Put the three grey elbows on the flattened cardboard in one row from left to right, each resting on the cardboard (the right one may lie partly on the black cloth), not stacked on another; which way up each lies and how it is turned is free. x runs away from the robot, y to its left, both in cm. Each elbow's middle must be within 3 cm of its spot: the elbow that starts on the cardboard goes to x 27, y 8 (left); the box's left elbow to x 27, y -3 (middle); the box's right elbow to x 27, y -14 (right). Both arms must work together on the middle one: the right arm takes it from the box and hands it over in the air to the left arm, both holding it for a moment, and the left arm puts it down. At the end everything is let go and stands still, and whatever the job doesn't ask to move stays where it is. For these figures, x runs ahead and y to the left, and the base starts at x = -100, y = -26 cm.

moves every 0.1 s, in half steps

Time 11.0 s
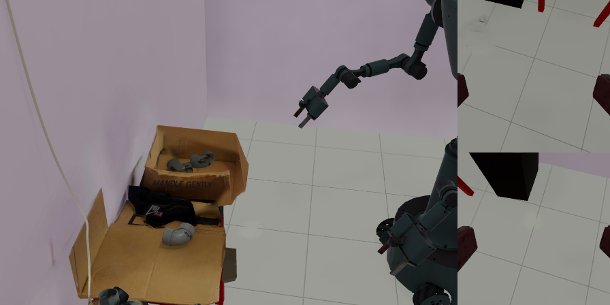C534 R575791740441581492489501599086e689731761 L623800538442581488485504599086e737731553 E500545

L499502508502498498500e497500504 B500500499
R502502502 L493506533512492498500e488504516
R502502502 L495516564523482493500e478506529
L495522594534474489500e468508544
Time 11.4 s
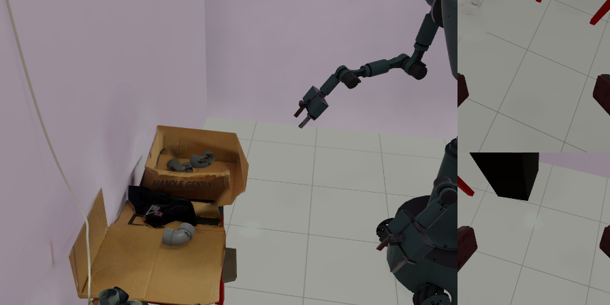C534 R575791740441581492489502599086e689731761 L624804546448585492475494597086e735731557 E500545

L493518622540470485500e460508555
L492512644543466482500e453506562
L491500662546464476500e446502569
L492486675546464474500e441496575
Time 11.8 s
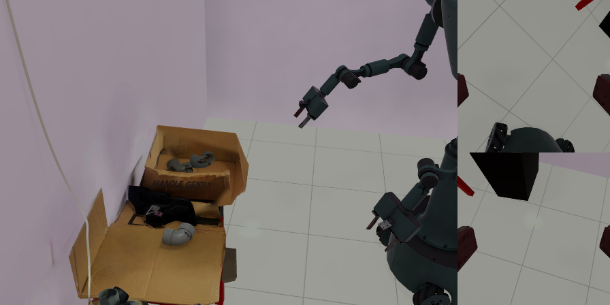C534 R575791740441581492489502599086e689731761 L625807577463592508447472580086e725732570 E500545

L491470678544466474500e441492575
L492456673538468471500e441486573
L493442665534472472500e442482569
L493434649528476476500e447478563
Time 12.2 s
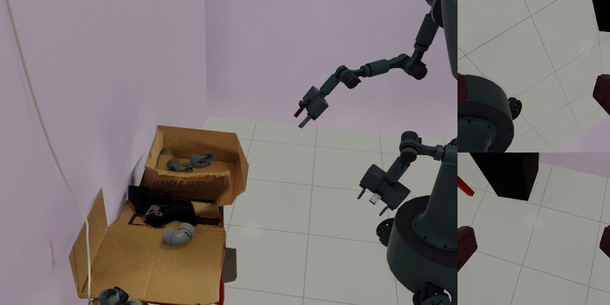C534 R575791740441581492489502599086e689731761 L626799611479594526423468555086e714729584 E500545

L496434627523480477500e454478556
L498440603519484480500e459478545
L498452574512490486500e469482534
L494466546507496493500e479488521
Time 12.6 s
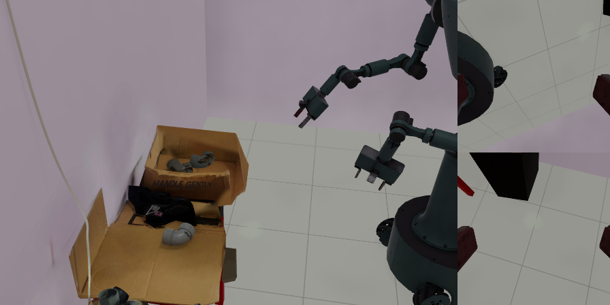C534 R575791740441581492489502599086e689731761 L627789630489593535414474543086e708726593 E500545

L491482519e491494509
L493492507
L494494503
L492494503
L491494505
L493494505
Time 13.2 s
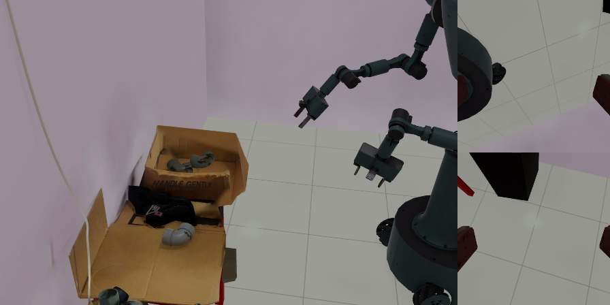C534 R575791740441581492489502599086e689731762 L627788631490593535413474543086e707725594 E500545

L495496503
L498498502
L498498500
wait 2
R512500516e508498513
R539498550503500494500e528492548
R581498586506500487500e548480592
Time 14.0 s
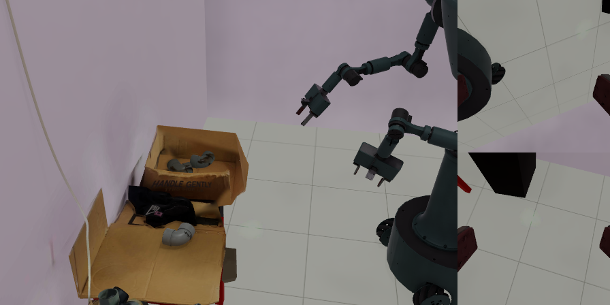C534 R580790747443582493489500599086e693729769 L627788631489593536414474543086e707725594 E500545

R617490601509496481500e567462627
R648484596510488475500e576438644
R669476578508482469500e572416648
R680470556507478465500e561400636
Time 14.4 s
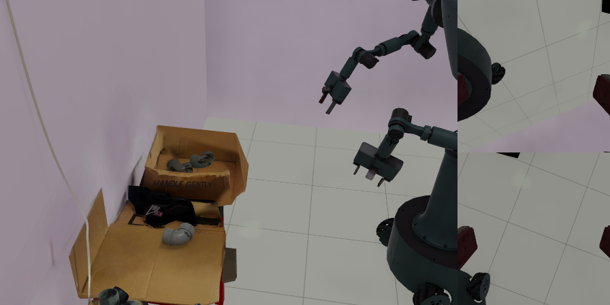C534 R611786764461592494479498598086e707716796 L627788631489593536414474543086e707725594 E500545

R673468535507478465500e545398613
R643470520504480468500e526414585
R591480511503486478500e511444548
R534492505501496492500e503478519
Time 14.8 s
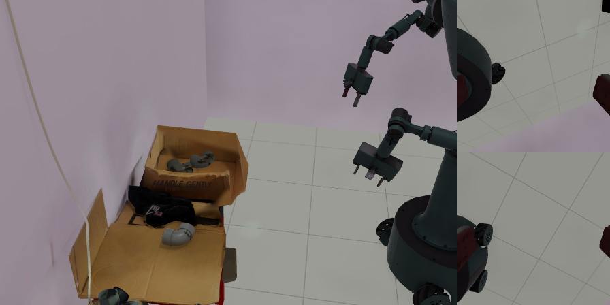C534 R636781768479598493468500595086e713701812 L626788632489593536414474543086e706725594 E500545

R506498501
hold
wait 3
B505500500
B510500501
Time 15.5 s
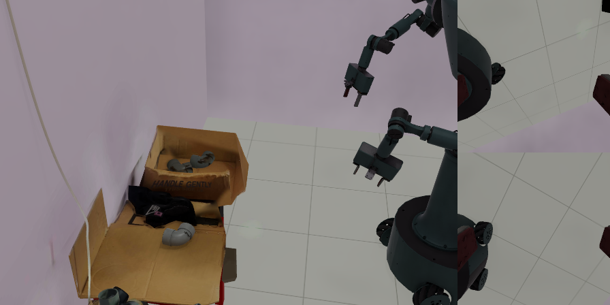C534 R637781768480598493468500595086e713701813 L626788631489593536414474543086e706725594 E500545

B515501502
B518501502
B519501502
B519502502
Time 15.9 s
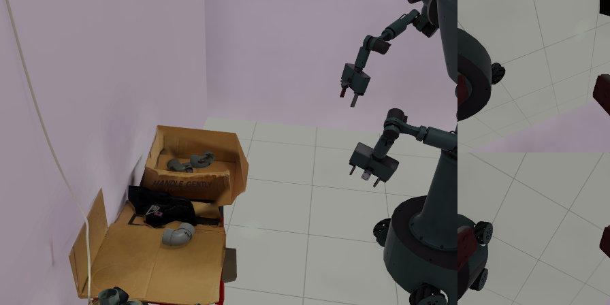C534 R632781767480598493468500595086e708701812 L622788630489593536414474543086e702725593 E500545

B519502502
B519502502
B519502502
B519502502
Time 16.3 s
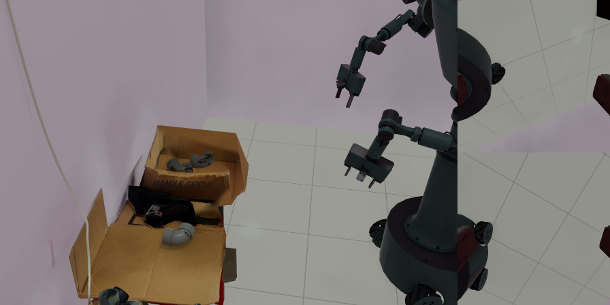C534 R627781766480598493468500595086e703701811 L617788629489593536413474542086e698725592 E500545

B520502502
B520502503
B520502503
B519502502
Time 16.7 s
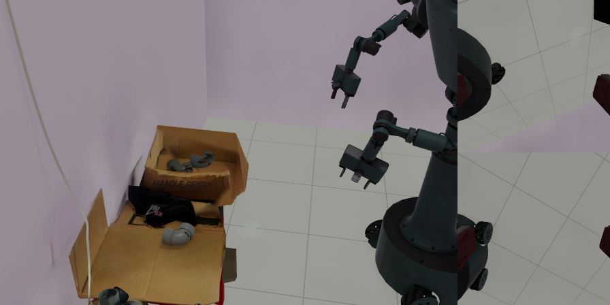C534 R621781764480598493467500594086e697701809 L612788627489593535413474542086e693725591 E500545

B519502502
B519502502
B519502502
B520502502
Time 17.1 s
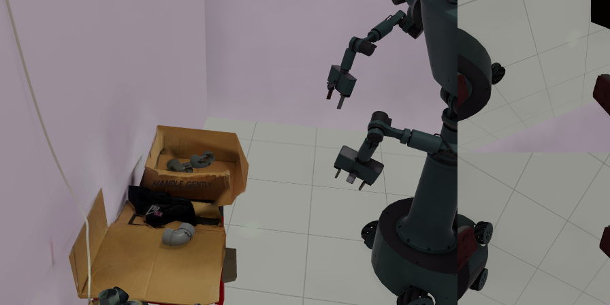C534 R616781763480598493467500594086e692701808 L608788626489593535413474542086e688725589 E500545

B519502502
B519502502
B519502502
B519502502
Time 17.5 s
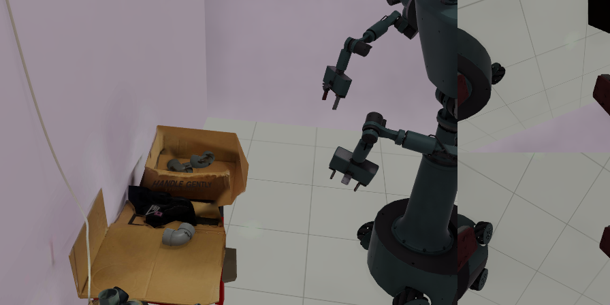C534 R611781761480598493467500594086e686701807 L603788624489593535413474541086e684725588 E500545

B520502503
B520502503
B520502502
B519502502
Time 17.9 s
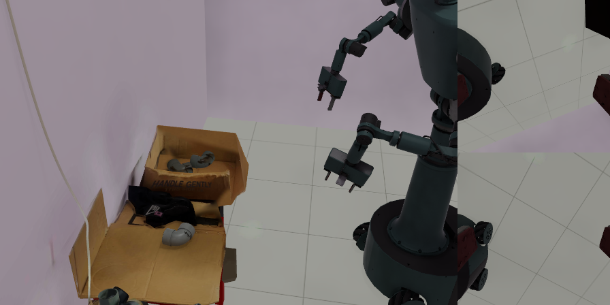C534 R605781760480598492466500594086e680701806 L598788622489593535413474541086e679725587 E500545

B519502502
B519502502
B519502502
B519502502
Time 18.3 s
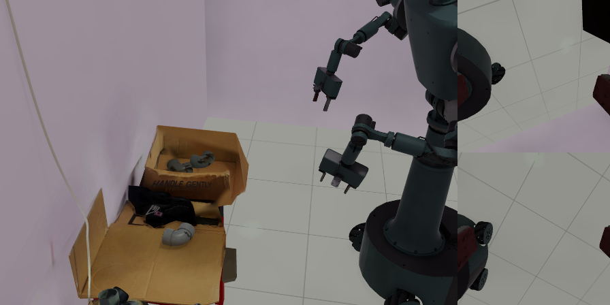C534 R600781758480598492466500594086e675701804 L593788621488593535413474541086e674725585 E500545

B519502502
B519502503
B520502503
B520501502
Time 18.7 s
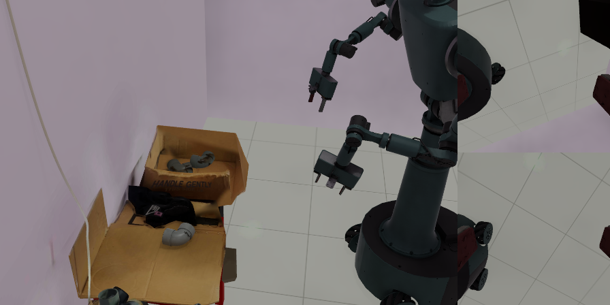C534 R595781756480598492465500594086e669701803 L589788619488593535412474540086e670725584 E500545

B520501502
B519501502
B519502502
B519502502
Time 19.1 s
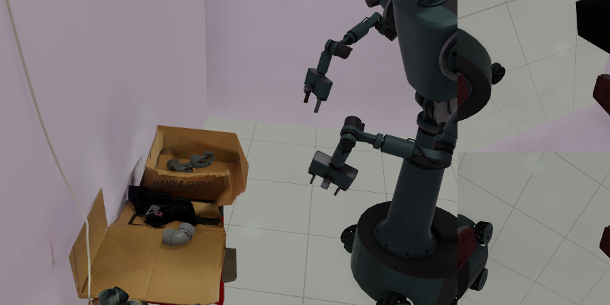C534 R589781755480598492465500594086e664701802 L584788618488593535412474540086e665725583 E500545

B519502502
B520502502
B520502502
B520502502
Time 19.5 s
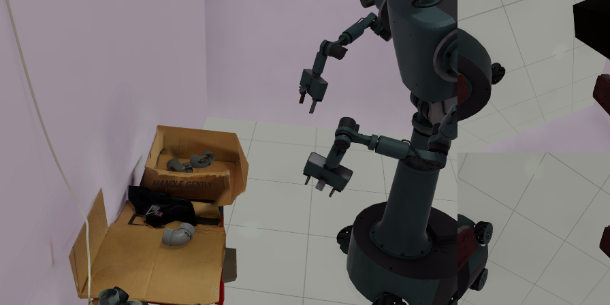C534 R584781753480598492465500593086e658701800 L579788616488593535412474540086e660725581 E500545

B519502503
B519502502
B519502502
B519502502
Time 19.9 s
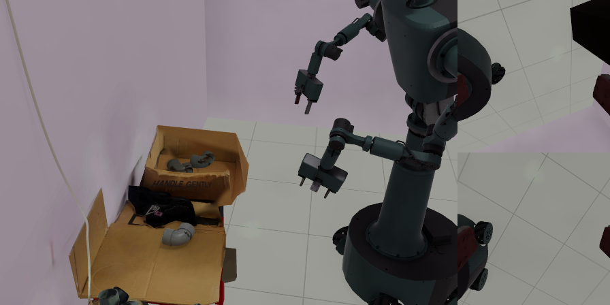C534 R579781751480598492464500593086e653701799 L574788614488593535412474539086e656725580 E500545

B519502502
B519502503
B519502502
B520502502
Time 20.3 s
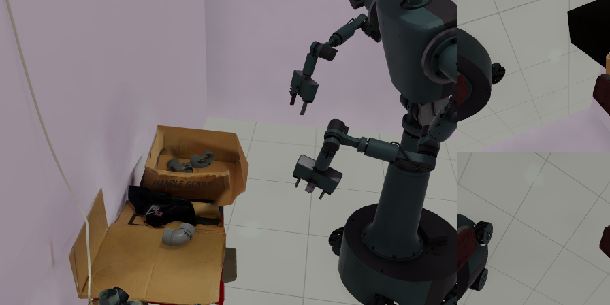C534 R573781750480598492464500593086e647701798 L570788612488593535412474539086e651725579 E500545

B520502502
B520502502
B520502502
B519502502
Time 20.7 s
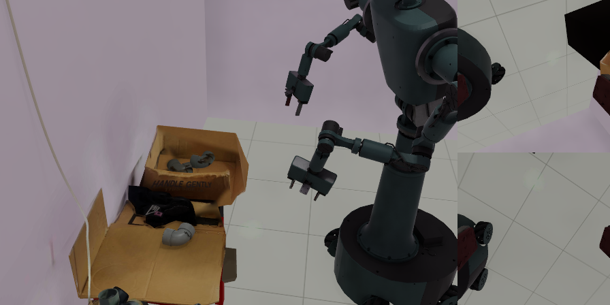C534 R568781748480598492463500593086e642701796 L565788610488593535412474538086e646725577 E500545

B519502503
B519502503
B519502502
B519502502
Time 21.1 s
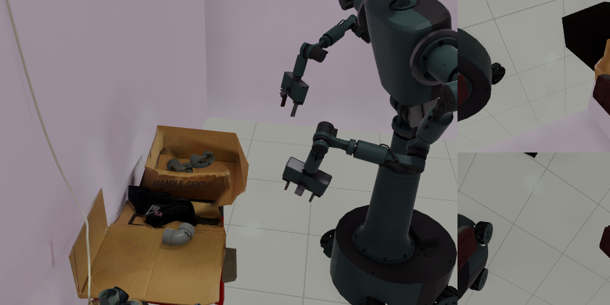C534 R563781746480598492463500593086e636701795 L560788609487593535411474538086e642725576 E500545

B519501502
B519501502
B519502502
B520502502
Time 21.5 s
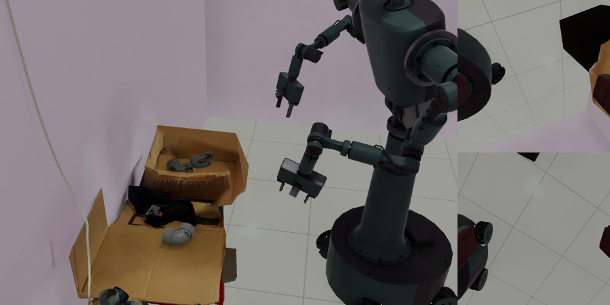C534 R557781744480598492463500593086e631701793 L555788607487593535411474538086e637725574 E500545

B520502503
B520502503
B520502502
B519502502
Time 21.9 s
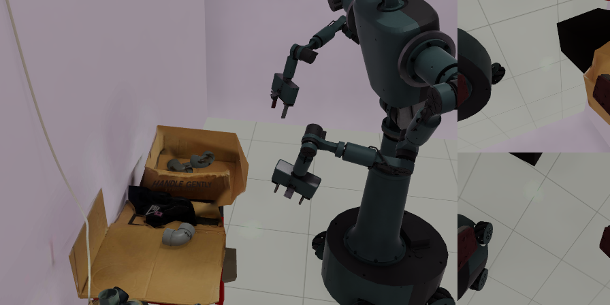C534 R552781742481598492462500593086e625701792 L550788605487593535411474537086e633725573 E500545

B519502502
B519502502
B519502502
B519502502
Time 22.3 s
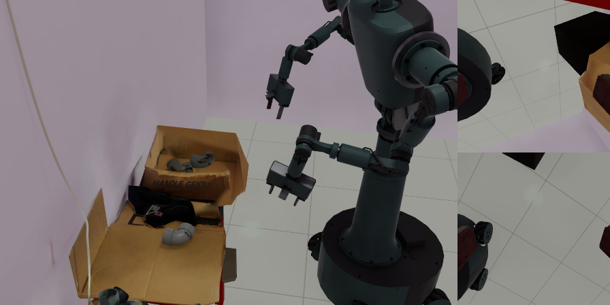C534 R547781741481598492462500592086e620701790 L546788603487593535411474537086e628725571 E500545

B519502502
B519502503
B519501502
B520501502
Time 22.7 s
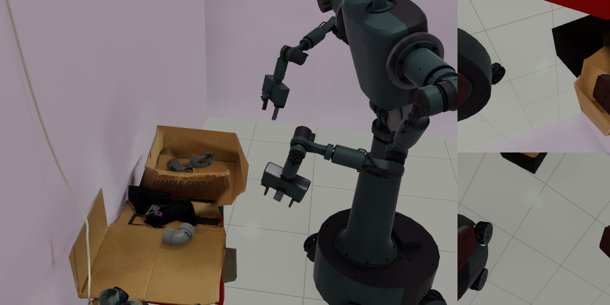C534 R541781739481598491461500592086e614701788 L541788601487593535411474537086e624725570 E500545

B520501502
B520502502
B520502502
B519502503
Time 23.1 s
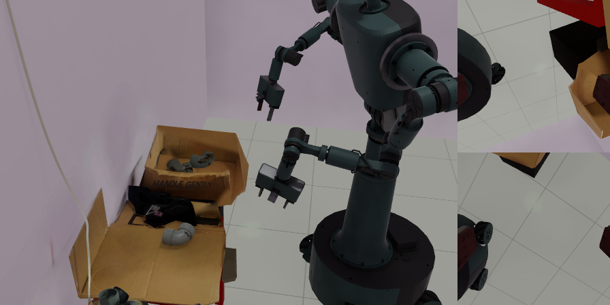C534 R536781737481598491461500592086e609701787 L536788600487593535411474536086e619725568 E500545

B519502503
B519502502
B519502502
B519502502
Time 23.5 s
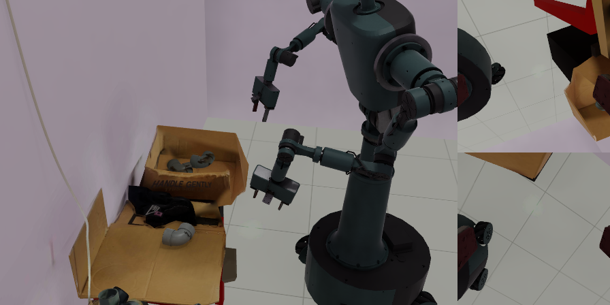C534 R531781735481598491461500592086e603701785 L532788598487593535410474536086e615725567 E500545

B519502502
B519502502
B520502502
B520502502
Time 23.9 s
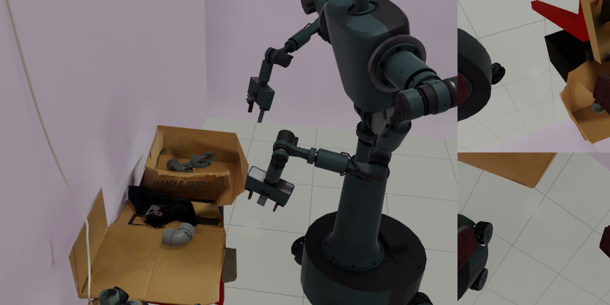C534 R526781733481598491460500592086e598701784 L527788596486593535410474535086e610725565 E500545

B520502502
B520502502
B519502502
B519501503
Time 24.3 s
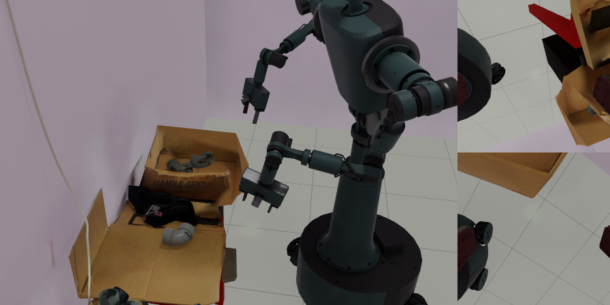C534 R520781731481598491460500592086e592701782 L522788594486593535410474535086e605725563 E500545

B519501503
B519501502
B519502502
B519502502
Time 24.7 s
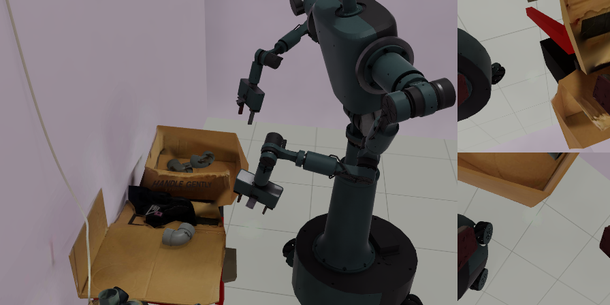C534 R515781729481598491459500591086e587701781 L518788592486593534410474535086e601725562 E500545

B519502502
B520502502
B520502502
B520502502
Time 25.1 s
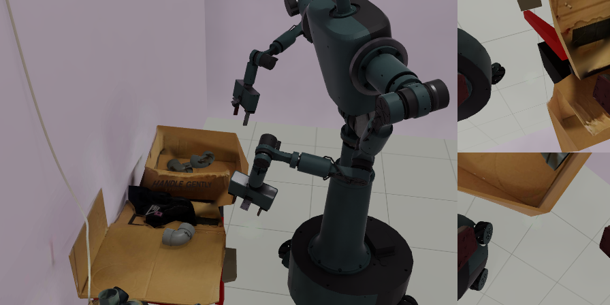C534 R510781727481598491459500591086e581701779 L513788590486593534410474534086e596725560 E500545

B520502502
B519502502
B519502503
B519502502
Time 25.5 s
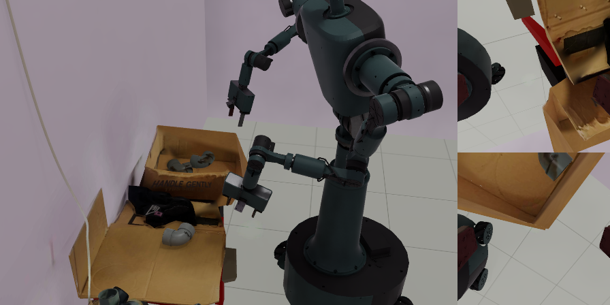C534 R505781725481598491459500591086e576701777 L508788588486593534410474534086e592725559 E500545

B519502502
B519502502
B519501502
B520501502
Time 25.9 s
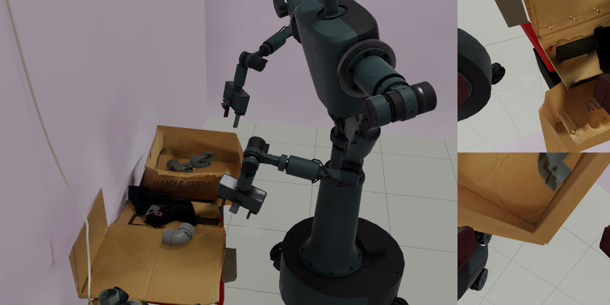C534 R500781723481598491458500591086e571701775 L504788586486593534410474534086e587725557 E500545

B520501503
B520502502
B519502502
B519502502
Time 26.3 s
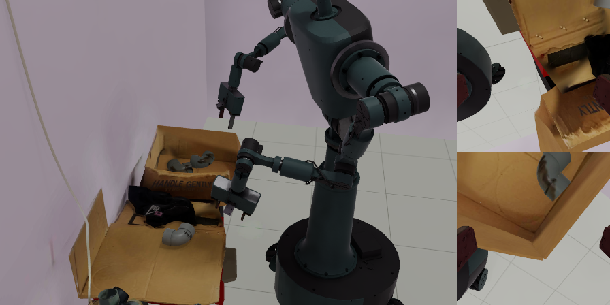C534 R494781721481598491458500591086e565701774 L499788584486593534409474533086e583725555 E500545

B519502502
B519502502
B520502503
B520502503
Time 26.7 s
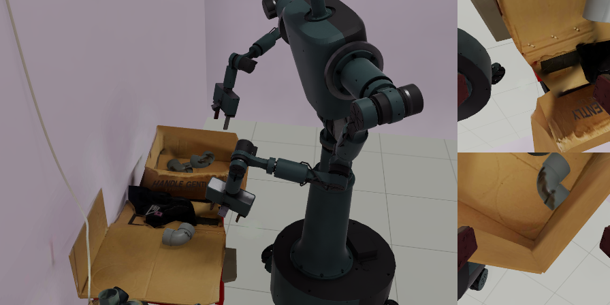C534 R489781719481598491458500591086e560701772 L495788582485593534409474533086e578725553 E500545

B520502502
B519502502
B519502502
B519502502
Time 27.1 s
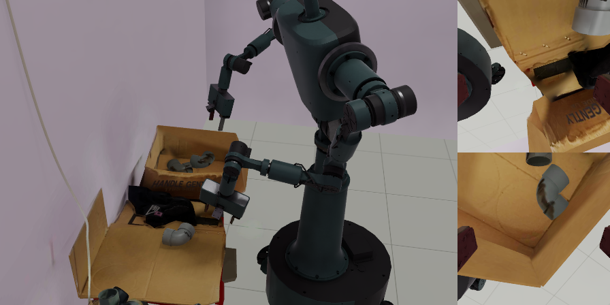C534 R484781717481598491457500590086e554701770 L490788579485593534409474532086e574725552 E500545

B519501502
B519501502
B519501502
B520502503
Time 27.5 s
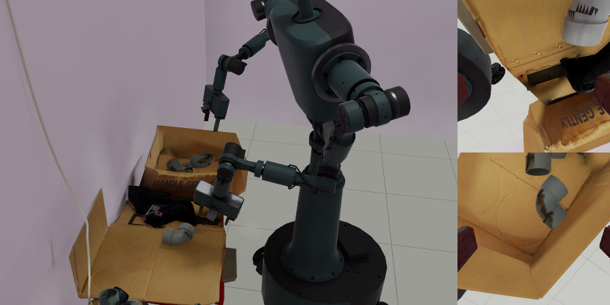C534 R479781715481598491457500590086e549701768 L485788578485593534409474532086e569725550 E500545

B520502503
B520502502
B520502502
B519502502
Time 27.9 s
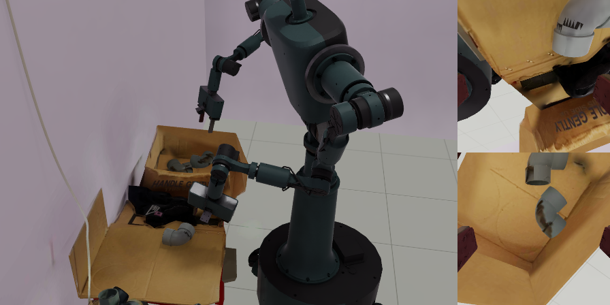C534 R473781713481598490456500590086e543701766 L481788575485593534409474532086e565725548 E500545

B519502502
B519502502
B519502502
B519502502
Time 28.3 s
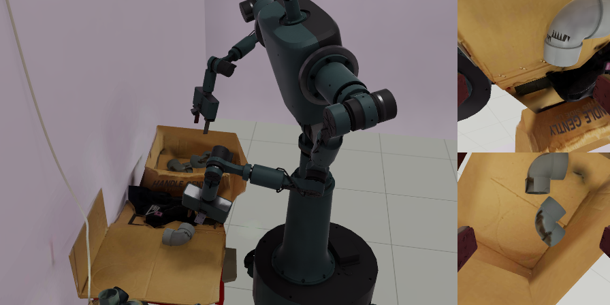C534 R468781710481598490456500590086e538701764 L476788573485593534409474531086e560725546 E500545

B520501503
B520501502
B520501502
B519502502
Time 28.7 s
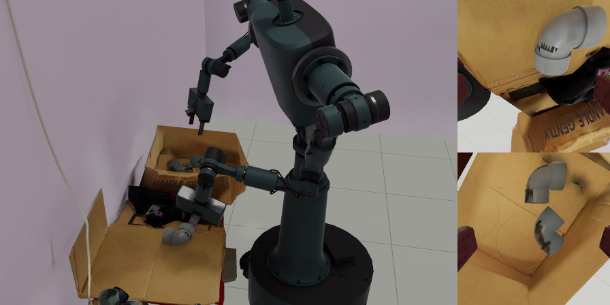C534 R463781708481598490456500590086e533701762 L471788571485593534409474531086e556725545 E500545

B519502503
B519502502
B519502502
B519502502
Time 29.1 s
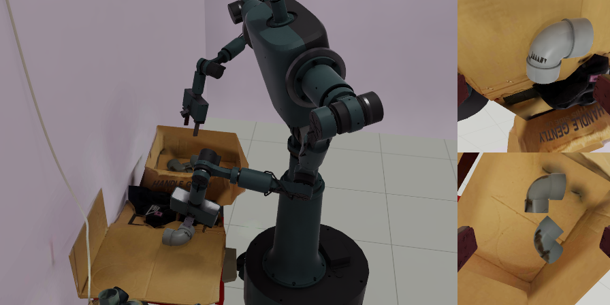C534 R458781706481598490455500589086e527701760 L467788569485593534408474531086e551725543 E500545

B519502502
B520502502
B520501502
B515501502
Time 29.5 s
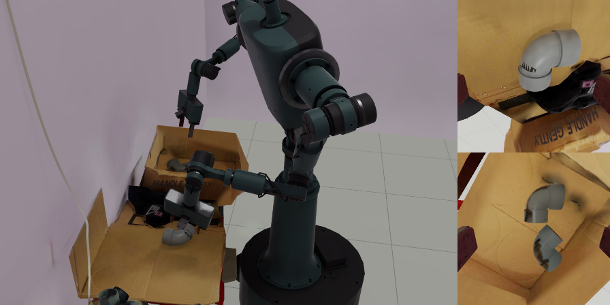C534 R453781704481598490455500589086e522701759 L462788567484593534408474530086e547725541 E500545

B510501501
hold
hold
hold
hold
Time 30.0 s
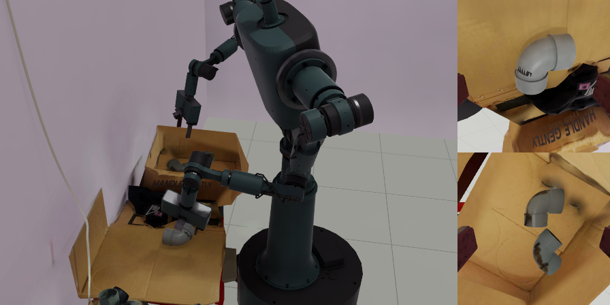C534 R451781703481598490455500589086e520701758 L461788566484593534408474530086e546725540 E499548

E478594
E478594
E491551
E500511
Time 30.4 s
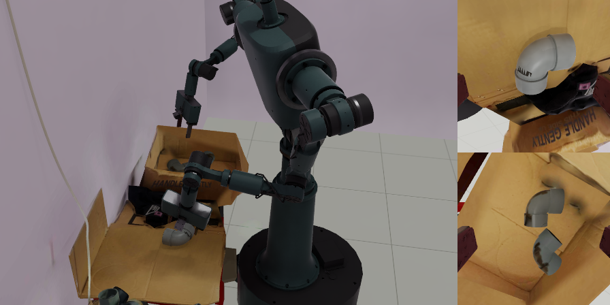C534 R451781703481598490455500589086e520701758 L461788566484593534408474530086e546725540 E496564

hold
hold
L502512519e502500502
L507538561498502500500e503500505
L515556591e503500505
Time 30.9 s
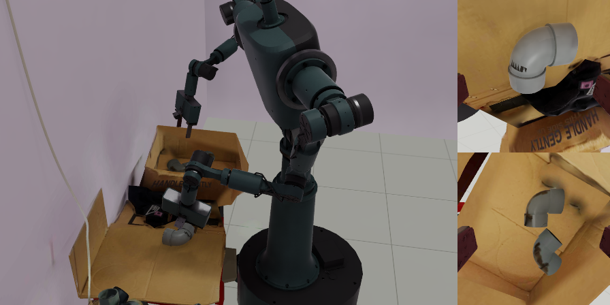C534 R451781703481598490455500589086e520701758 L461792574484593533409473531086e545725541 E496564

L517546575500504500500e503500503
L510520531e503500503
L501504504
hold
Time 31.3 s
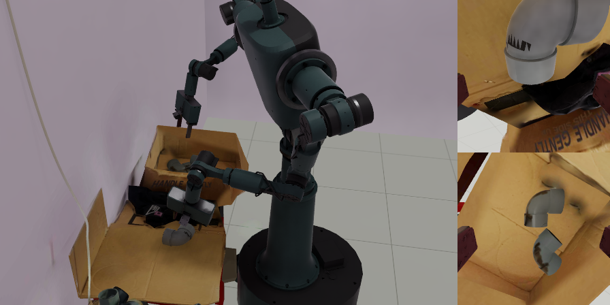C534 R451781703481598490455500589086e520701758 L463797581485593534409474532086e546725541 E496564

hold
hold
L500510502500498500486
L499520504500498500486
L499520506500498500494
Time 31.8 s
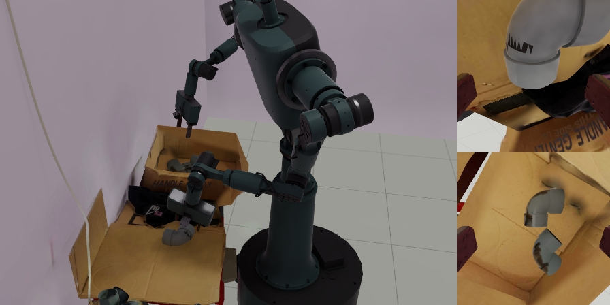C534 R451781703481598490455500589086e520701758 L464799582485593534409474531075e546725541 E496564

L497518505
L497518505
L496518507
L496516507
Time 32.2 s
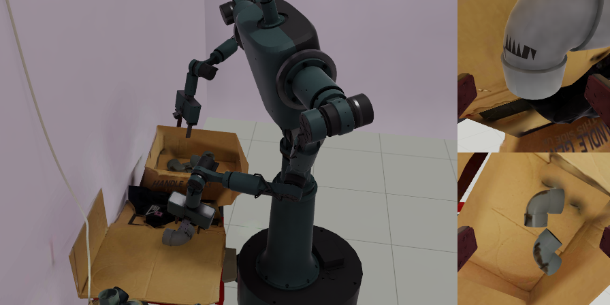C534 R451781703481598490455500589086e520701758 L463803583485593534409474531074e545725541 E496564

L495516505
L497518505
L496516507
L496516507
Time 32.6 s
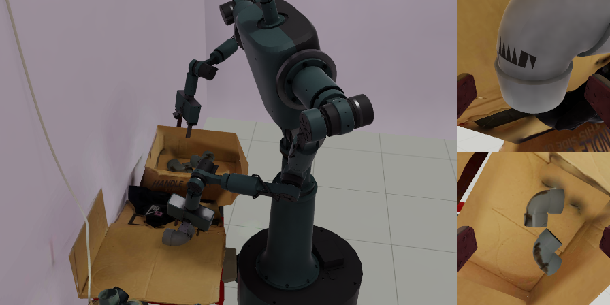C534 R451781703481598490455500589086e520701758 L462807584485593533409474531074e543724541 E496564

L494518507
L495518505
L497516505
L496516507
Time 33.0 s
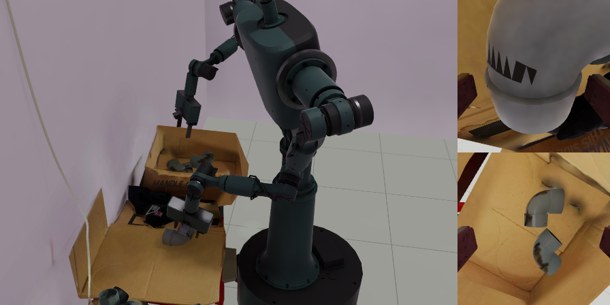C534 R451781703481598490455500589086e520701758 L462811586485593533409474531074e541724540 E496564

L496516507
L495508503502500502460
L498502500502500500460
L500500500500500500460
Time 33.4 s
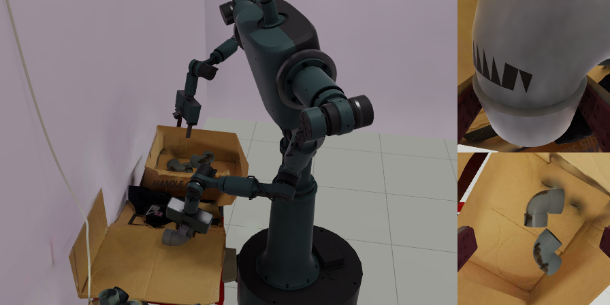C534 R451781703481598490455500589086e520701758 L461812587484592534408473530056e539723540 E496564

L500500500500500500460
L500500500500500500460
L500500500500500500460
L498484498
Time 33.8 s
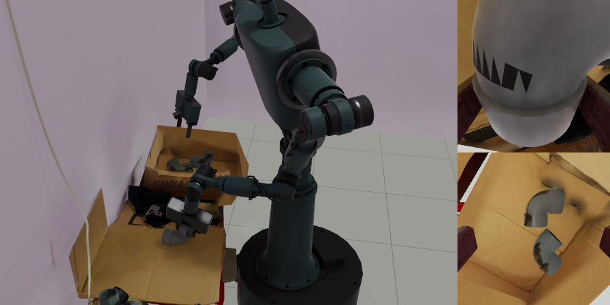C534 R451781703481598490455500589086e520701758 L461812587484593534408473530056e539724540 E496564

L497466495
L489458483
L484458472
L484466472
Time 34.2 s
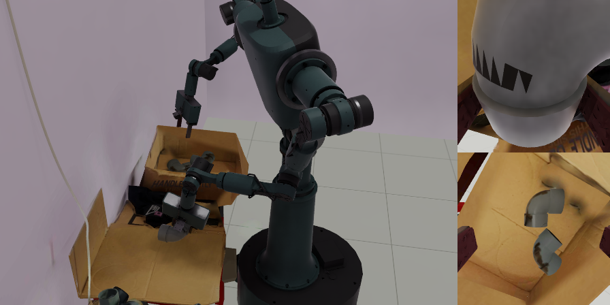C534 R451781703481598490455500589086e520701758 L458803583484593534408473530056e540724540 E496564

L485476476
L490488488
L497496497
hold
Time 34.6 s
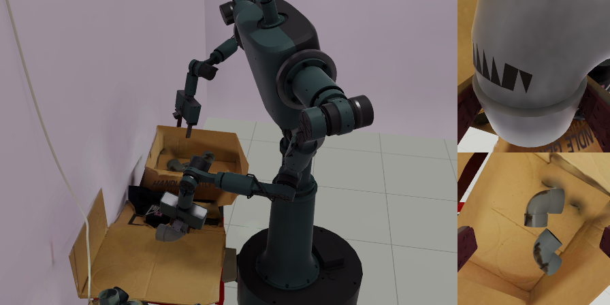C534 R451781703481598490455500589086e520701758 L457801581484593534408473530056e538724539 E496564

hold
L489506483496500499490e489498494
L461516443486498499490e460496475
L429520395476496499490e430488454
L413516365473494500490e416480443
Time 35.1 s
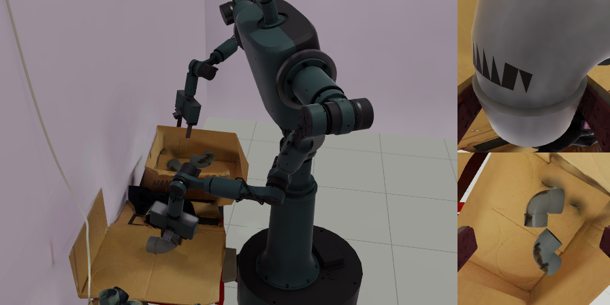C534 R451781703481598490455500589086e520701758 L448805565485596523408478532056e530722534 E496564

L414502367475492501490e422476446
L440496407484492501490e446480464
L472494461494496501490e477490485
L493498492
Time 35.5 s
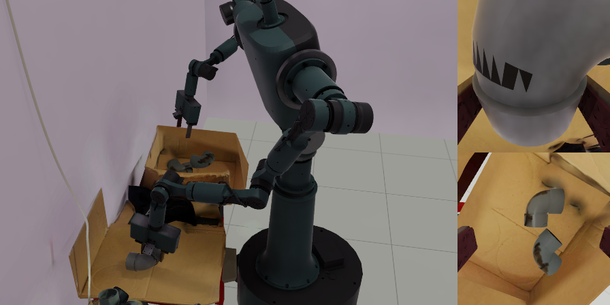C534 R451781703481598490455500589086e520701758 L437804549483598512407480530056e520719527 E496564

hold
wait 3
L500504500
L500506500
L498504500
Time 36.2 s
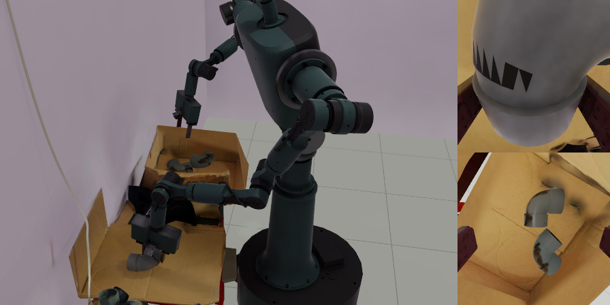C534 R451781703481598490455500589086e520701758 L437805549484598512407481530056e520719527 E496564

L498504500
L500506500
L500506500
L500504500
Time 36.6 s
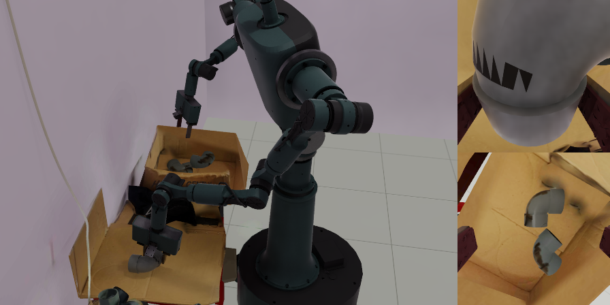C534 R451781703481598490455500589086e520701758 L438807550484598513406481530056e519719526 E496564

L500504500
L500504500
L500504500
L498504500
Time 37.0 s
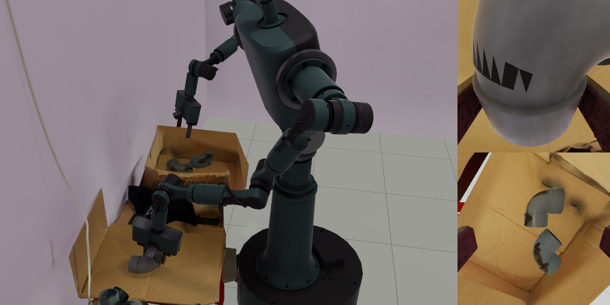C534 R451781703481598490455500589086e520701758 L438808550484598513407481530056e519719526 E496564

L500506500
L500504500
L500504500
L500500500
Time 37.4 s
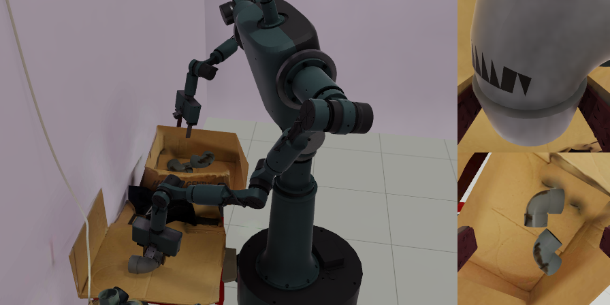C534 R451781703481598490455500589086e520701758 L438808550484598513407481530056e519718526 E496564

L500500500
hold
hold
L500500500500500500518
L500500500500500500518
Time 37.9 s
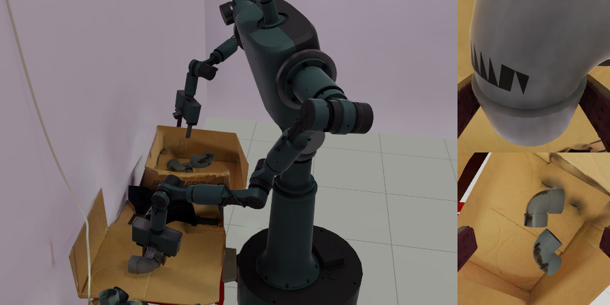C534 R451781703481598490455500589086e520701758 L438808550484598513407481530067e519718526 E496564

L500500500500500500513
hold
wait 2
L505474497
L510446492
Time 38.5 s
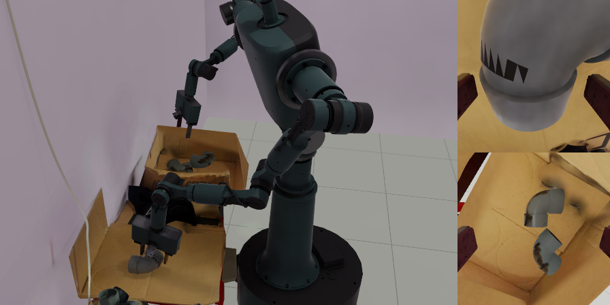C534 R451781703481598490455500589086e520701758 L437804549484598513406480529073e521719527 E496564

L522428494
L531420498
L540416503
L546414506
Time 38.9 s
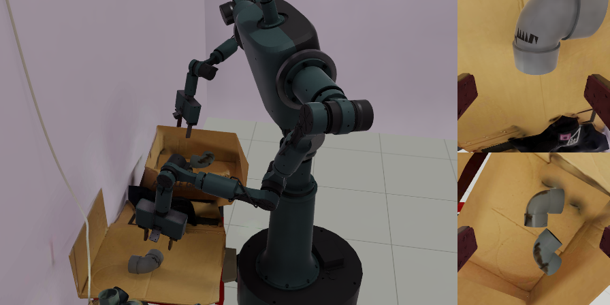C534 R451781703481598490455500589086e520701758 L444786548483598512406480529073e528723530 E496564

L547414508
L547412508
L540428506
L530444504
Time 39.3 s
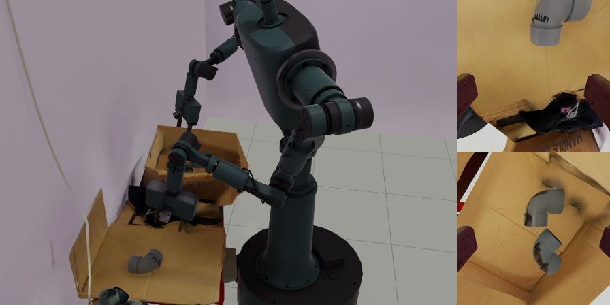C534 R451781703481598490455500589086e520701758 L452769550484598513406481529073e533724534 E496564

L516472501
L503494503
hold
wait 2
R500512500e498504498
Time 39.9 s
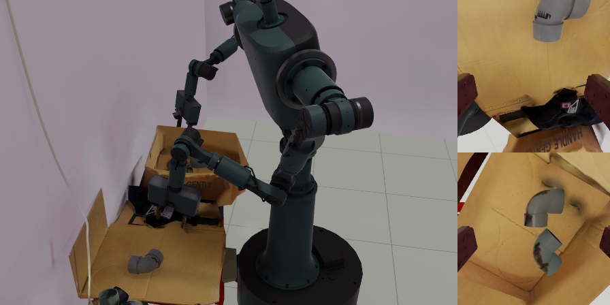C534 R451781703481598490455500589086e520701757 L454767550484598513406481529073e533724535 E496564

R502544500500502498500e494512490
R503580503501502494500e490522481
R506604501501504494500e485530474
R509616504503504495500e484532472
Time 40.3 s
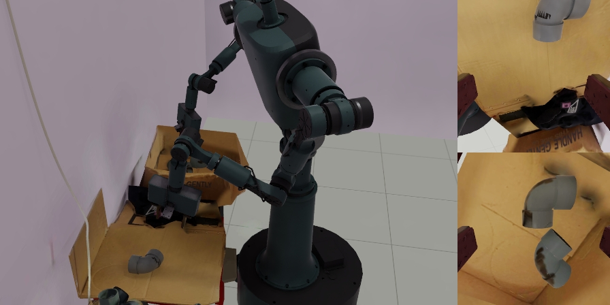C534 R453800704485599491457501590086e519705754 L454767550484598513406481529073e533724535 E496564

R513614507503502495500e484530470
R513602507e485528472
R513580507502500498500e487522477
R507548506e489514485
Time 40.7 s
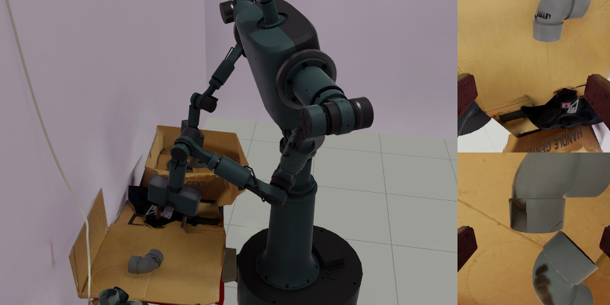C534 R456819706487599494458500591086e516710749 L454767550484598513406481529073e533724535 E496564

R502518500e495506493
hold
hold
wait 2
R494508499
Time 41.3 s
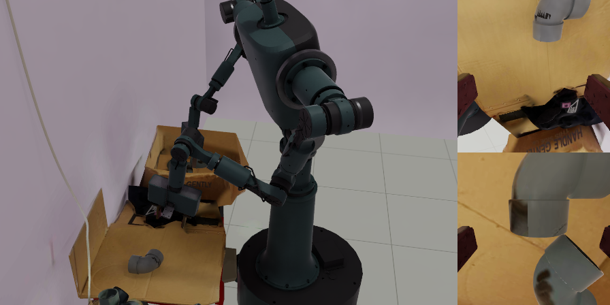C534 R456820705487599494458500591086e515711748 L454767550484598513406481529073e533724535 E496564

R490518498500500498500
R490520498e465500501
R493518496e464496507
R492516500
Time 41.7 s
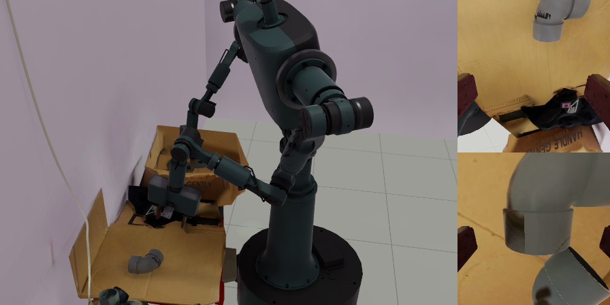C534 R454824705488599494457500591086e510711748 L454767550484598513406481529073e533724535 E496564

R494518499
R498520500
R498518498e478500497
R497518497e476498499
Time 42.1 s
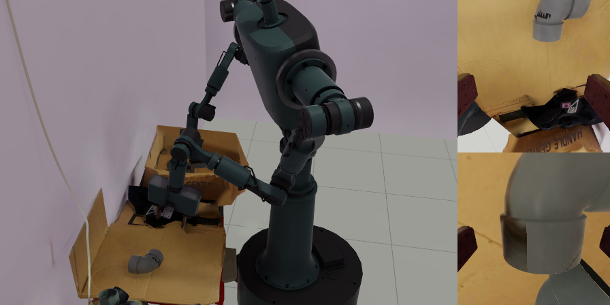C534 R454828704488599494458501591086e508712747 L454767550484598513406481529073e533724535 E496564

R494518501
R496518499
R498518498
R498510498500500500460
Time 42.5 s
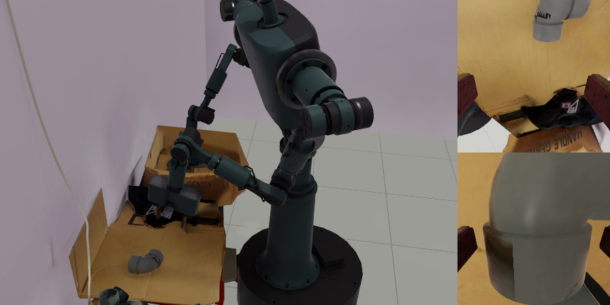C534 R453832705488599494458500591079e506713745 L454767550484598513406481529073e533724535 E496564

R498504498500500500460e489498502
R498500500500500500460e489496504
R498498502502498500460
R500500500502498500460
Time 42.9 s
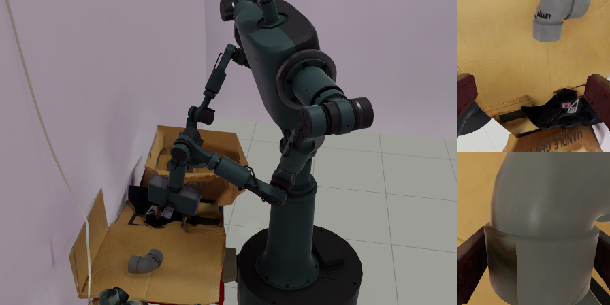C534 R453832704488599494457500590058e505713746 L454767550484598513406481529073e533724535 E496564

R500500500500500500460
R502476490
R502452480
R500430471498504500490
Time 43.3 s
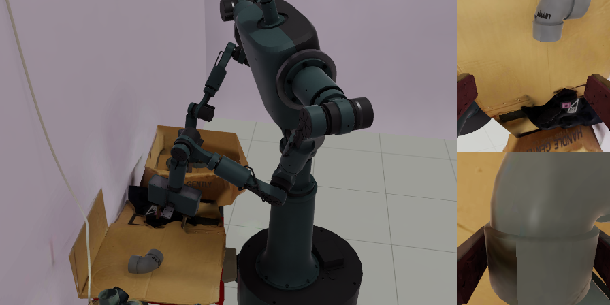C534 R453825701488599493458501591058e505711748 L454767550484598513406481529073e533724535 E496564

R504416470497510497490
R502404470495514497490
R502396470493518496490
R502394470491520496490
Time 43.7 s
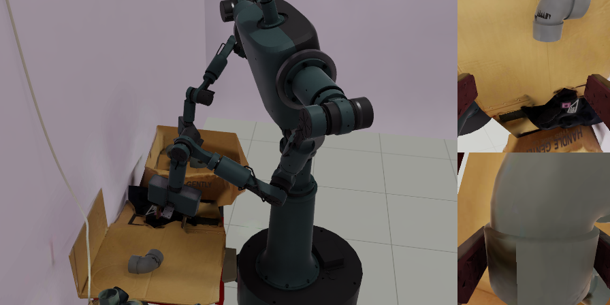C534 R453804694489599490469507595058e507707753 L454767550484598513406481529073e533724535 E496564

R504394470491522494490
R503394468490524492490
R503394468488524491490
R503394468486526489490
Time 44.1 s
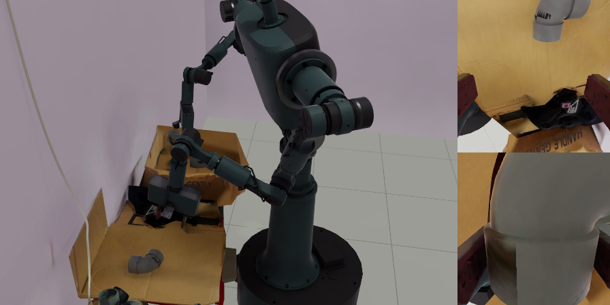C534 R455782687494598483489517598058e506704756 L454767550484598513406481529073e533724535 E496564

R501394467486528487490
R500398469486528489490
R502402470486528489490
R501424476490522490490
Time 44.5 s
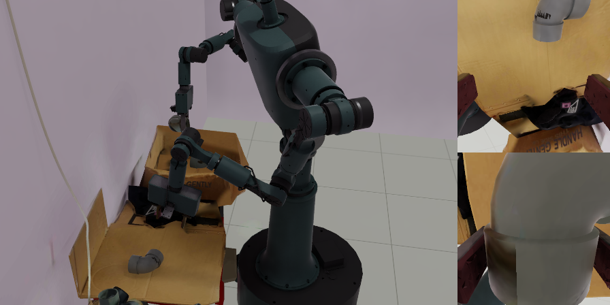C534 R455761681499596473511527596058e504704756 L454767550484598513406481529073e533724535 E496564

R499444484491514494490
R500472492495506497490
R500492498
hold
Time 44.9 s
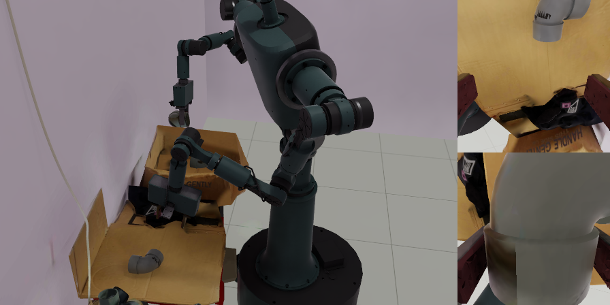C534 R455756679500595470516530594058e502704755 L454767550484598513406481529073e533724535 E496564

hold
hold
R497502493498506498490e500508492
R492510472488522487490e504528474
R486516442473542472490e509550451
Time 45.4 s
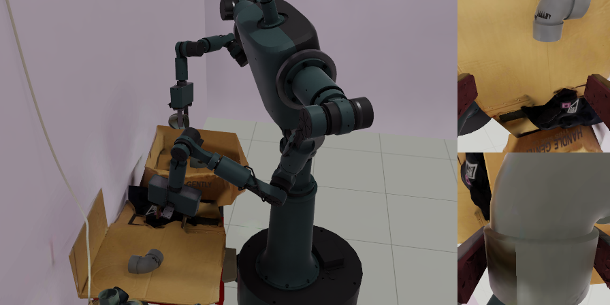C534 R454757676503593464530533590058e503708751 L454767550484598513406481529073e533724535 E496564

R484516413461558455490e514568427
R484510386449568440490e517578403
R483498361440572426490e519578381
R486478348434570414490e522572368
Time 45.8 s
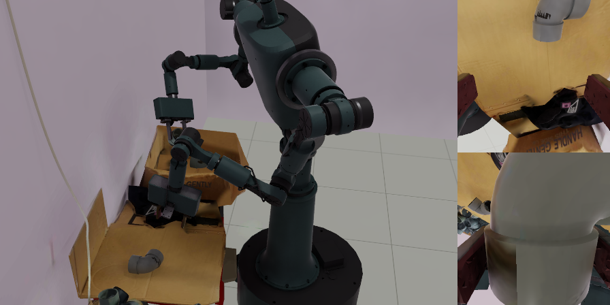C534 R451759651515567428583530546058e507723731 L454767550484598513406481529073e533724535 E496564

R486458344428562407490e524560358
R487444352426552404490e524544358
R487436368430540407490e524528368
R488438393438528419490e520516386
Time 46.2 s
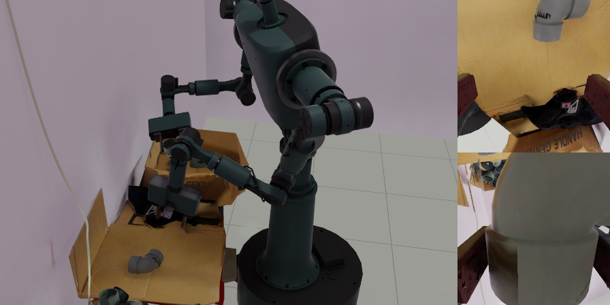C534 R448748623511511401597477509058e512732704 L454767550484598513406481529073e533724535 E496564

R490450422452518439490e517506412
R494468454471510463490e511502447
R497486483488502487490e502500480
hold
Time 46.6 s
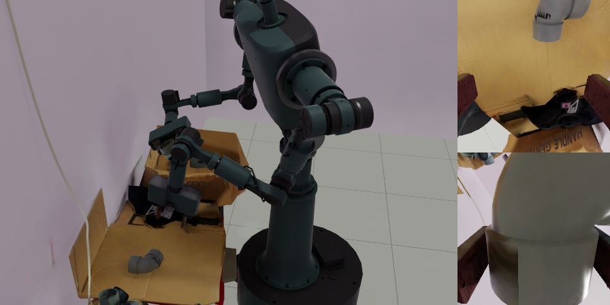C534 R447743614505491401590457509058e514732693 L454767550484598513406481529073e534724535 E496564

hold
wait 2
L502502509504504501500e504500501
L509506537514514501500e511502504
L519508574528528504500e523506509
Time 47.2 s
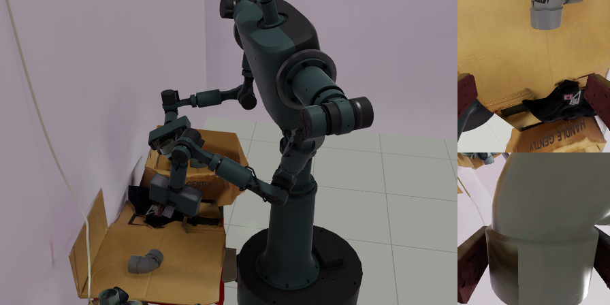C534 R447742614505491401590457509058e514732693 L455768556484596521409477536073e535724536 E496564

L529504602539536508500e536508512
L535494622548540514500e546508516
L537478633555540522500e549508519
L537458631560534527500e553506520
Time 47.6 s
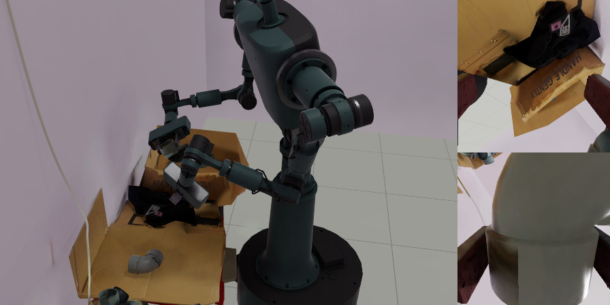C534 R447742614505491401590457509058e514732693 L462765582484579559428450548073e544725539 E496564

L534440618559528529500e553502520
L526426600554520532500e549500519
L518422578551510531500e545498518
L513430554543504528500e540498515
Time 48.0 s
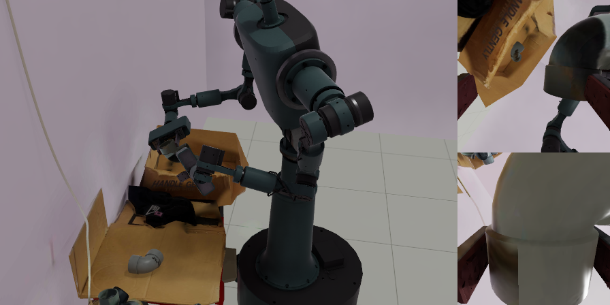C534 R447742614505491401590457509058e514732693 L466750602479546586449419530073e554726543 E496564

L507444534530502521500e528498510
L504466517518500512500e517498506
L501486504507498504500e507500504
hold
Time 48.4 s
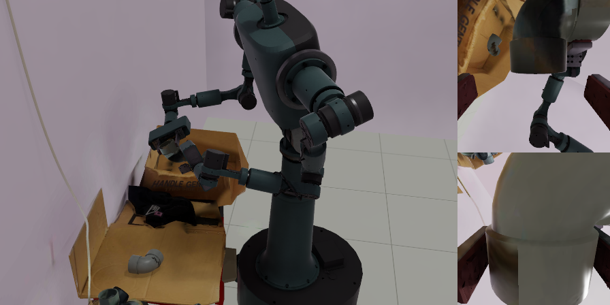C534 R447742614505491401590457509058e514732693 L467744605476534591456413521073e558725544 E496564

hold
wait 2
L496500511
L493500521
L495502522498502502500
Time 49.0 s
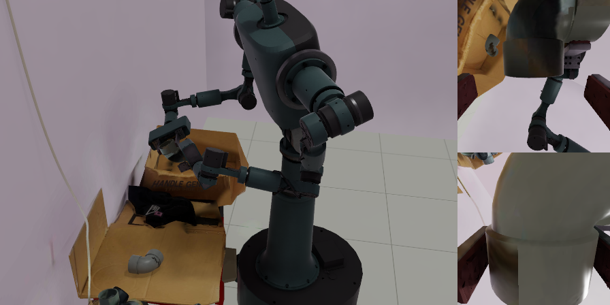C534 R447742614505491401590457509058e514732693 L466744608475534591456412521073e557725545 E496564

L494502517
L494504517
L494504517
L497502516
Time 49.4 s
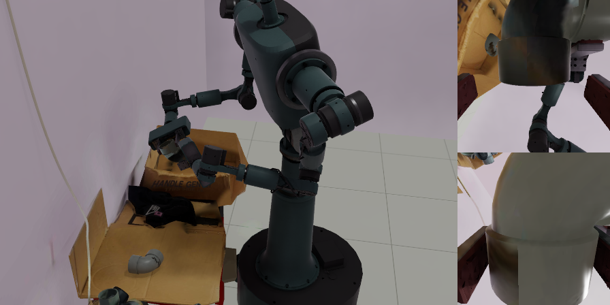C534 R447742614505491401590457509058e514732693 L466745611476534591456413521073e556724547 E496564

L497502512
L496504511
L497504512
L498504510
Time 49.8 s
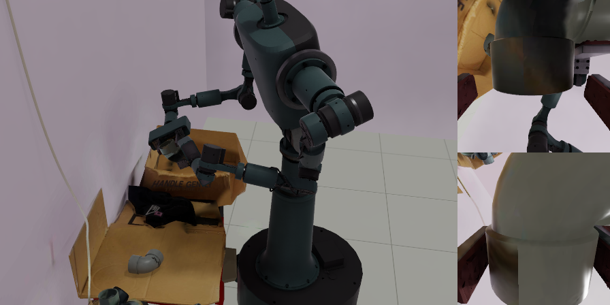C534 R447742614505491401590457509058e514732693 L465745614476534591456413521073e556724548 E496564

L498504508
L498502508
L497502505
L497502505
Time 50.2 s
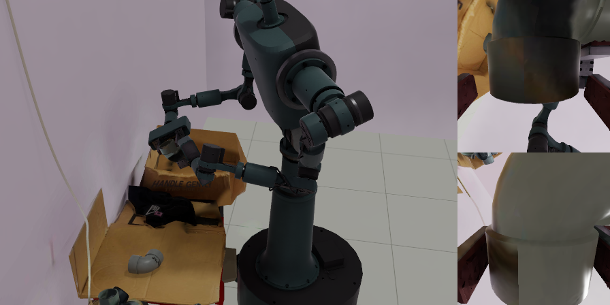C534 R447742614505491401590457509058e514732693 L465746615476534591456413521073e555723548 E496564

L499502506
L499502506
L499502504
L499500504
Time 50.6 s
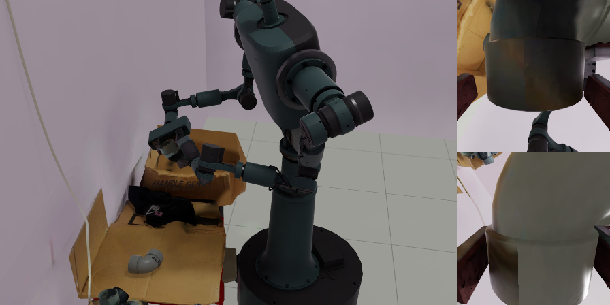C534 R447742614505491401590457509058e514732693 L465747616476534591456413521073e555723548 E496564

L499500504
L499502504
L497502505
L497502505
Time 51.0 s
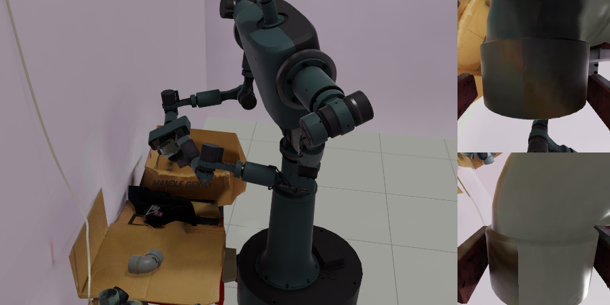C534 R447742614505491401590457509058e514732693 L464747618476534591456413521073e555723549 E496564

L499502504
L499502504
L499502504
L500500502500500500460
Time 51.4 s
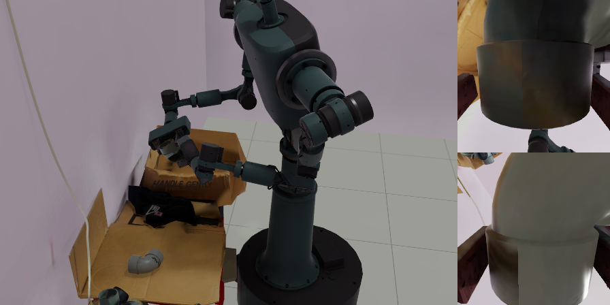C534 R447742614505491401590457509058e514732693 L464747618476534591456413521066e555723549 E496564

L500500500500500500460
L500500500500500500460
L500500500500500500460
L500500500500500500460
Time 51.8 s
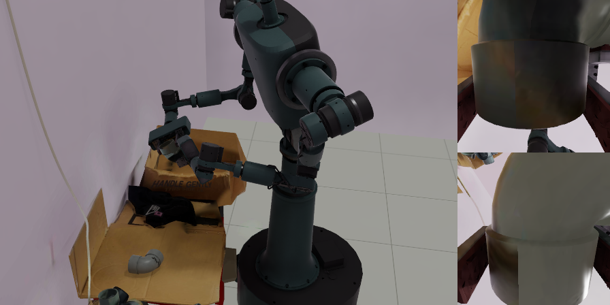C534 R447743614505491401590457509058e514732693 L464747618476534591456413521058e555723549 E496564

L500500500500500500460
hold
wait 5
R500500500500500500514
R500500500500500500508
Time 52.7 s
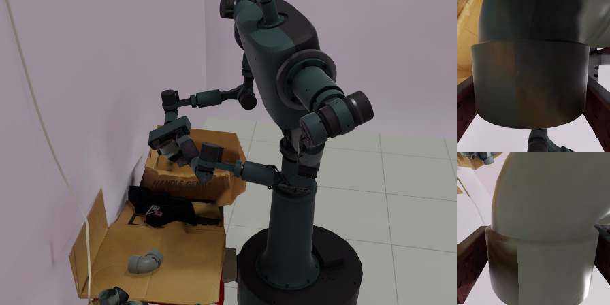C534 R447742614505491401590456509065e514732693 L464747618476534591456413521058e555723549 E496564

R500500500500500500505
hold
hold
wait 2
R497498512
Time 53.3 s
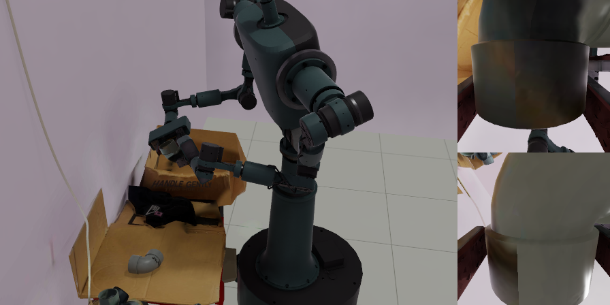C534 R447742615505491401590456509067e514732693 L464747618476534591456413521058e555723549 E496564

R495498523
R496498528
R496496528
R497492526
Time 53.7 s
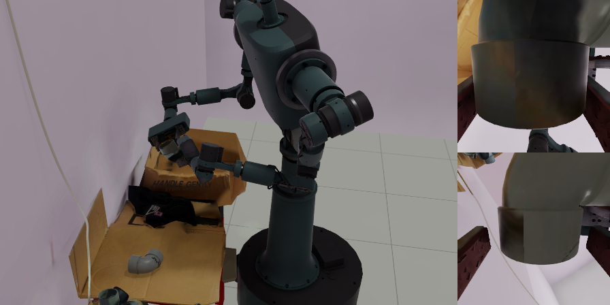C534 R446741620505490401590457509067e513732696 L464747618476534591456413521058e555723549 E496564

R497492524
R497494524
R497498516
R497482524
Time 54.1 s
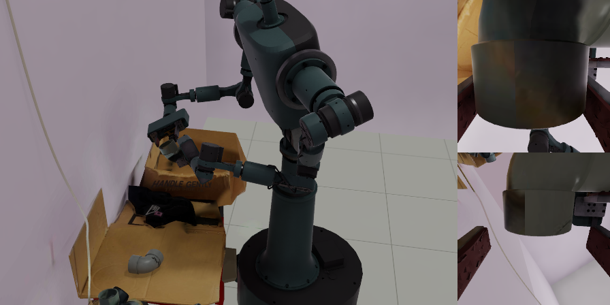C534 R445739624505490401590457509067e513732699 L464747618476534591456413521058e555723549 E496564

R496464538
R497464534500502500508
R499472524500500500508
R501486513
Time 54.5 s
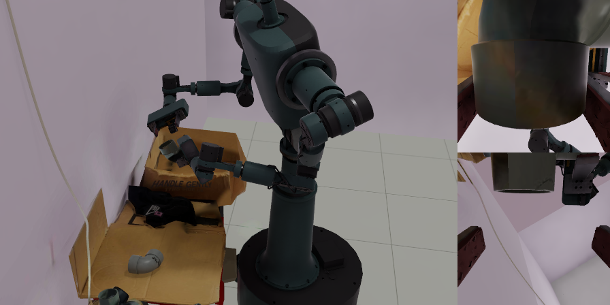C534 R444733630505490401590457509074e513732702 L464747618476534591456413521058e555723549 E496564

R501496504
hold
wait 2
L500508502498500500490e498500500
L499532506488504499490e489502496
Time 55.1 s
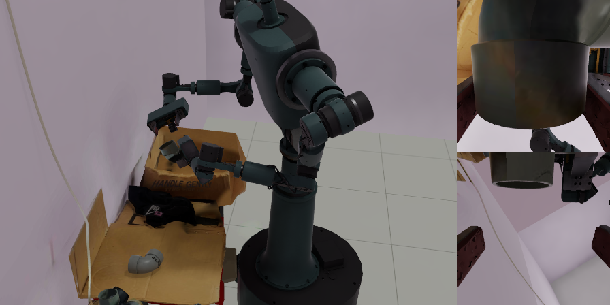C534 R444733631505490401590457509074e513732703 L464749619477536590455414523058e554723549 E496564

L498562510476508497490e474502488
L496588507465512499490e463502484
L495608497457516501490e451502479
L488624479446516503490e444500476
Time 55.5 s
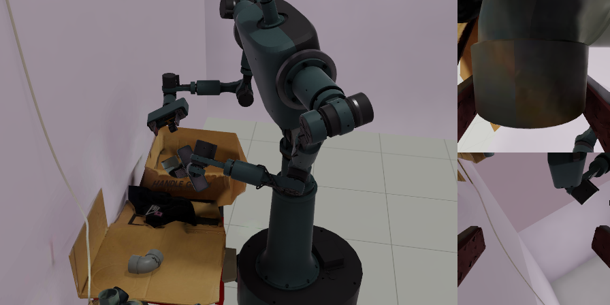C534 R444733631505490401590457509074e513732703 L464769619486560579458424550058e545723545 E496564

L479632457439516507490e436496474
L470630432436518511490e432492473
L459620407433518514490e431488471
L447604386433518518490e433484471
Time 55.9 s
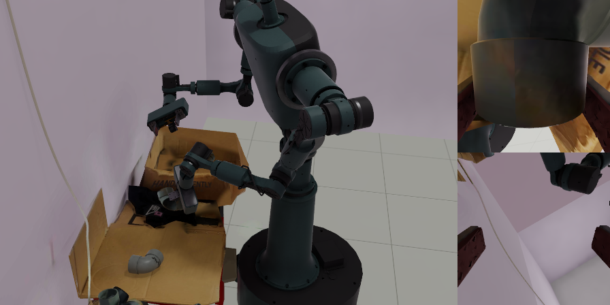C534 R444733631505490401590457509074e513732703 L457797603488589544472455585058e532721540 E496564

L437582376436518521490e436482474
L431560373442516520490e442480475
L432540379449514520490e449480479
L440524397457514517490e459482483
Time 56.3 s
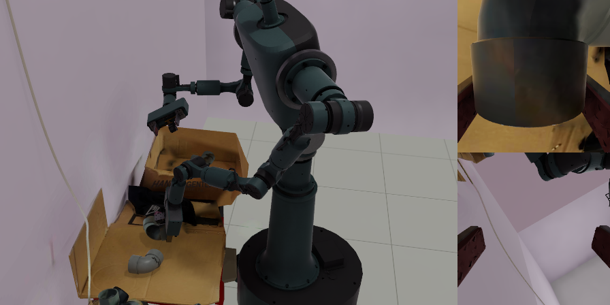C534 R444733631505490401590457509074e513732703 L445809578478597507487490599057e521717535 E496564

L453512422468510514490e470486487
L471504453482506508490e481490492
L487498483493502503490e493496496
L497498495
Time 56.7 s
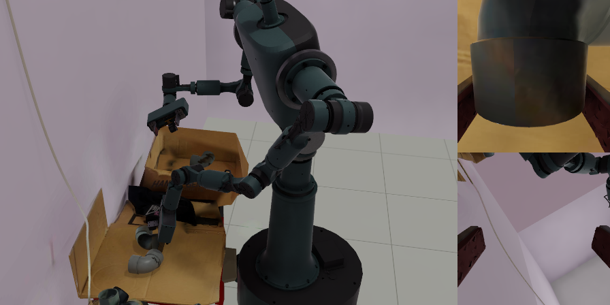C534 R444733631505490401590457509074e513732703 L440810569473596497491501600057e517716533 E496564

hold
hold
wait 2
L500504500
L498506500
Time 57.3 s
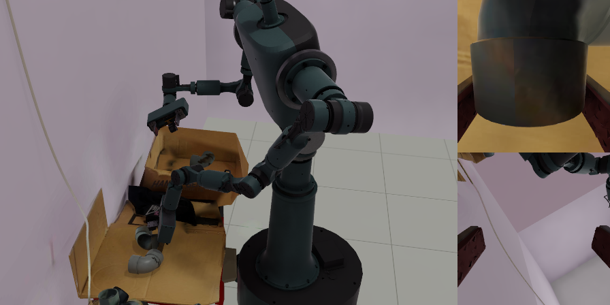C534 R444733631505490401590457509074e513732703 L440811568473596496491501600057e517716533 E496564

L498504498
L500504500
L500506500
L498504500
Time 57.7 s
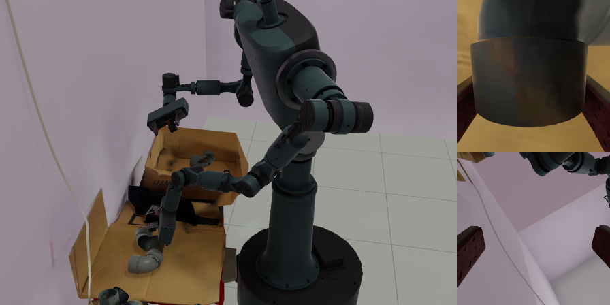C534 R444733631505490401590457509074e513732703 L440812568473596496491501600057e516715534 E496564

L498504500
hold
L500502500
L500504500
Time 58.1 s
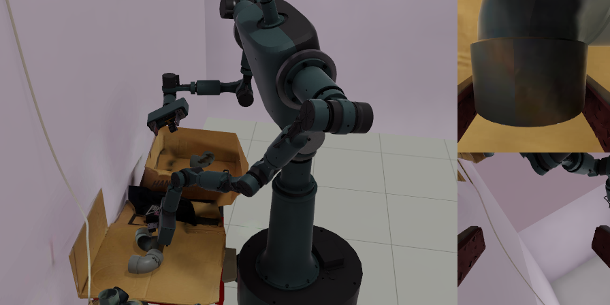C534 R444733631505490401590457509074e513732703 L439812568473596496491501600057e516715534 E496564

L498504500
L500504500
L500504500
L500506500
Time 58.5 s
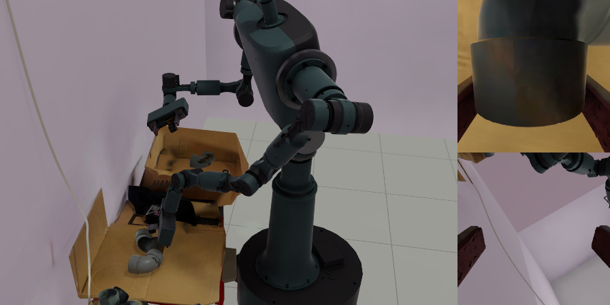C534 R444733631505490401590457509074e513732703 L439814568473596496491501600057e515714534 E496564

L498506500
L498504500
L500500500
L500500500
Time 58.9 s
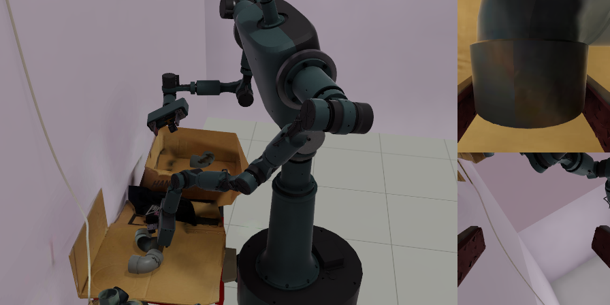C534 R444733631505490401590457509074e513732702 L439814569473596497491501600057e514713534 E496564

hold
hold
L500500500500500500514
L500500500500500500512
L500500500500500500508
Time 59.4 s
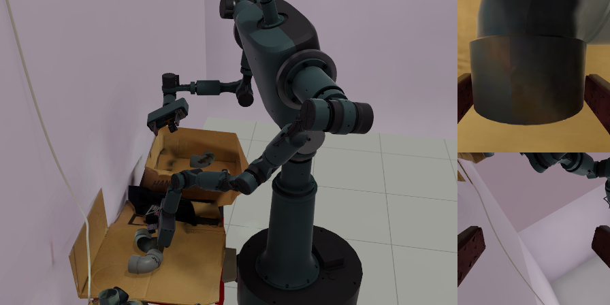C534 R444733631505490401590457509074e513732702 L439814569473596497491501600070e515714534 E496564

hold
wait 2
L508474500
L516448501
L534436503500500500517
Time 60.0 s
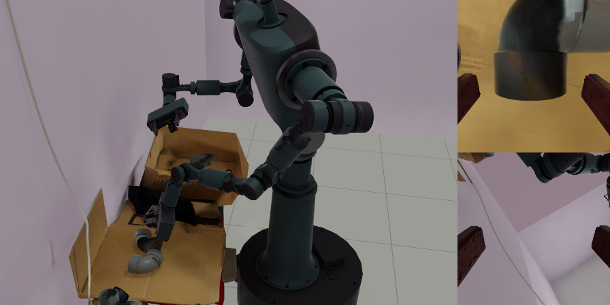C534 R444733631505490401590457509074e513732702 L440805569471596497490501600075e520718533 E496564

L549430502500500498517
L562430505500500498506
L570430509
L574430510
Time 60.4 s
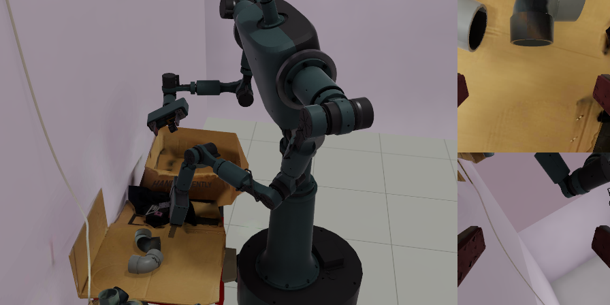C534 R444733631505490401590457509074e513732702 L452789570472596497490501600086e533725533 E496564

L574430510e575516533
L572432509e575508543
L573430512
L559442509
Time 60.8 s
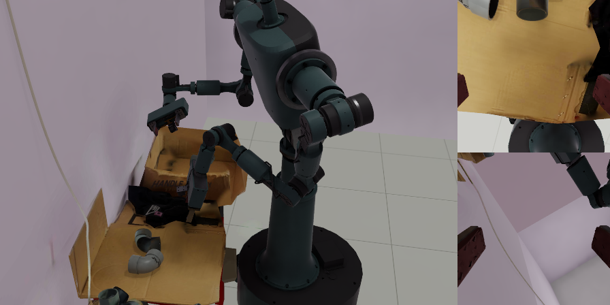C534 R444733631505490401590457509074e513732702 L466774572472596497490501600086e546727538 E496564

L546454506
L524478503e531494529
L506494501e521492525
hold
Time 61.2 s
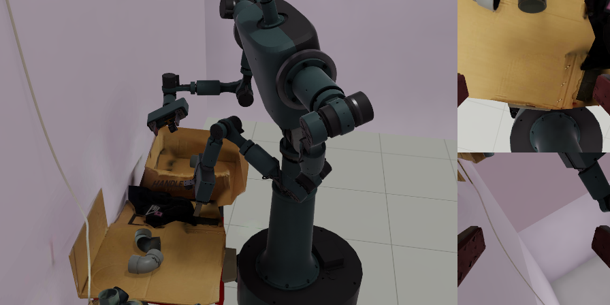C534 R444733631505490401590457509074e513732703 L471770572472596496491501600086e551726542 E496564

hold
hold
R502506500504500499500e502500502
R507526508512496492500e500498510
R512552519522492482500e496498520
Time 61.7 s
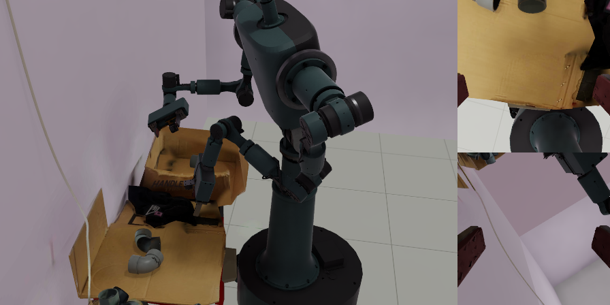C534 R445736632507496400587452508074e513732704 L471770572472596496491501600086e551726542 E496564

R518574530535492473500e494496529
R521592543544492467500e494494540
R525604563552492460500e490492545
R525610581558496457500e489490549
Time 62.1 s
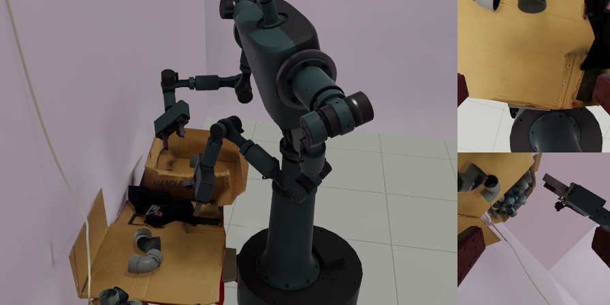C534 R450756643515527405571430492074e511731712 L471770572472596496491501600086e551726542 E496564

R526612598563500456500e491486551
R526606614567504457500e491484553
R524596626568508459500e491482551
R521582631565512465500e491482549
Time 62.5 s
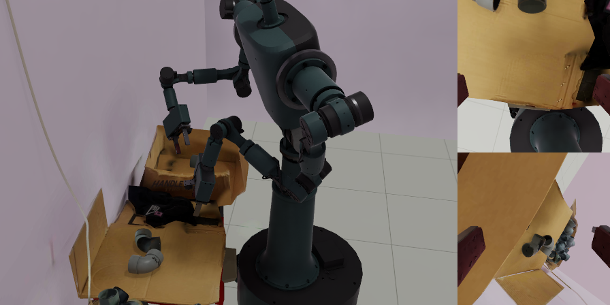C534 R455778667526562426545424452074e509727723 L471770572472596496491501600086e551726542 E496564

R517566629560516470500e495482544
R515552620555516475500e496484538
R511536603547514482500e495486532
R506522577536512487500e497488524
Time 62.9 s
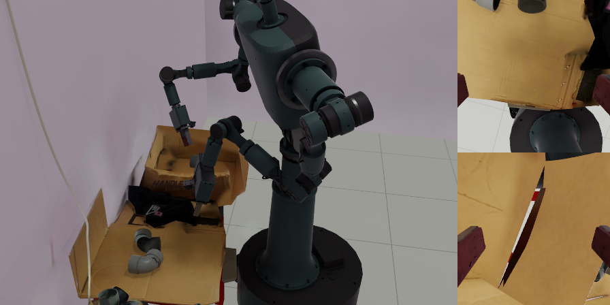C534 R458788690531581450525442422074e508724730 L471770572472596496491501600086e551726542 E496564

R504512546520506492500e497492514
R502504517507502497500e499498506
hold
hold
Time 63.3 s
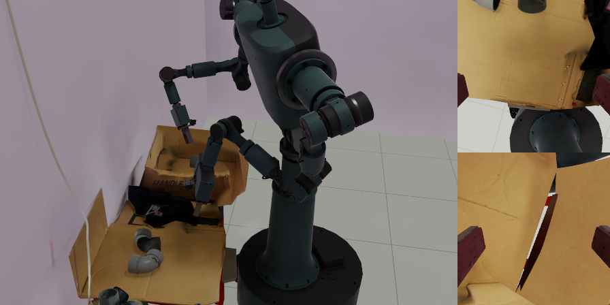C534 R458789694532583454522446419074e508724732 L471770572472596496491501600086e551726542 E496564

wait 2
R502504502502502498500e500500500
R507516508509504496500e502500498
R513530515520506494500e505502495
R518540522530510492500e508502493
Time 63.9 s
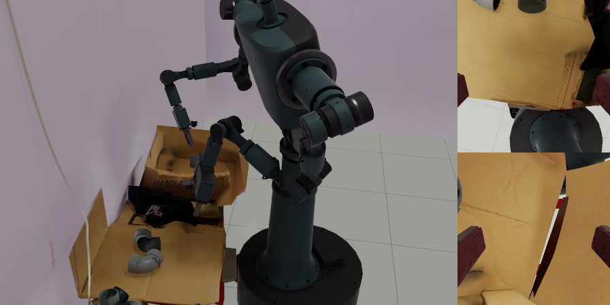C534 R460793697534586462517455412074e509724731 L471770572472596496491501600086e551726542 E496564

R522548529537514492500e510502492
R523552534542516493500e512504490
R523554538548516496500e513504488
R520552541549516500500e515504487
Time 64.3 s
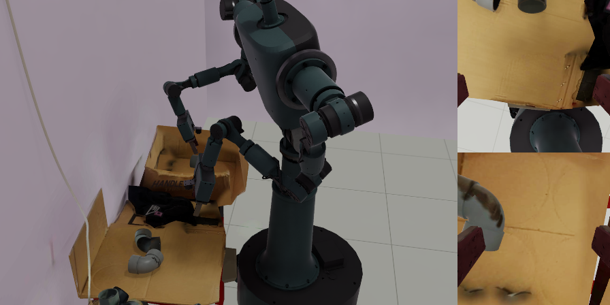C534 R465804704534593488503486401074e511724729 L471770572472596496491501600086e551726542 E496564

R516548540550518507500e517504487
R510542537550516513500e517504485
R503534531547514518500e517504485
R495526523540512523500e517504485
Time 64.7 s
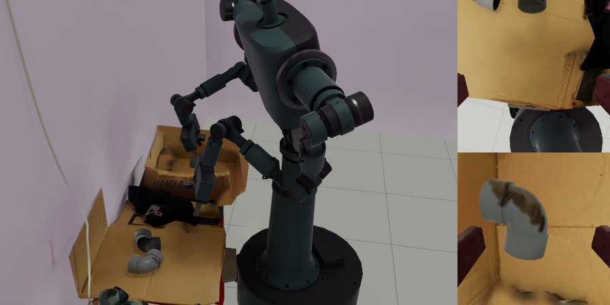C534 R466812712524595518488521403074e514725726 L471770572472596496491501600086e551726542 E496564

R490518516536508524500e516504485
R488512508531508527500e513502486
R484508499525506528500e513502488
R485506493517502524500e511502488
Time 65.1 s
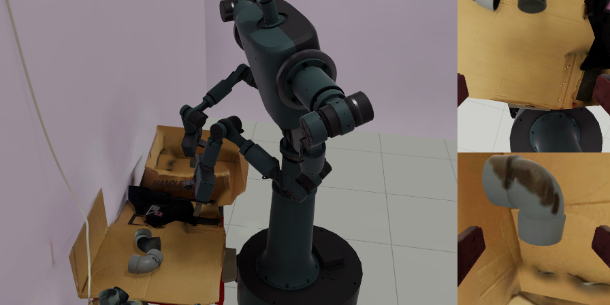C534 R463815713507593537476538410074e517726723 L471770572472596496491501600086e551726542 E496564

R486502491512502521500e510502490
R490500492509502516500e508502491
R493500492504500509500e503502495
R499500496e500500498
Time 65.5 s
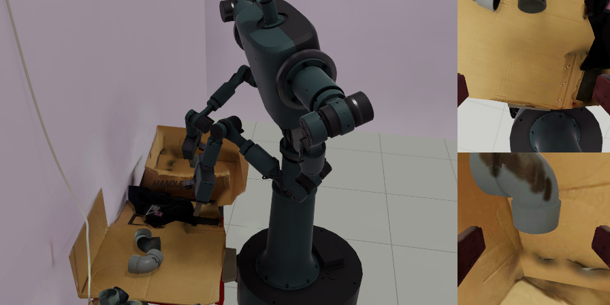C534 R461815711498591542472540413074e519726722 L471770572472596496491501600086e551726542 E496564

hold
hold
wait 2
R499510506
R500518510502498500500
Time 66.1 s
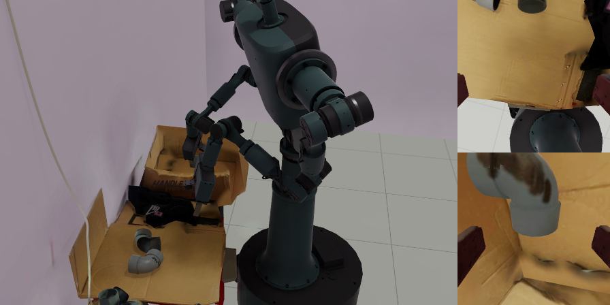C534 R461816712498591542472540413074e519726722 L471770572472596496491501600086e551726542 E496564

R500518510
R500516508
R500516508
R498516508
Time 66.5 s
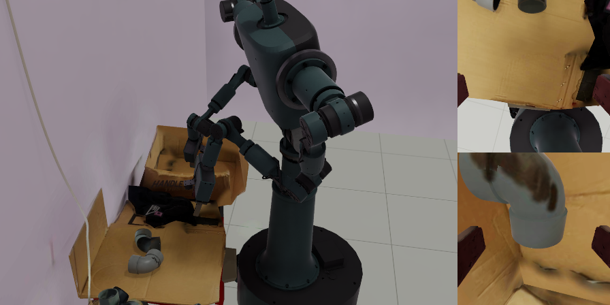C534 R462820714498590543473541413074e518726722 L471770572472596496491501600086e551726542 E496564

R498516508
R498516508
R498516508
R500516508
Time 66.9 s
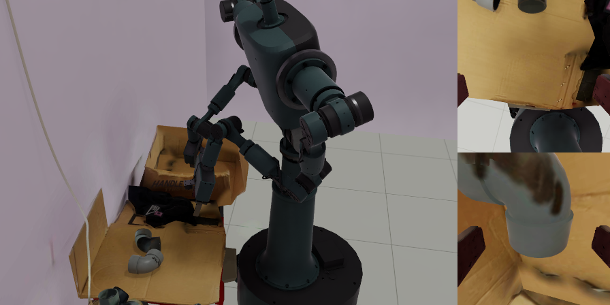C534 R462823716498590543473541413074e518726722 L471770572472596496491501600086e551726542 E496564

R500516508
R499516506
R499516506
R498516508
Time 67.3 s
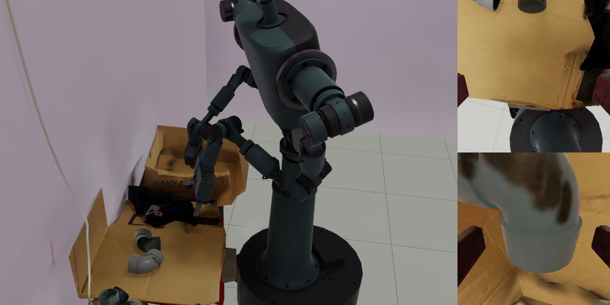C534 R462827717498590543473541413074e517726722 L471770572472596496491501600086e551726542 E496564

R498518508
R498518508
R500516508
R501516506
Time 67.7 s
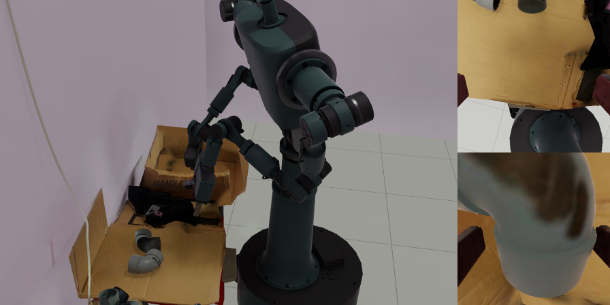C534 R462831719498590543473541413074e516726721 L471770572472596496491501600086e551726542 E496564

R499508504500498500460
R498502502500498500460
R500500500500500500460
R500500500500500500460
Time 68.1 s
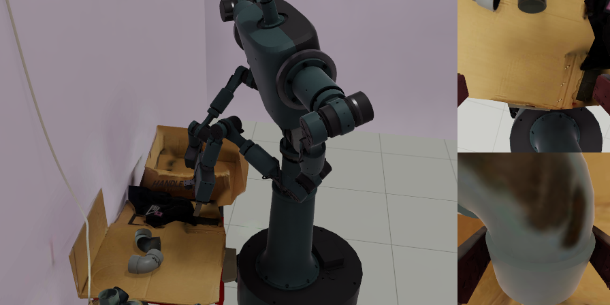C534 R462831720498590543473541413058e516726721 L471770572472596496491501600086e551726542 E496564

R498500500500500500460
R500500500500500500460
R500480490
R500460480
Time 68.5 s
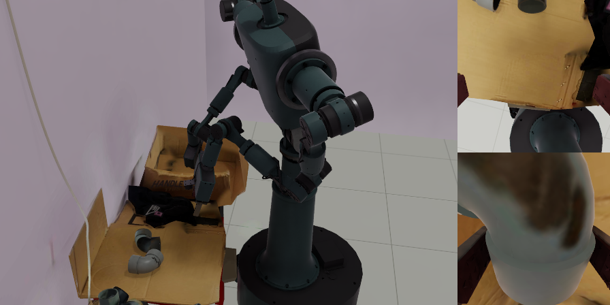C534 R461829718497590543473540413058e516726722 L471770572472596496491501600086e551726542 E496564

R499442475
R501432476502500502490
R499418475503500507490
R501408478504500509490
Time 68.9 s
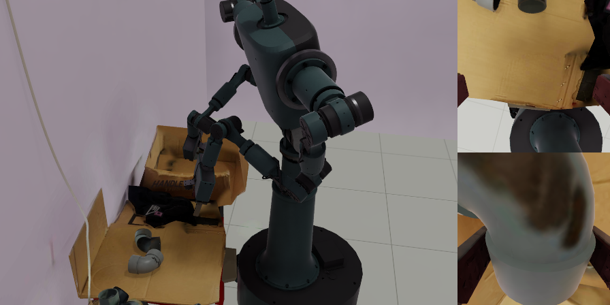C534 R461813712494590544472541413058e520725723 L471770572472596496491501600086e551726542 E496564

R500404480506500510490
R498402479506500510490
R496402479506500511490
R498402481506500511490
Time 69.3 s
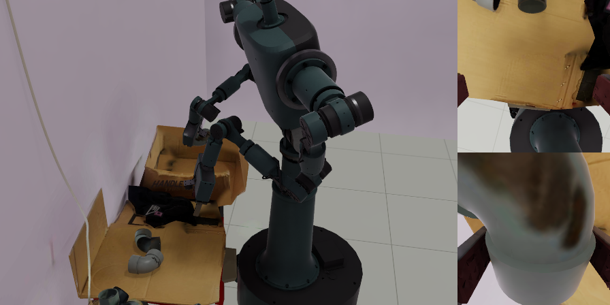C534 R460792708487587548468542415058e523725723 L471770572472596496491501600086e551726542 E496564

R500402482506500511490
R498402479506500511490
R498408481504500511490
R498414481504500511490
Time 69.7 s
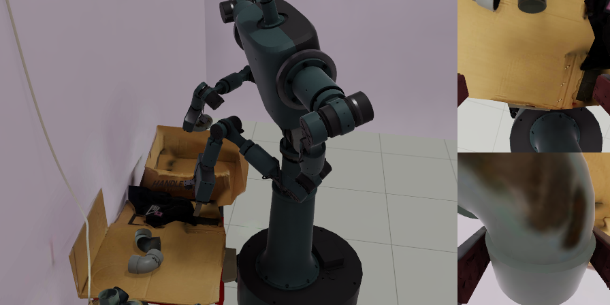C534 R460772705480584551465543417058e523725721 L471770572472596496491501600086e551726542 E496564

R497434485505500507490
R498452489503500505490
R499474496
R498494498
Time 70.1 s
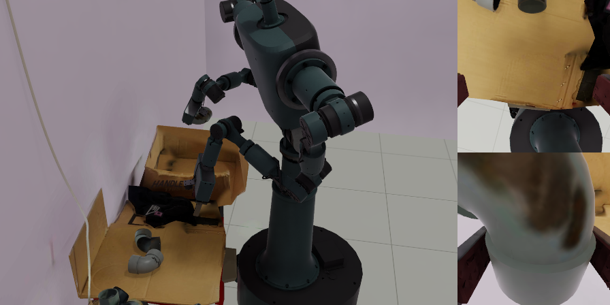C534 R460763703478582553463543418058e521727718 L471770572472596496491501600086e551726542 E496564

hold
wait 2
R497502493500498500490e503502495
R489508475498492498490e504506474
R478518448497486495490e505512448
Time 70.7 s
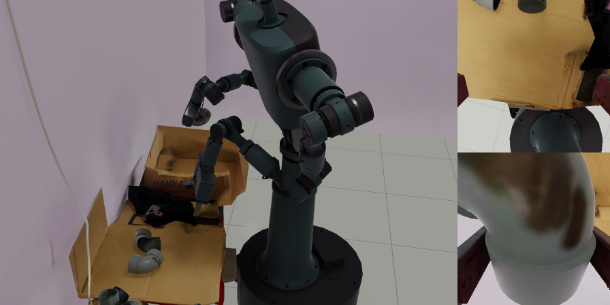C534 R459764699477583551468543416058e521728713 L471770572472596496491501600086e551726542 E496564

R469524424495478493490e505516421
R464524402496472491490e507514401
R461520387496468489490e506508389
R461516375497462487490e505500380
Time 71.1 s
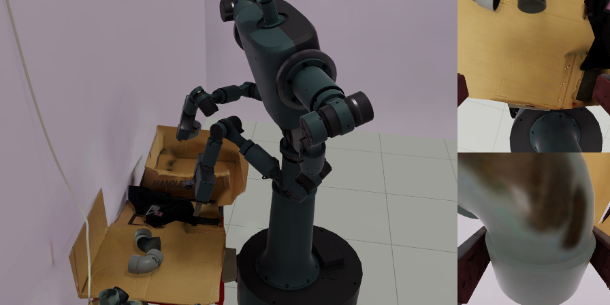C534 R451769678473586544492543410058e522730693 L471770572472596496491501600086e551726542 E496564

R465510370496458489490e507492381
R471502369498458489490e508482387
R476496376500460490490e506478397
R480492391499466494490e504476415
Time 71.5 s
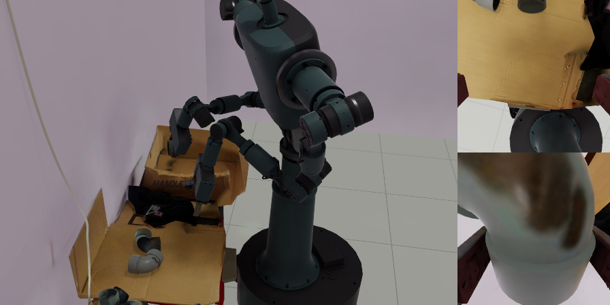C534 R445769652467588534523543412058e524726672 L471770572472596496491501600086e551726542 E496564

R488490415499474496490e505478438
R494492450499482496490e504486464
R498496481500494498490e501494486
hold
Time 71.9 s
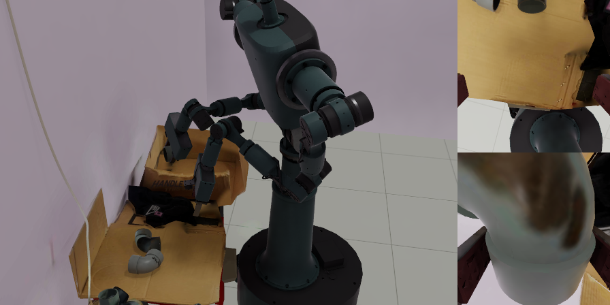C534 R444768643466589531533542415058e524724664 L471770572472596496491501600086e551726542 E496564

hold
hold
hold
R483516464498480500490e491502502
R459548385498436500490e468506505
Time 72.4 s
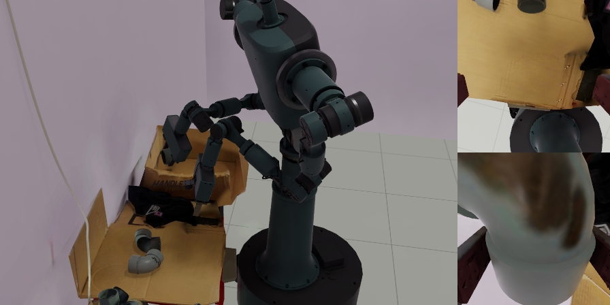C534 R441771636462589525544541420058e523724664 L471770573472596496491501600086e551726542 E496564

R455572337500408500490e452508506
R472562373500426500490e458506505
R488526450500470500490e481502502
R496504491
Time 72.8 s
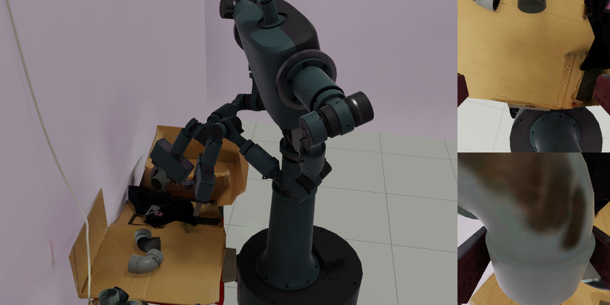C534 R436781616455589508572541444058e516725665 L471770572472596496491501600086e551726542 E496564

hold
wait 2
R497498493e494500501
R489490473495494503490e481502504
R478480448490488508490e461506512
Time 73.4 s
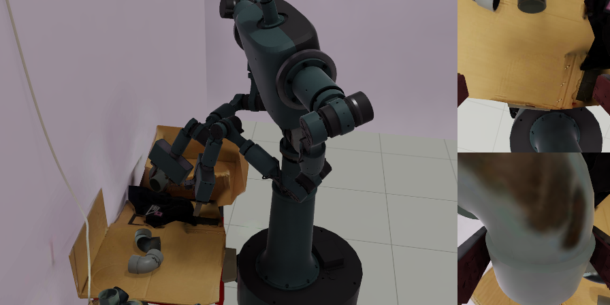C534 R435779612454589505573541445058e512725665 L471770572472596496491501600086e551726542 E496564

R474474433488484510490e441506516
R478474424488478510490e427502517
R486482423490474508490e416498521
R494494433495474505490e409492521
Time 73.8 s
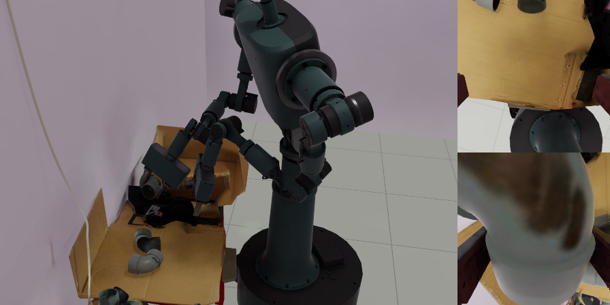C534 R431775596449586489579541454058e497725669 L471770572472596496491501600086e551726542 E496564

R500510451500474502490e406486521
R504526472506478499490e407480523
R504540499511482498490e411476522
R502546521513486497490e421474524
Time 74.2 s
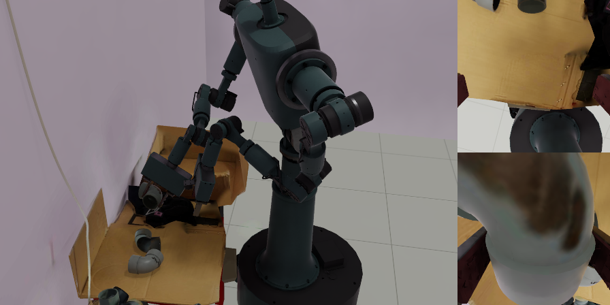C534 R433781591453587485585541469058e479722674 L471770572472596496491501600086e551726542 E496564

R496550538515492495490e432474522
R493544543515496495490e445476517
R491534541513498497490e460482514
R494520527507500497490e478490509
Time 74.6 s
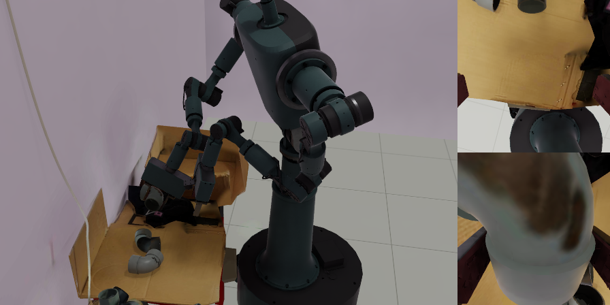C534 R432790599456590493588541475058e469718677 L471770572472596496491501600086e551726542 E496564

R497508512e491496504
hold
hold
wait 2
R495498493500498502490e503502497
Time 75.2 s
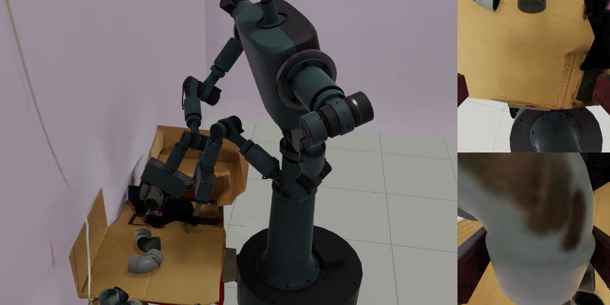C534 R432790600456590493588541475058e468717678 L471770572472596496491501600086e551726542 E496564

R487496477498494502490e514506491
R475494462493490503490e530514484
R468498456491486504490e543518481
R469508463495484503490e554520477
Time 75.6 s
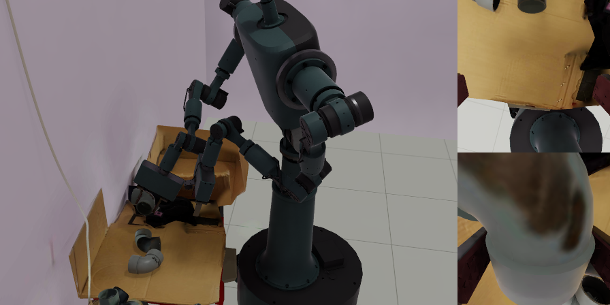C534 R425789592454588485588543482058e475720674 L471770572472596496491501600086e551726542 E496564

R475522474500484502490e564520471
R488540487502482500490e567518472
R505558503506480499490e569516474
R524568511509480496490e567512475
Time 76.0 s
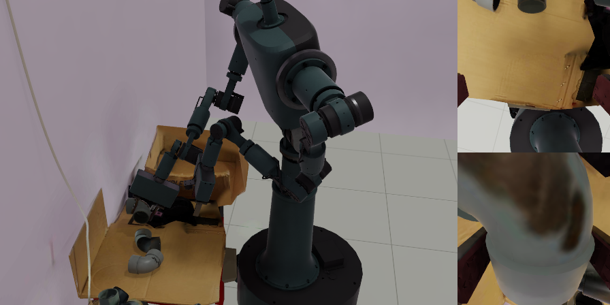C534 R423799591456588482590544496058e488723669 L471770572472596496491501600086e551726542 E496564

R536568512510480494490e558508478
R539556510507484495490e545504483
R527534506505492497490e529502490
R512514503e511500494
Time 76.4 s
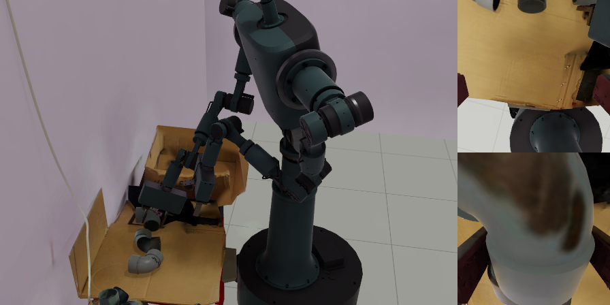C534 R430809593461590483591541507058e496724666 L471770572472596496491501600086e551726542 E496564

R504504499
hold
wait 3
R500502500
R500504500
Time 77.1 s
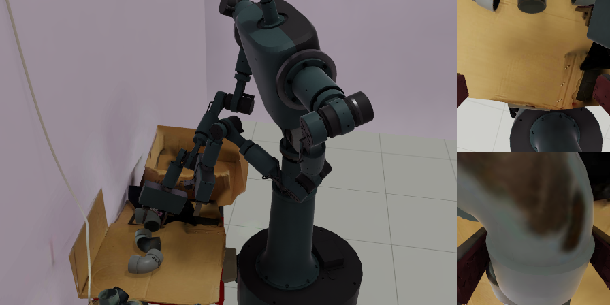C534 R430809593461590482591541507058e497724665 L471770572472596496491501600086e551726542 E496564

R500506500500498498490
R500508500
R500506500
R500504500
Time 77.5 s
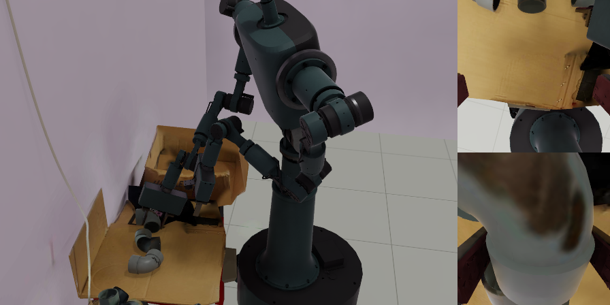C534 R430811593461591482591540508058e496724665 L471770572472596496491501600086e551726542 E496564

R498504500
R500506500
R500508500
R500506500
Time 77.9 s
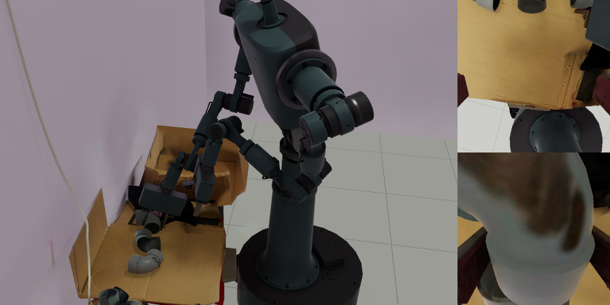C534 R430812593462591482591540508058e496724665 L471770572472596496491501600086e551726542 E496564

R500506498
R500506500
R500506500
R500506500
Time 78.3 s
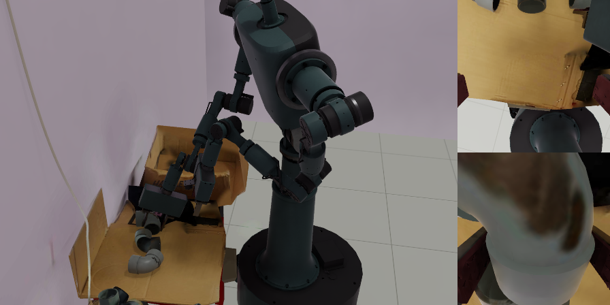C534 R430812593461590482591541508058e496724664 L471770573472596496491501600086e551726542 E496564

R500500500
R500500500
hold
hold
R500500500500500500514
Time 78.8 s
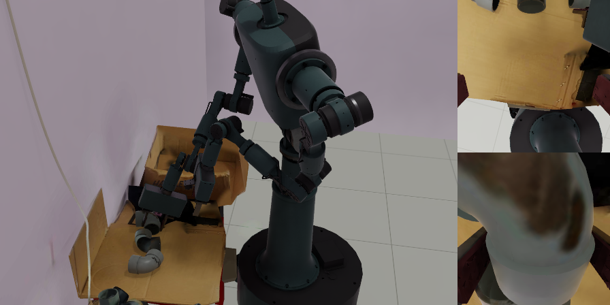C534 R430812593461590482591541508059e496724664 L471770573472596496491501600086e551726542 E496564

R500500500500500500511
R500500500500500500507
hold
hold
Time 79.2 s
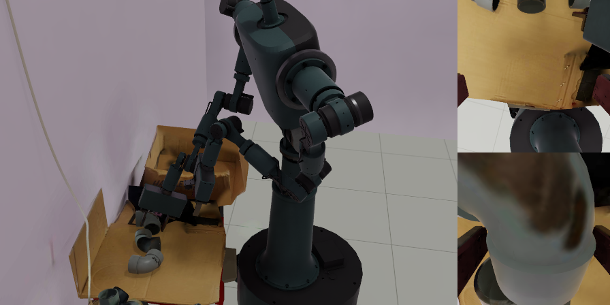C534 R430812593461590482591541508068e496724665 L471770573472596496491501600086e551726542 E496564

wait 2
R513472505
R524444511
R529424525500500500517
R527412535500500500517
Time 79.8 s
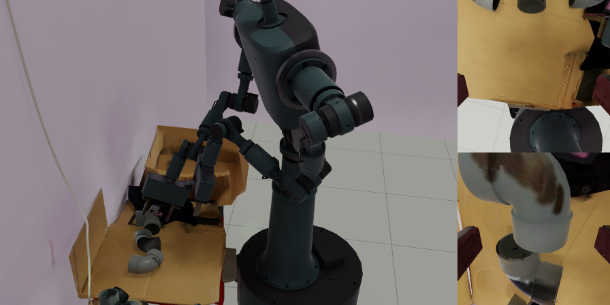C534 R434799596461590481591541508082e502727670 L471770573472596496491501600086e551726542 E496564

R526406542500500500507
R525402546
R524402548
R522404548
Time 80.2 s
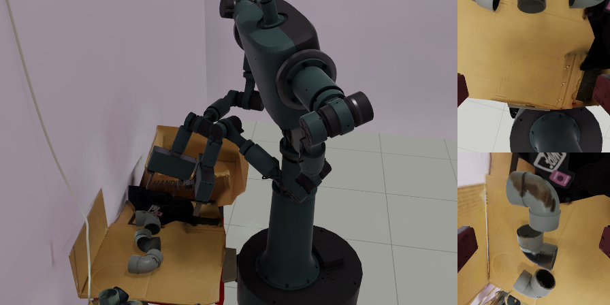C534 R439778606461590481591541508085e508729677 L471770572472596496491501600086e551726542 E496564

R518418539
R516434532
R509466516
R503492505
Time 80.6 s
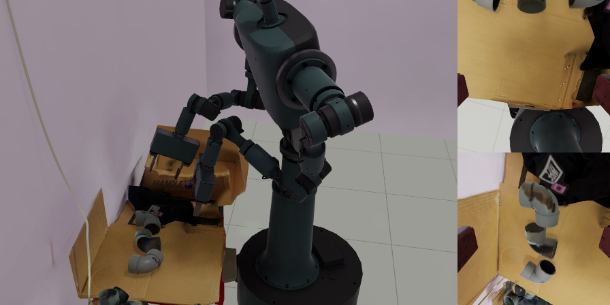C534 R441767611460590481591541508085e511729679 L471770572472596496491501600086e551726542 E496564

hold
hold
hold
hold
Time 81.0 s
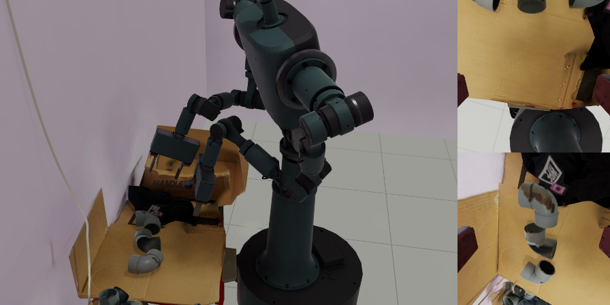C534 R441767611461590482591541508085e511729679 L471770572472596496491501600086e551726542 E496564

hold
hold
hold
hold
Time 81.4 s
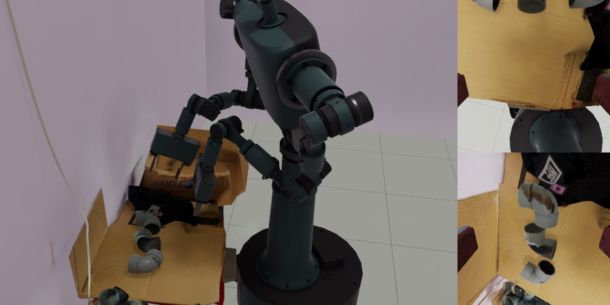C534 R441767611461590482591541508085e511729679 L471770572472596496491501600086e551726542 E496564

hold
hold
hold
hold
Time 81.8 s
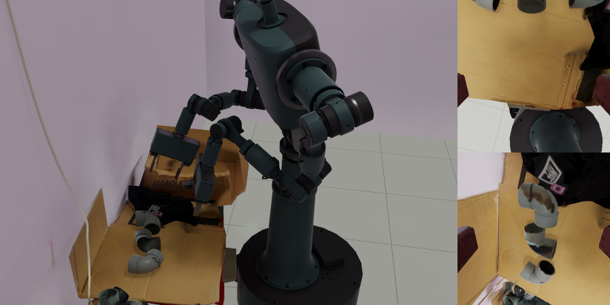C534 R441767611461590482591541508085e511729679 L471770572472596496491501600086e551726542 E496564

done
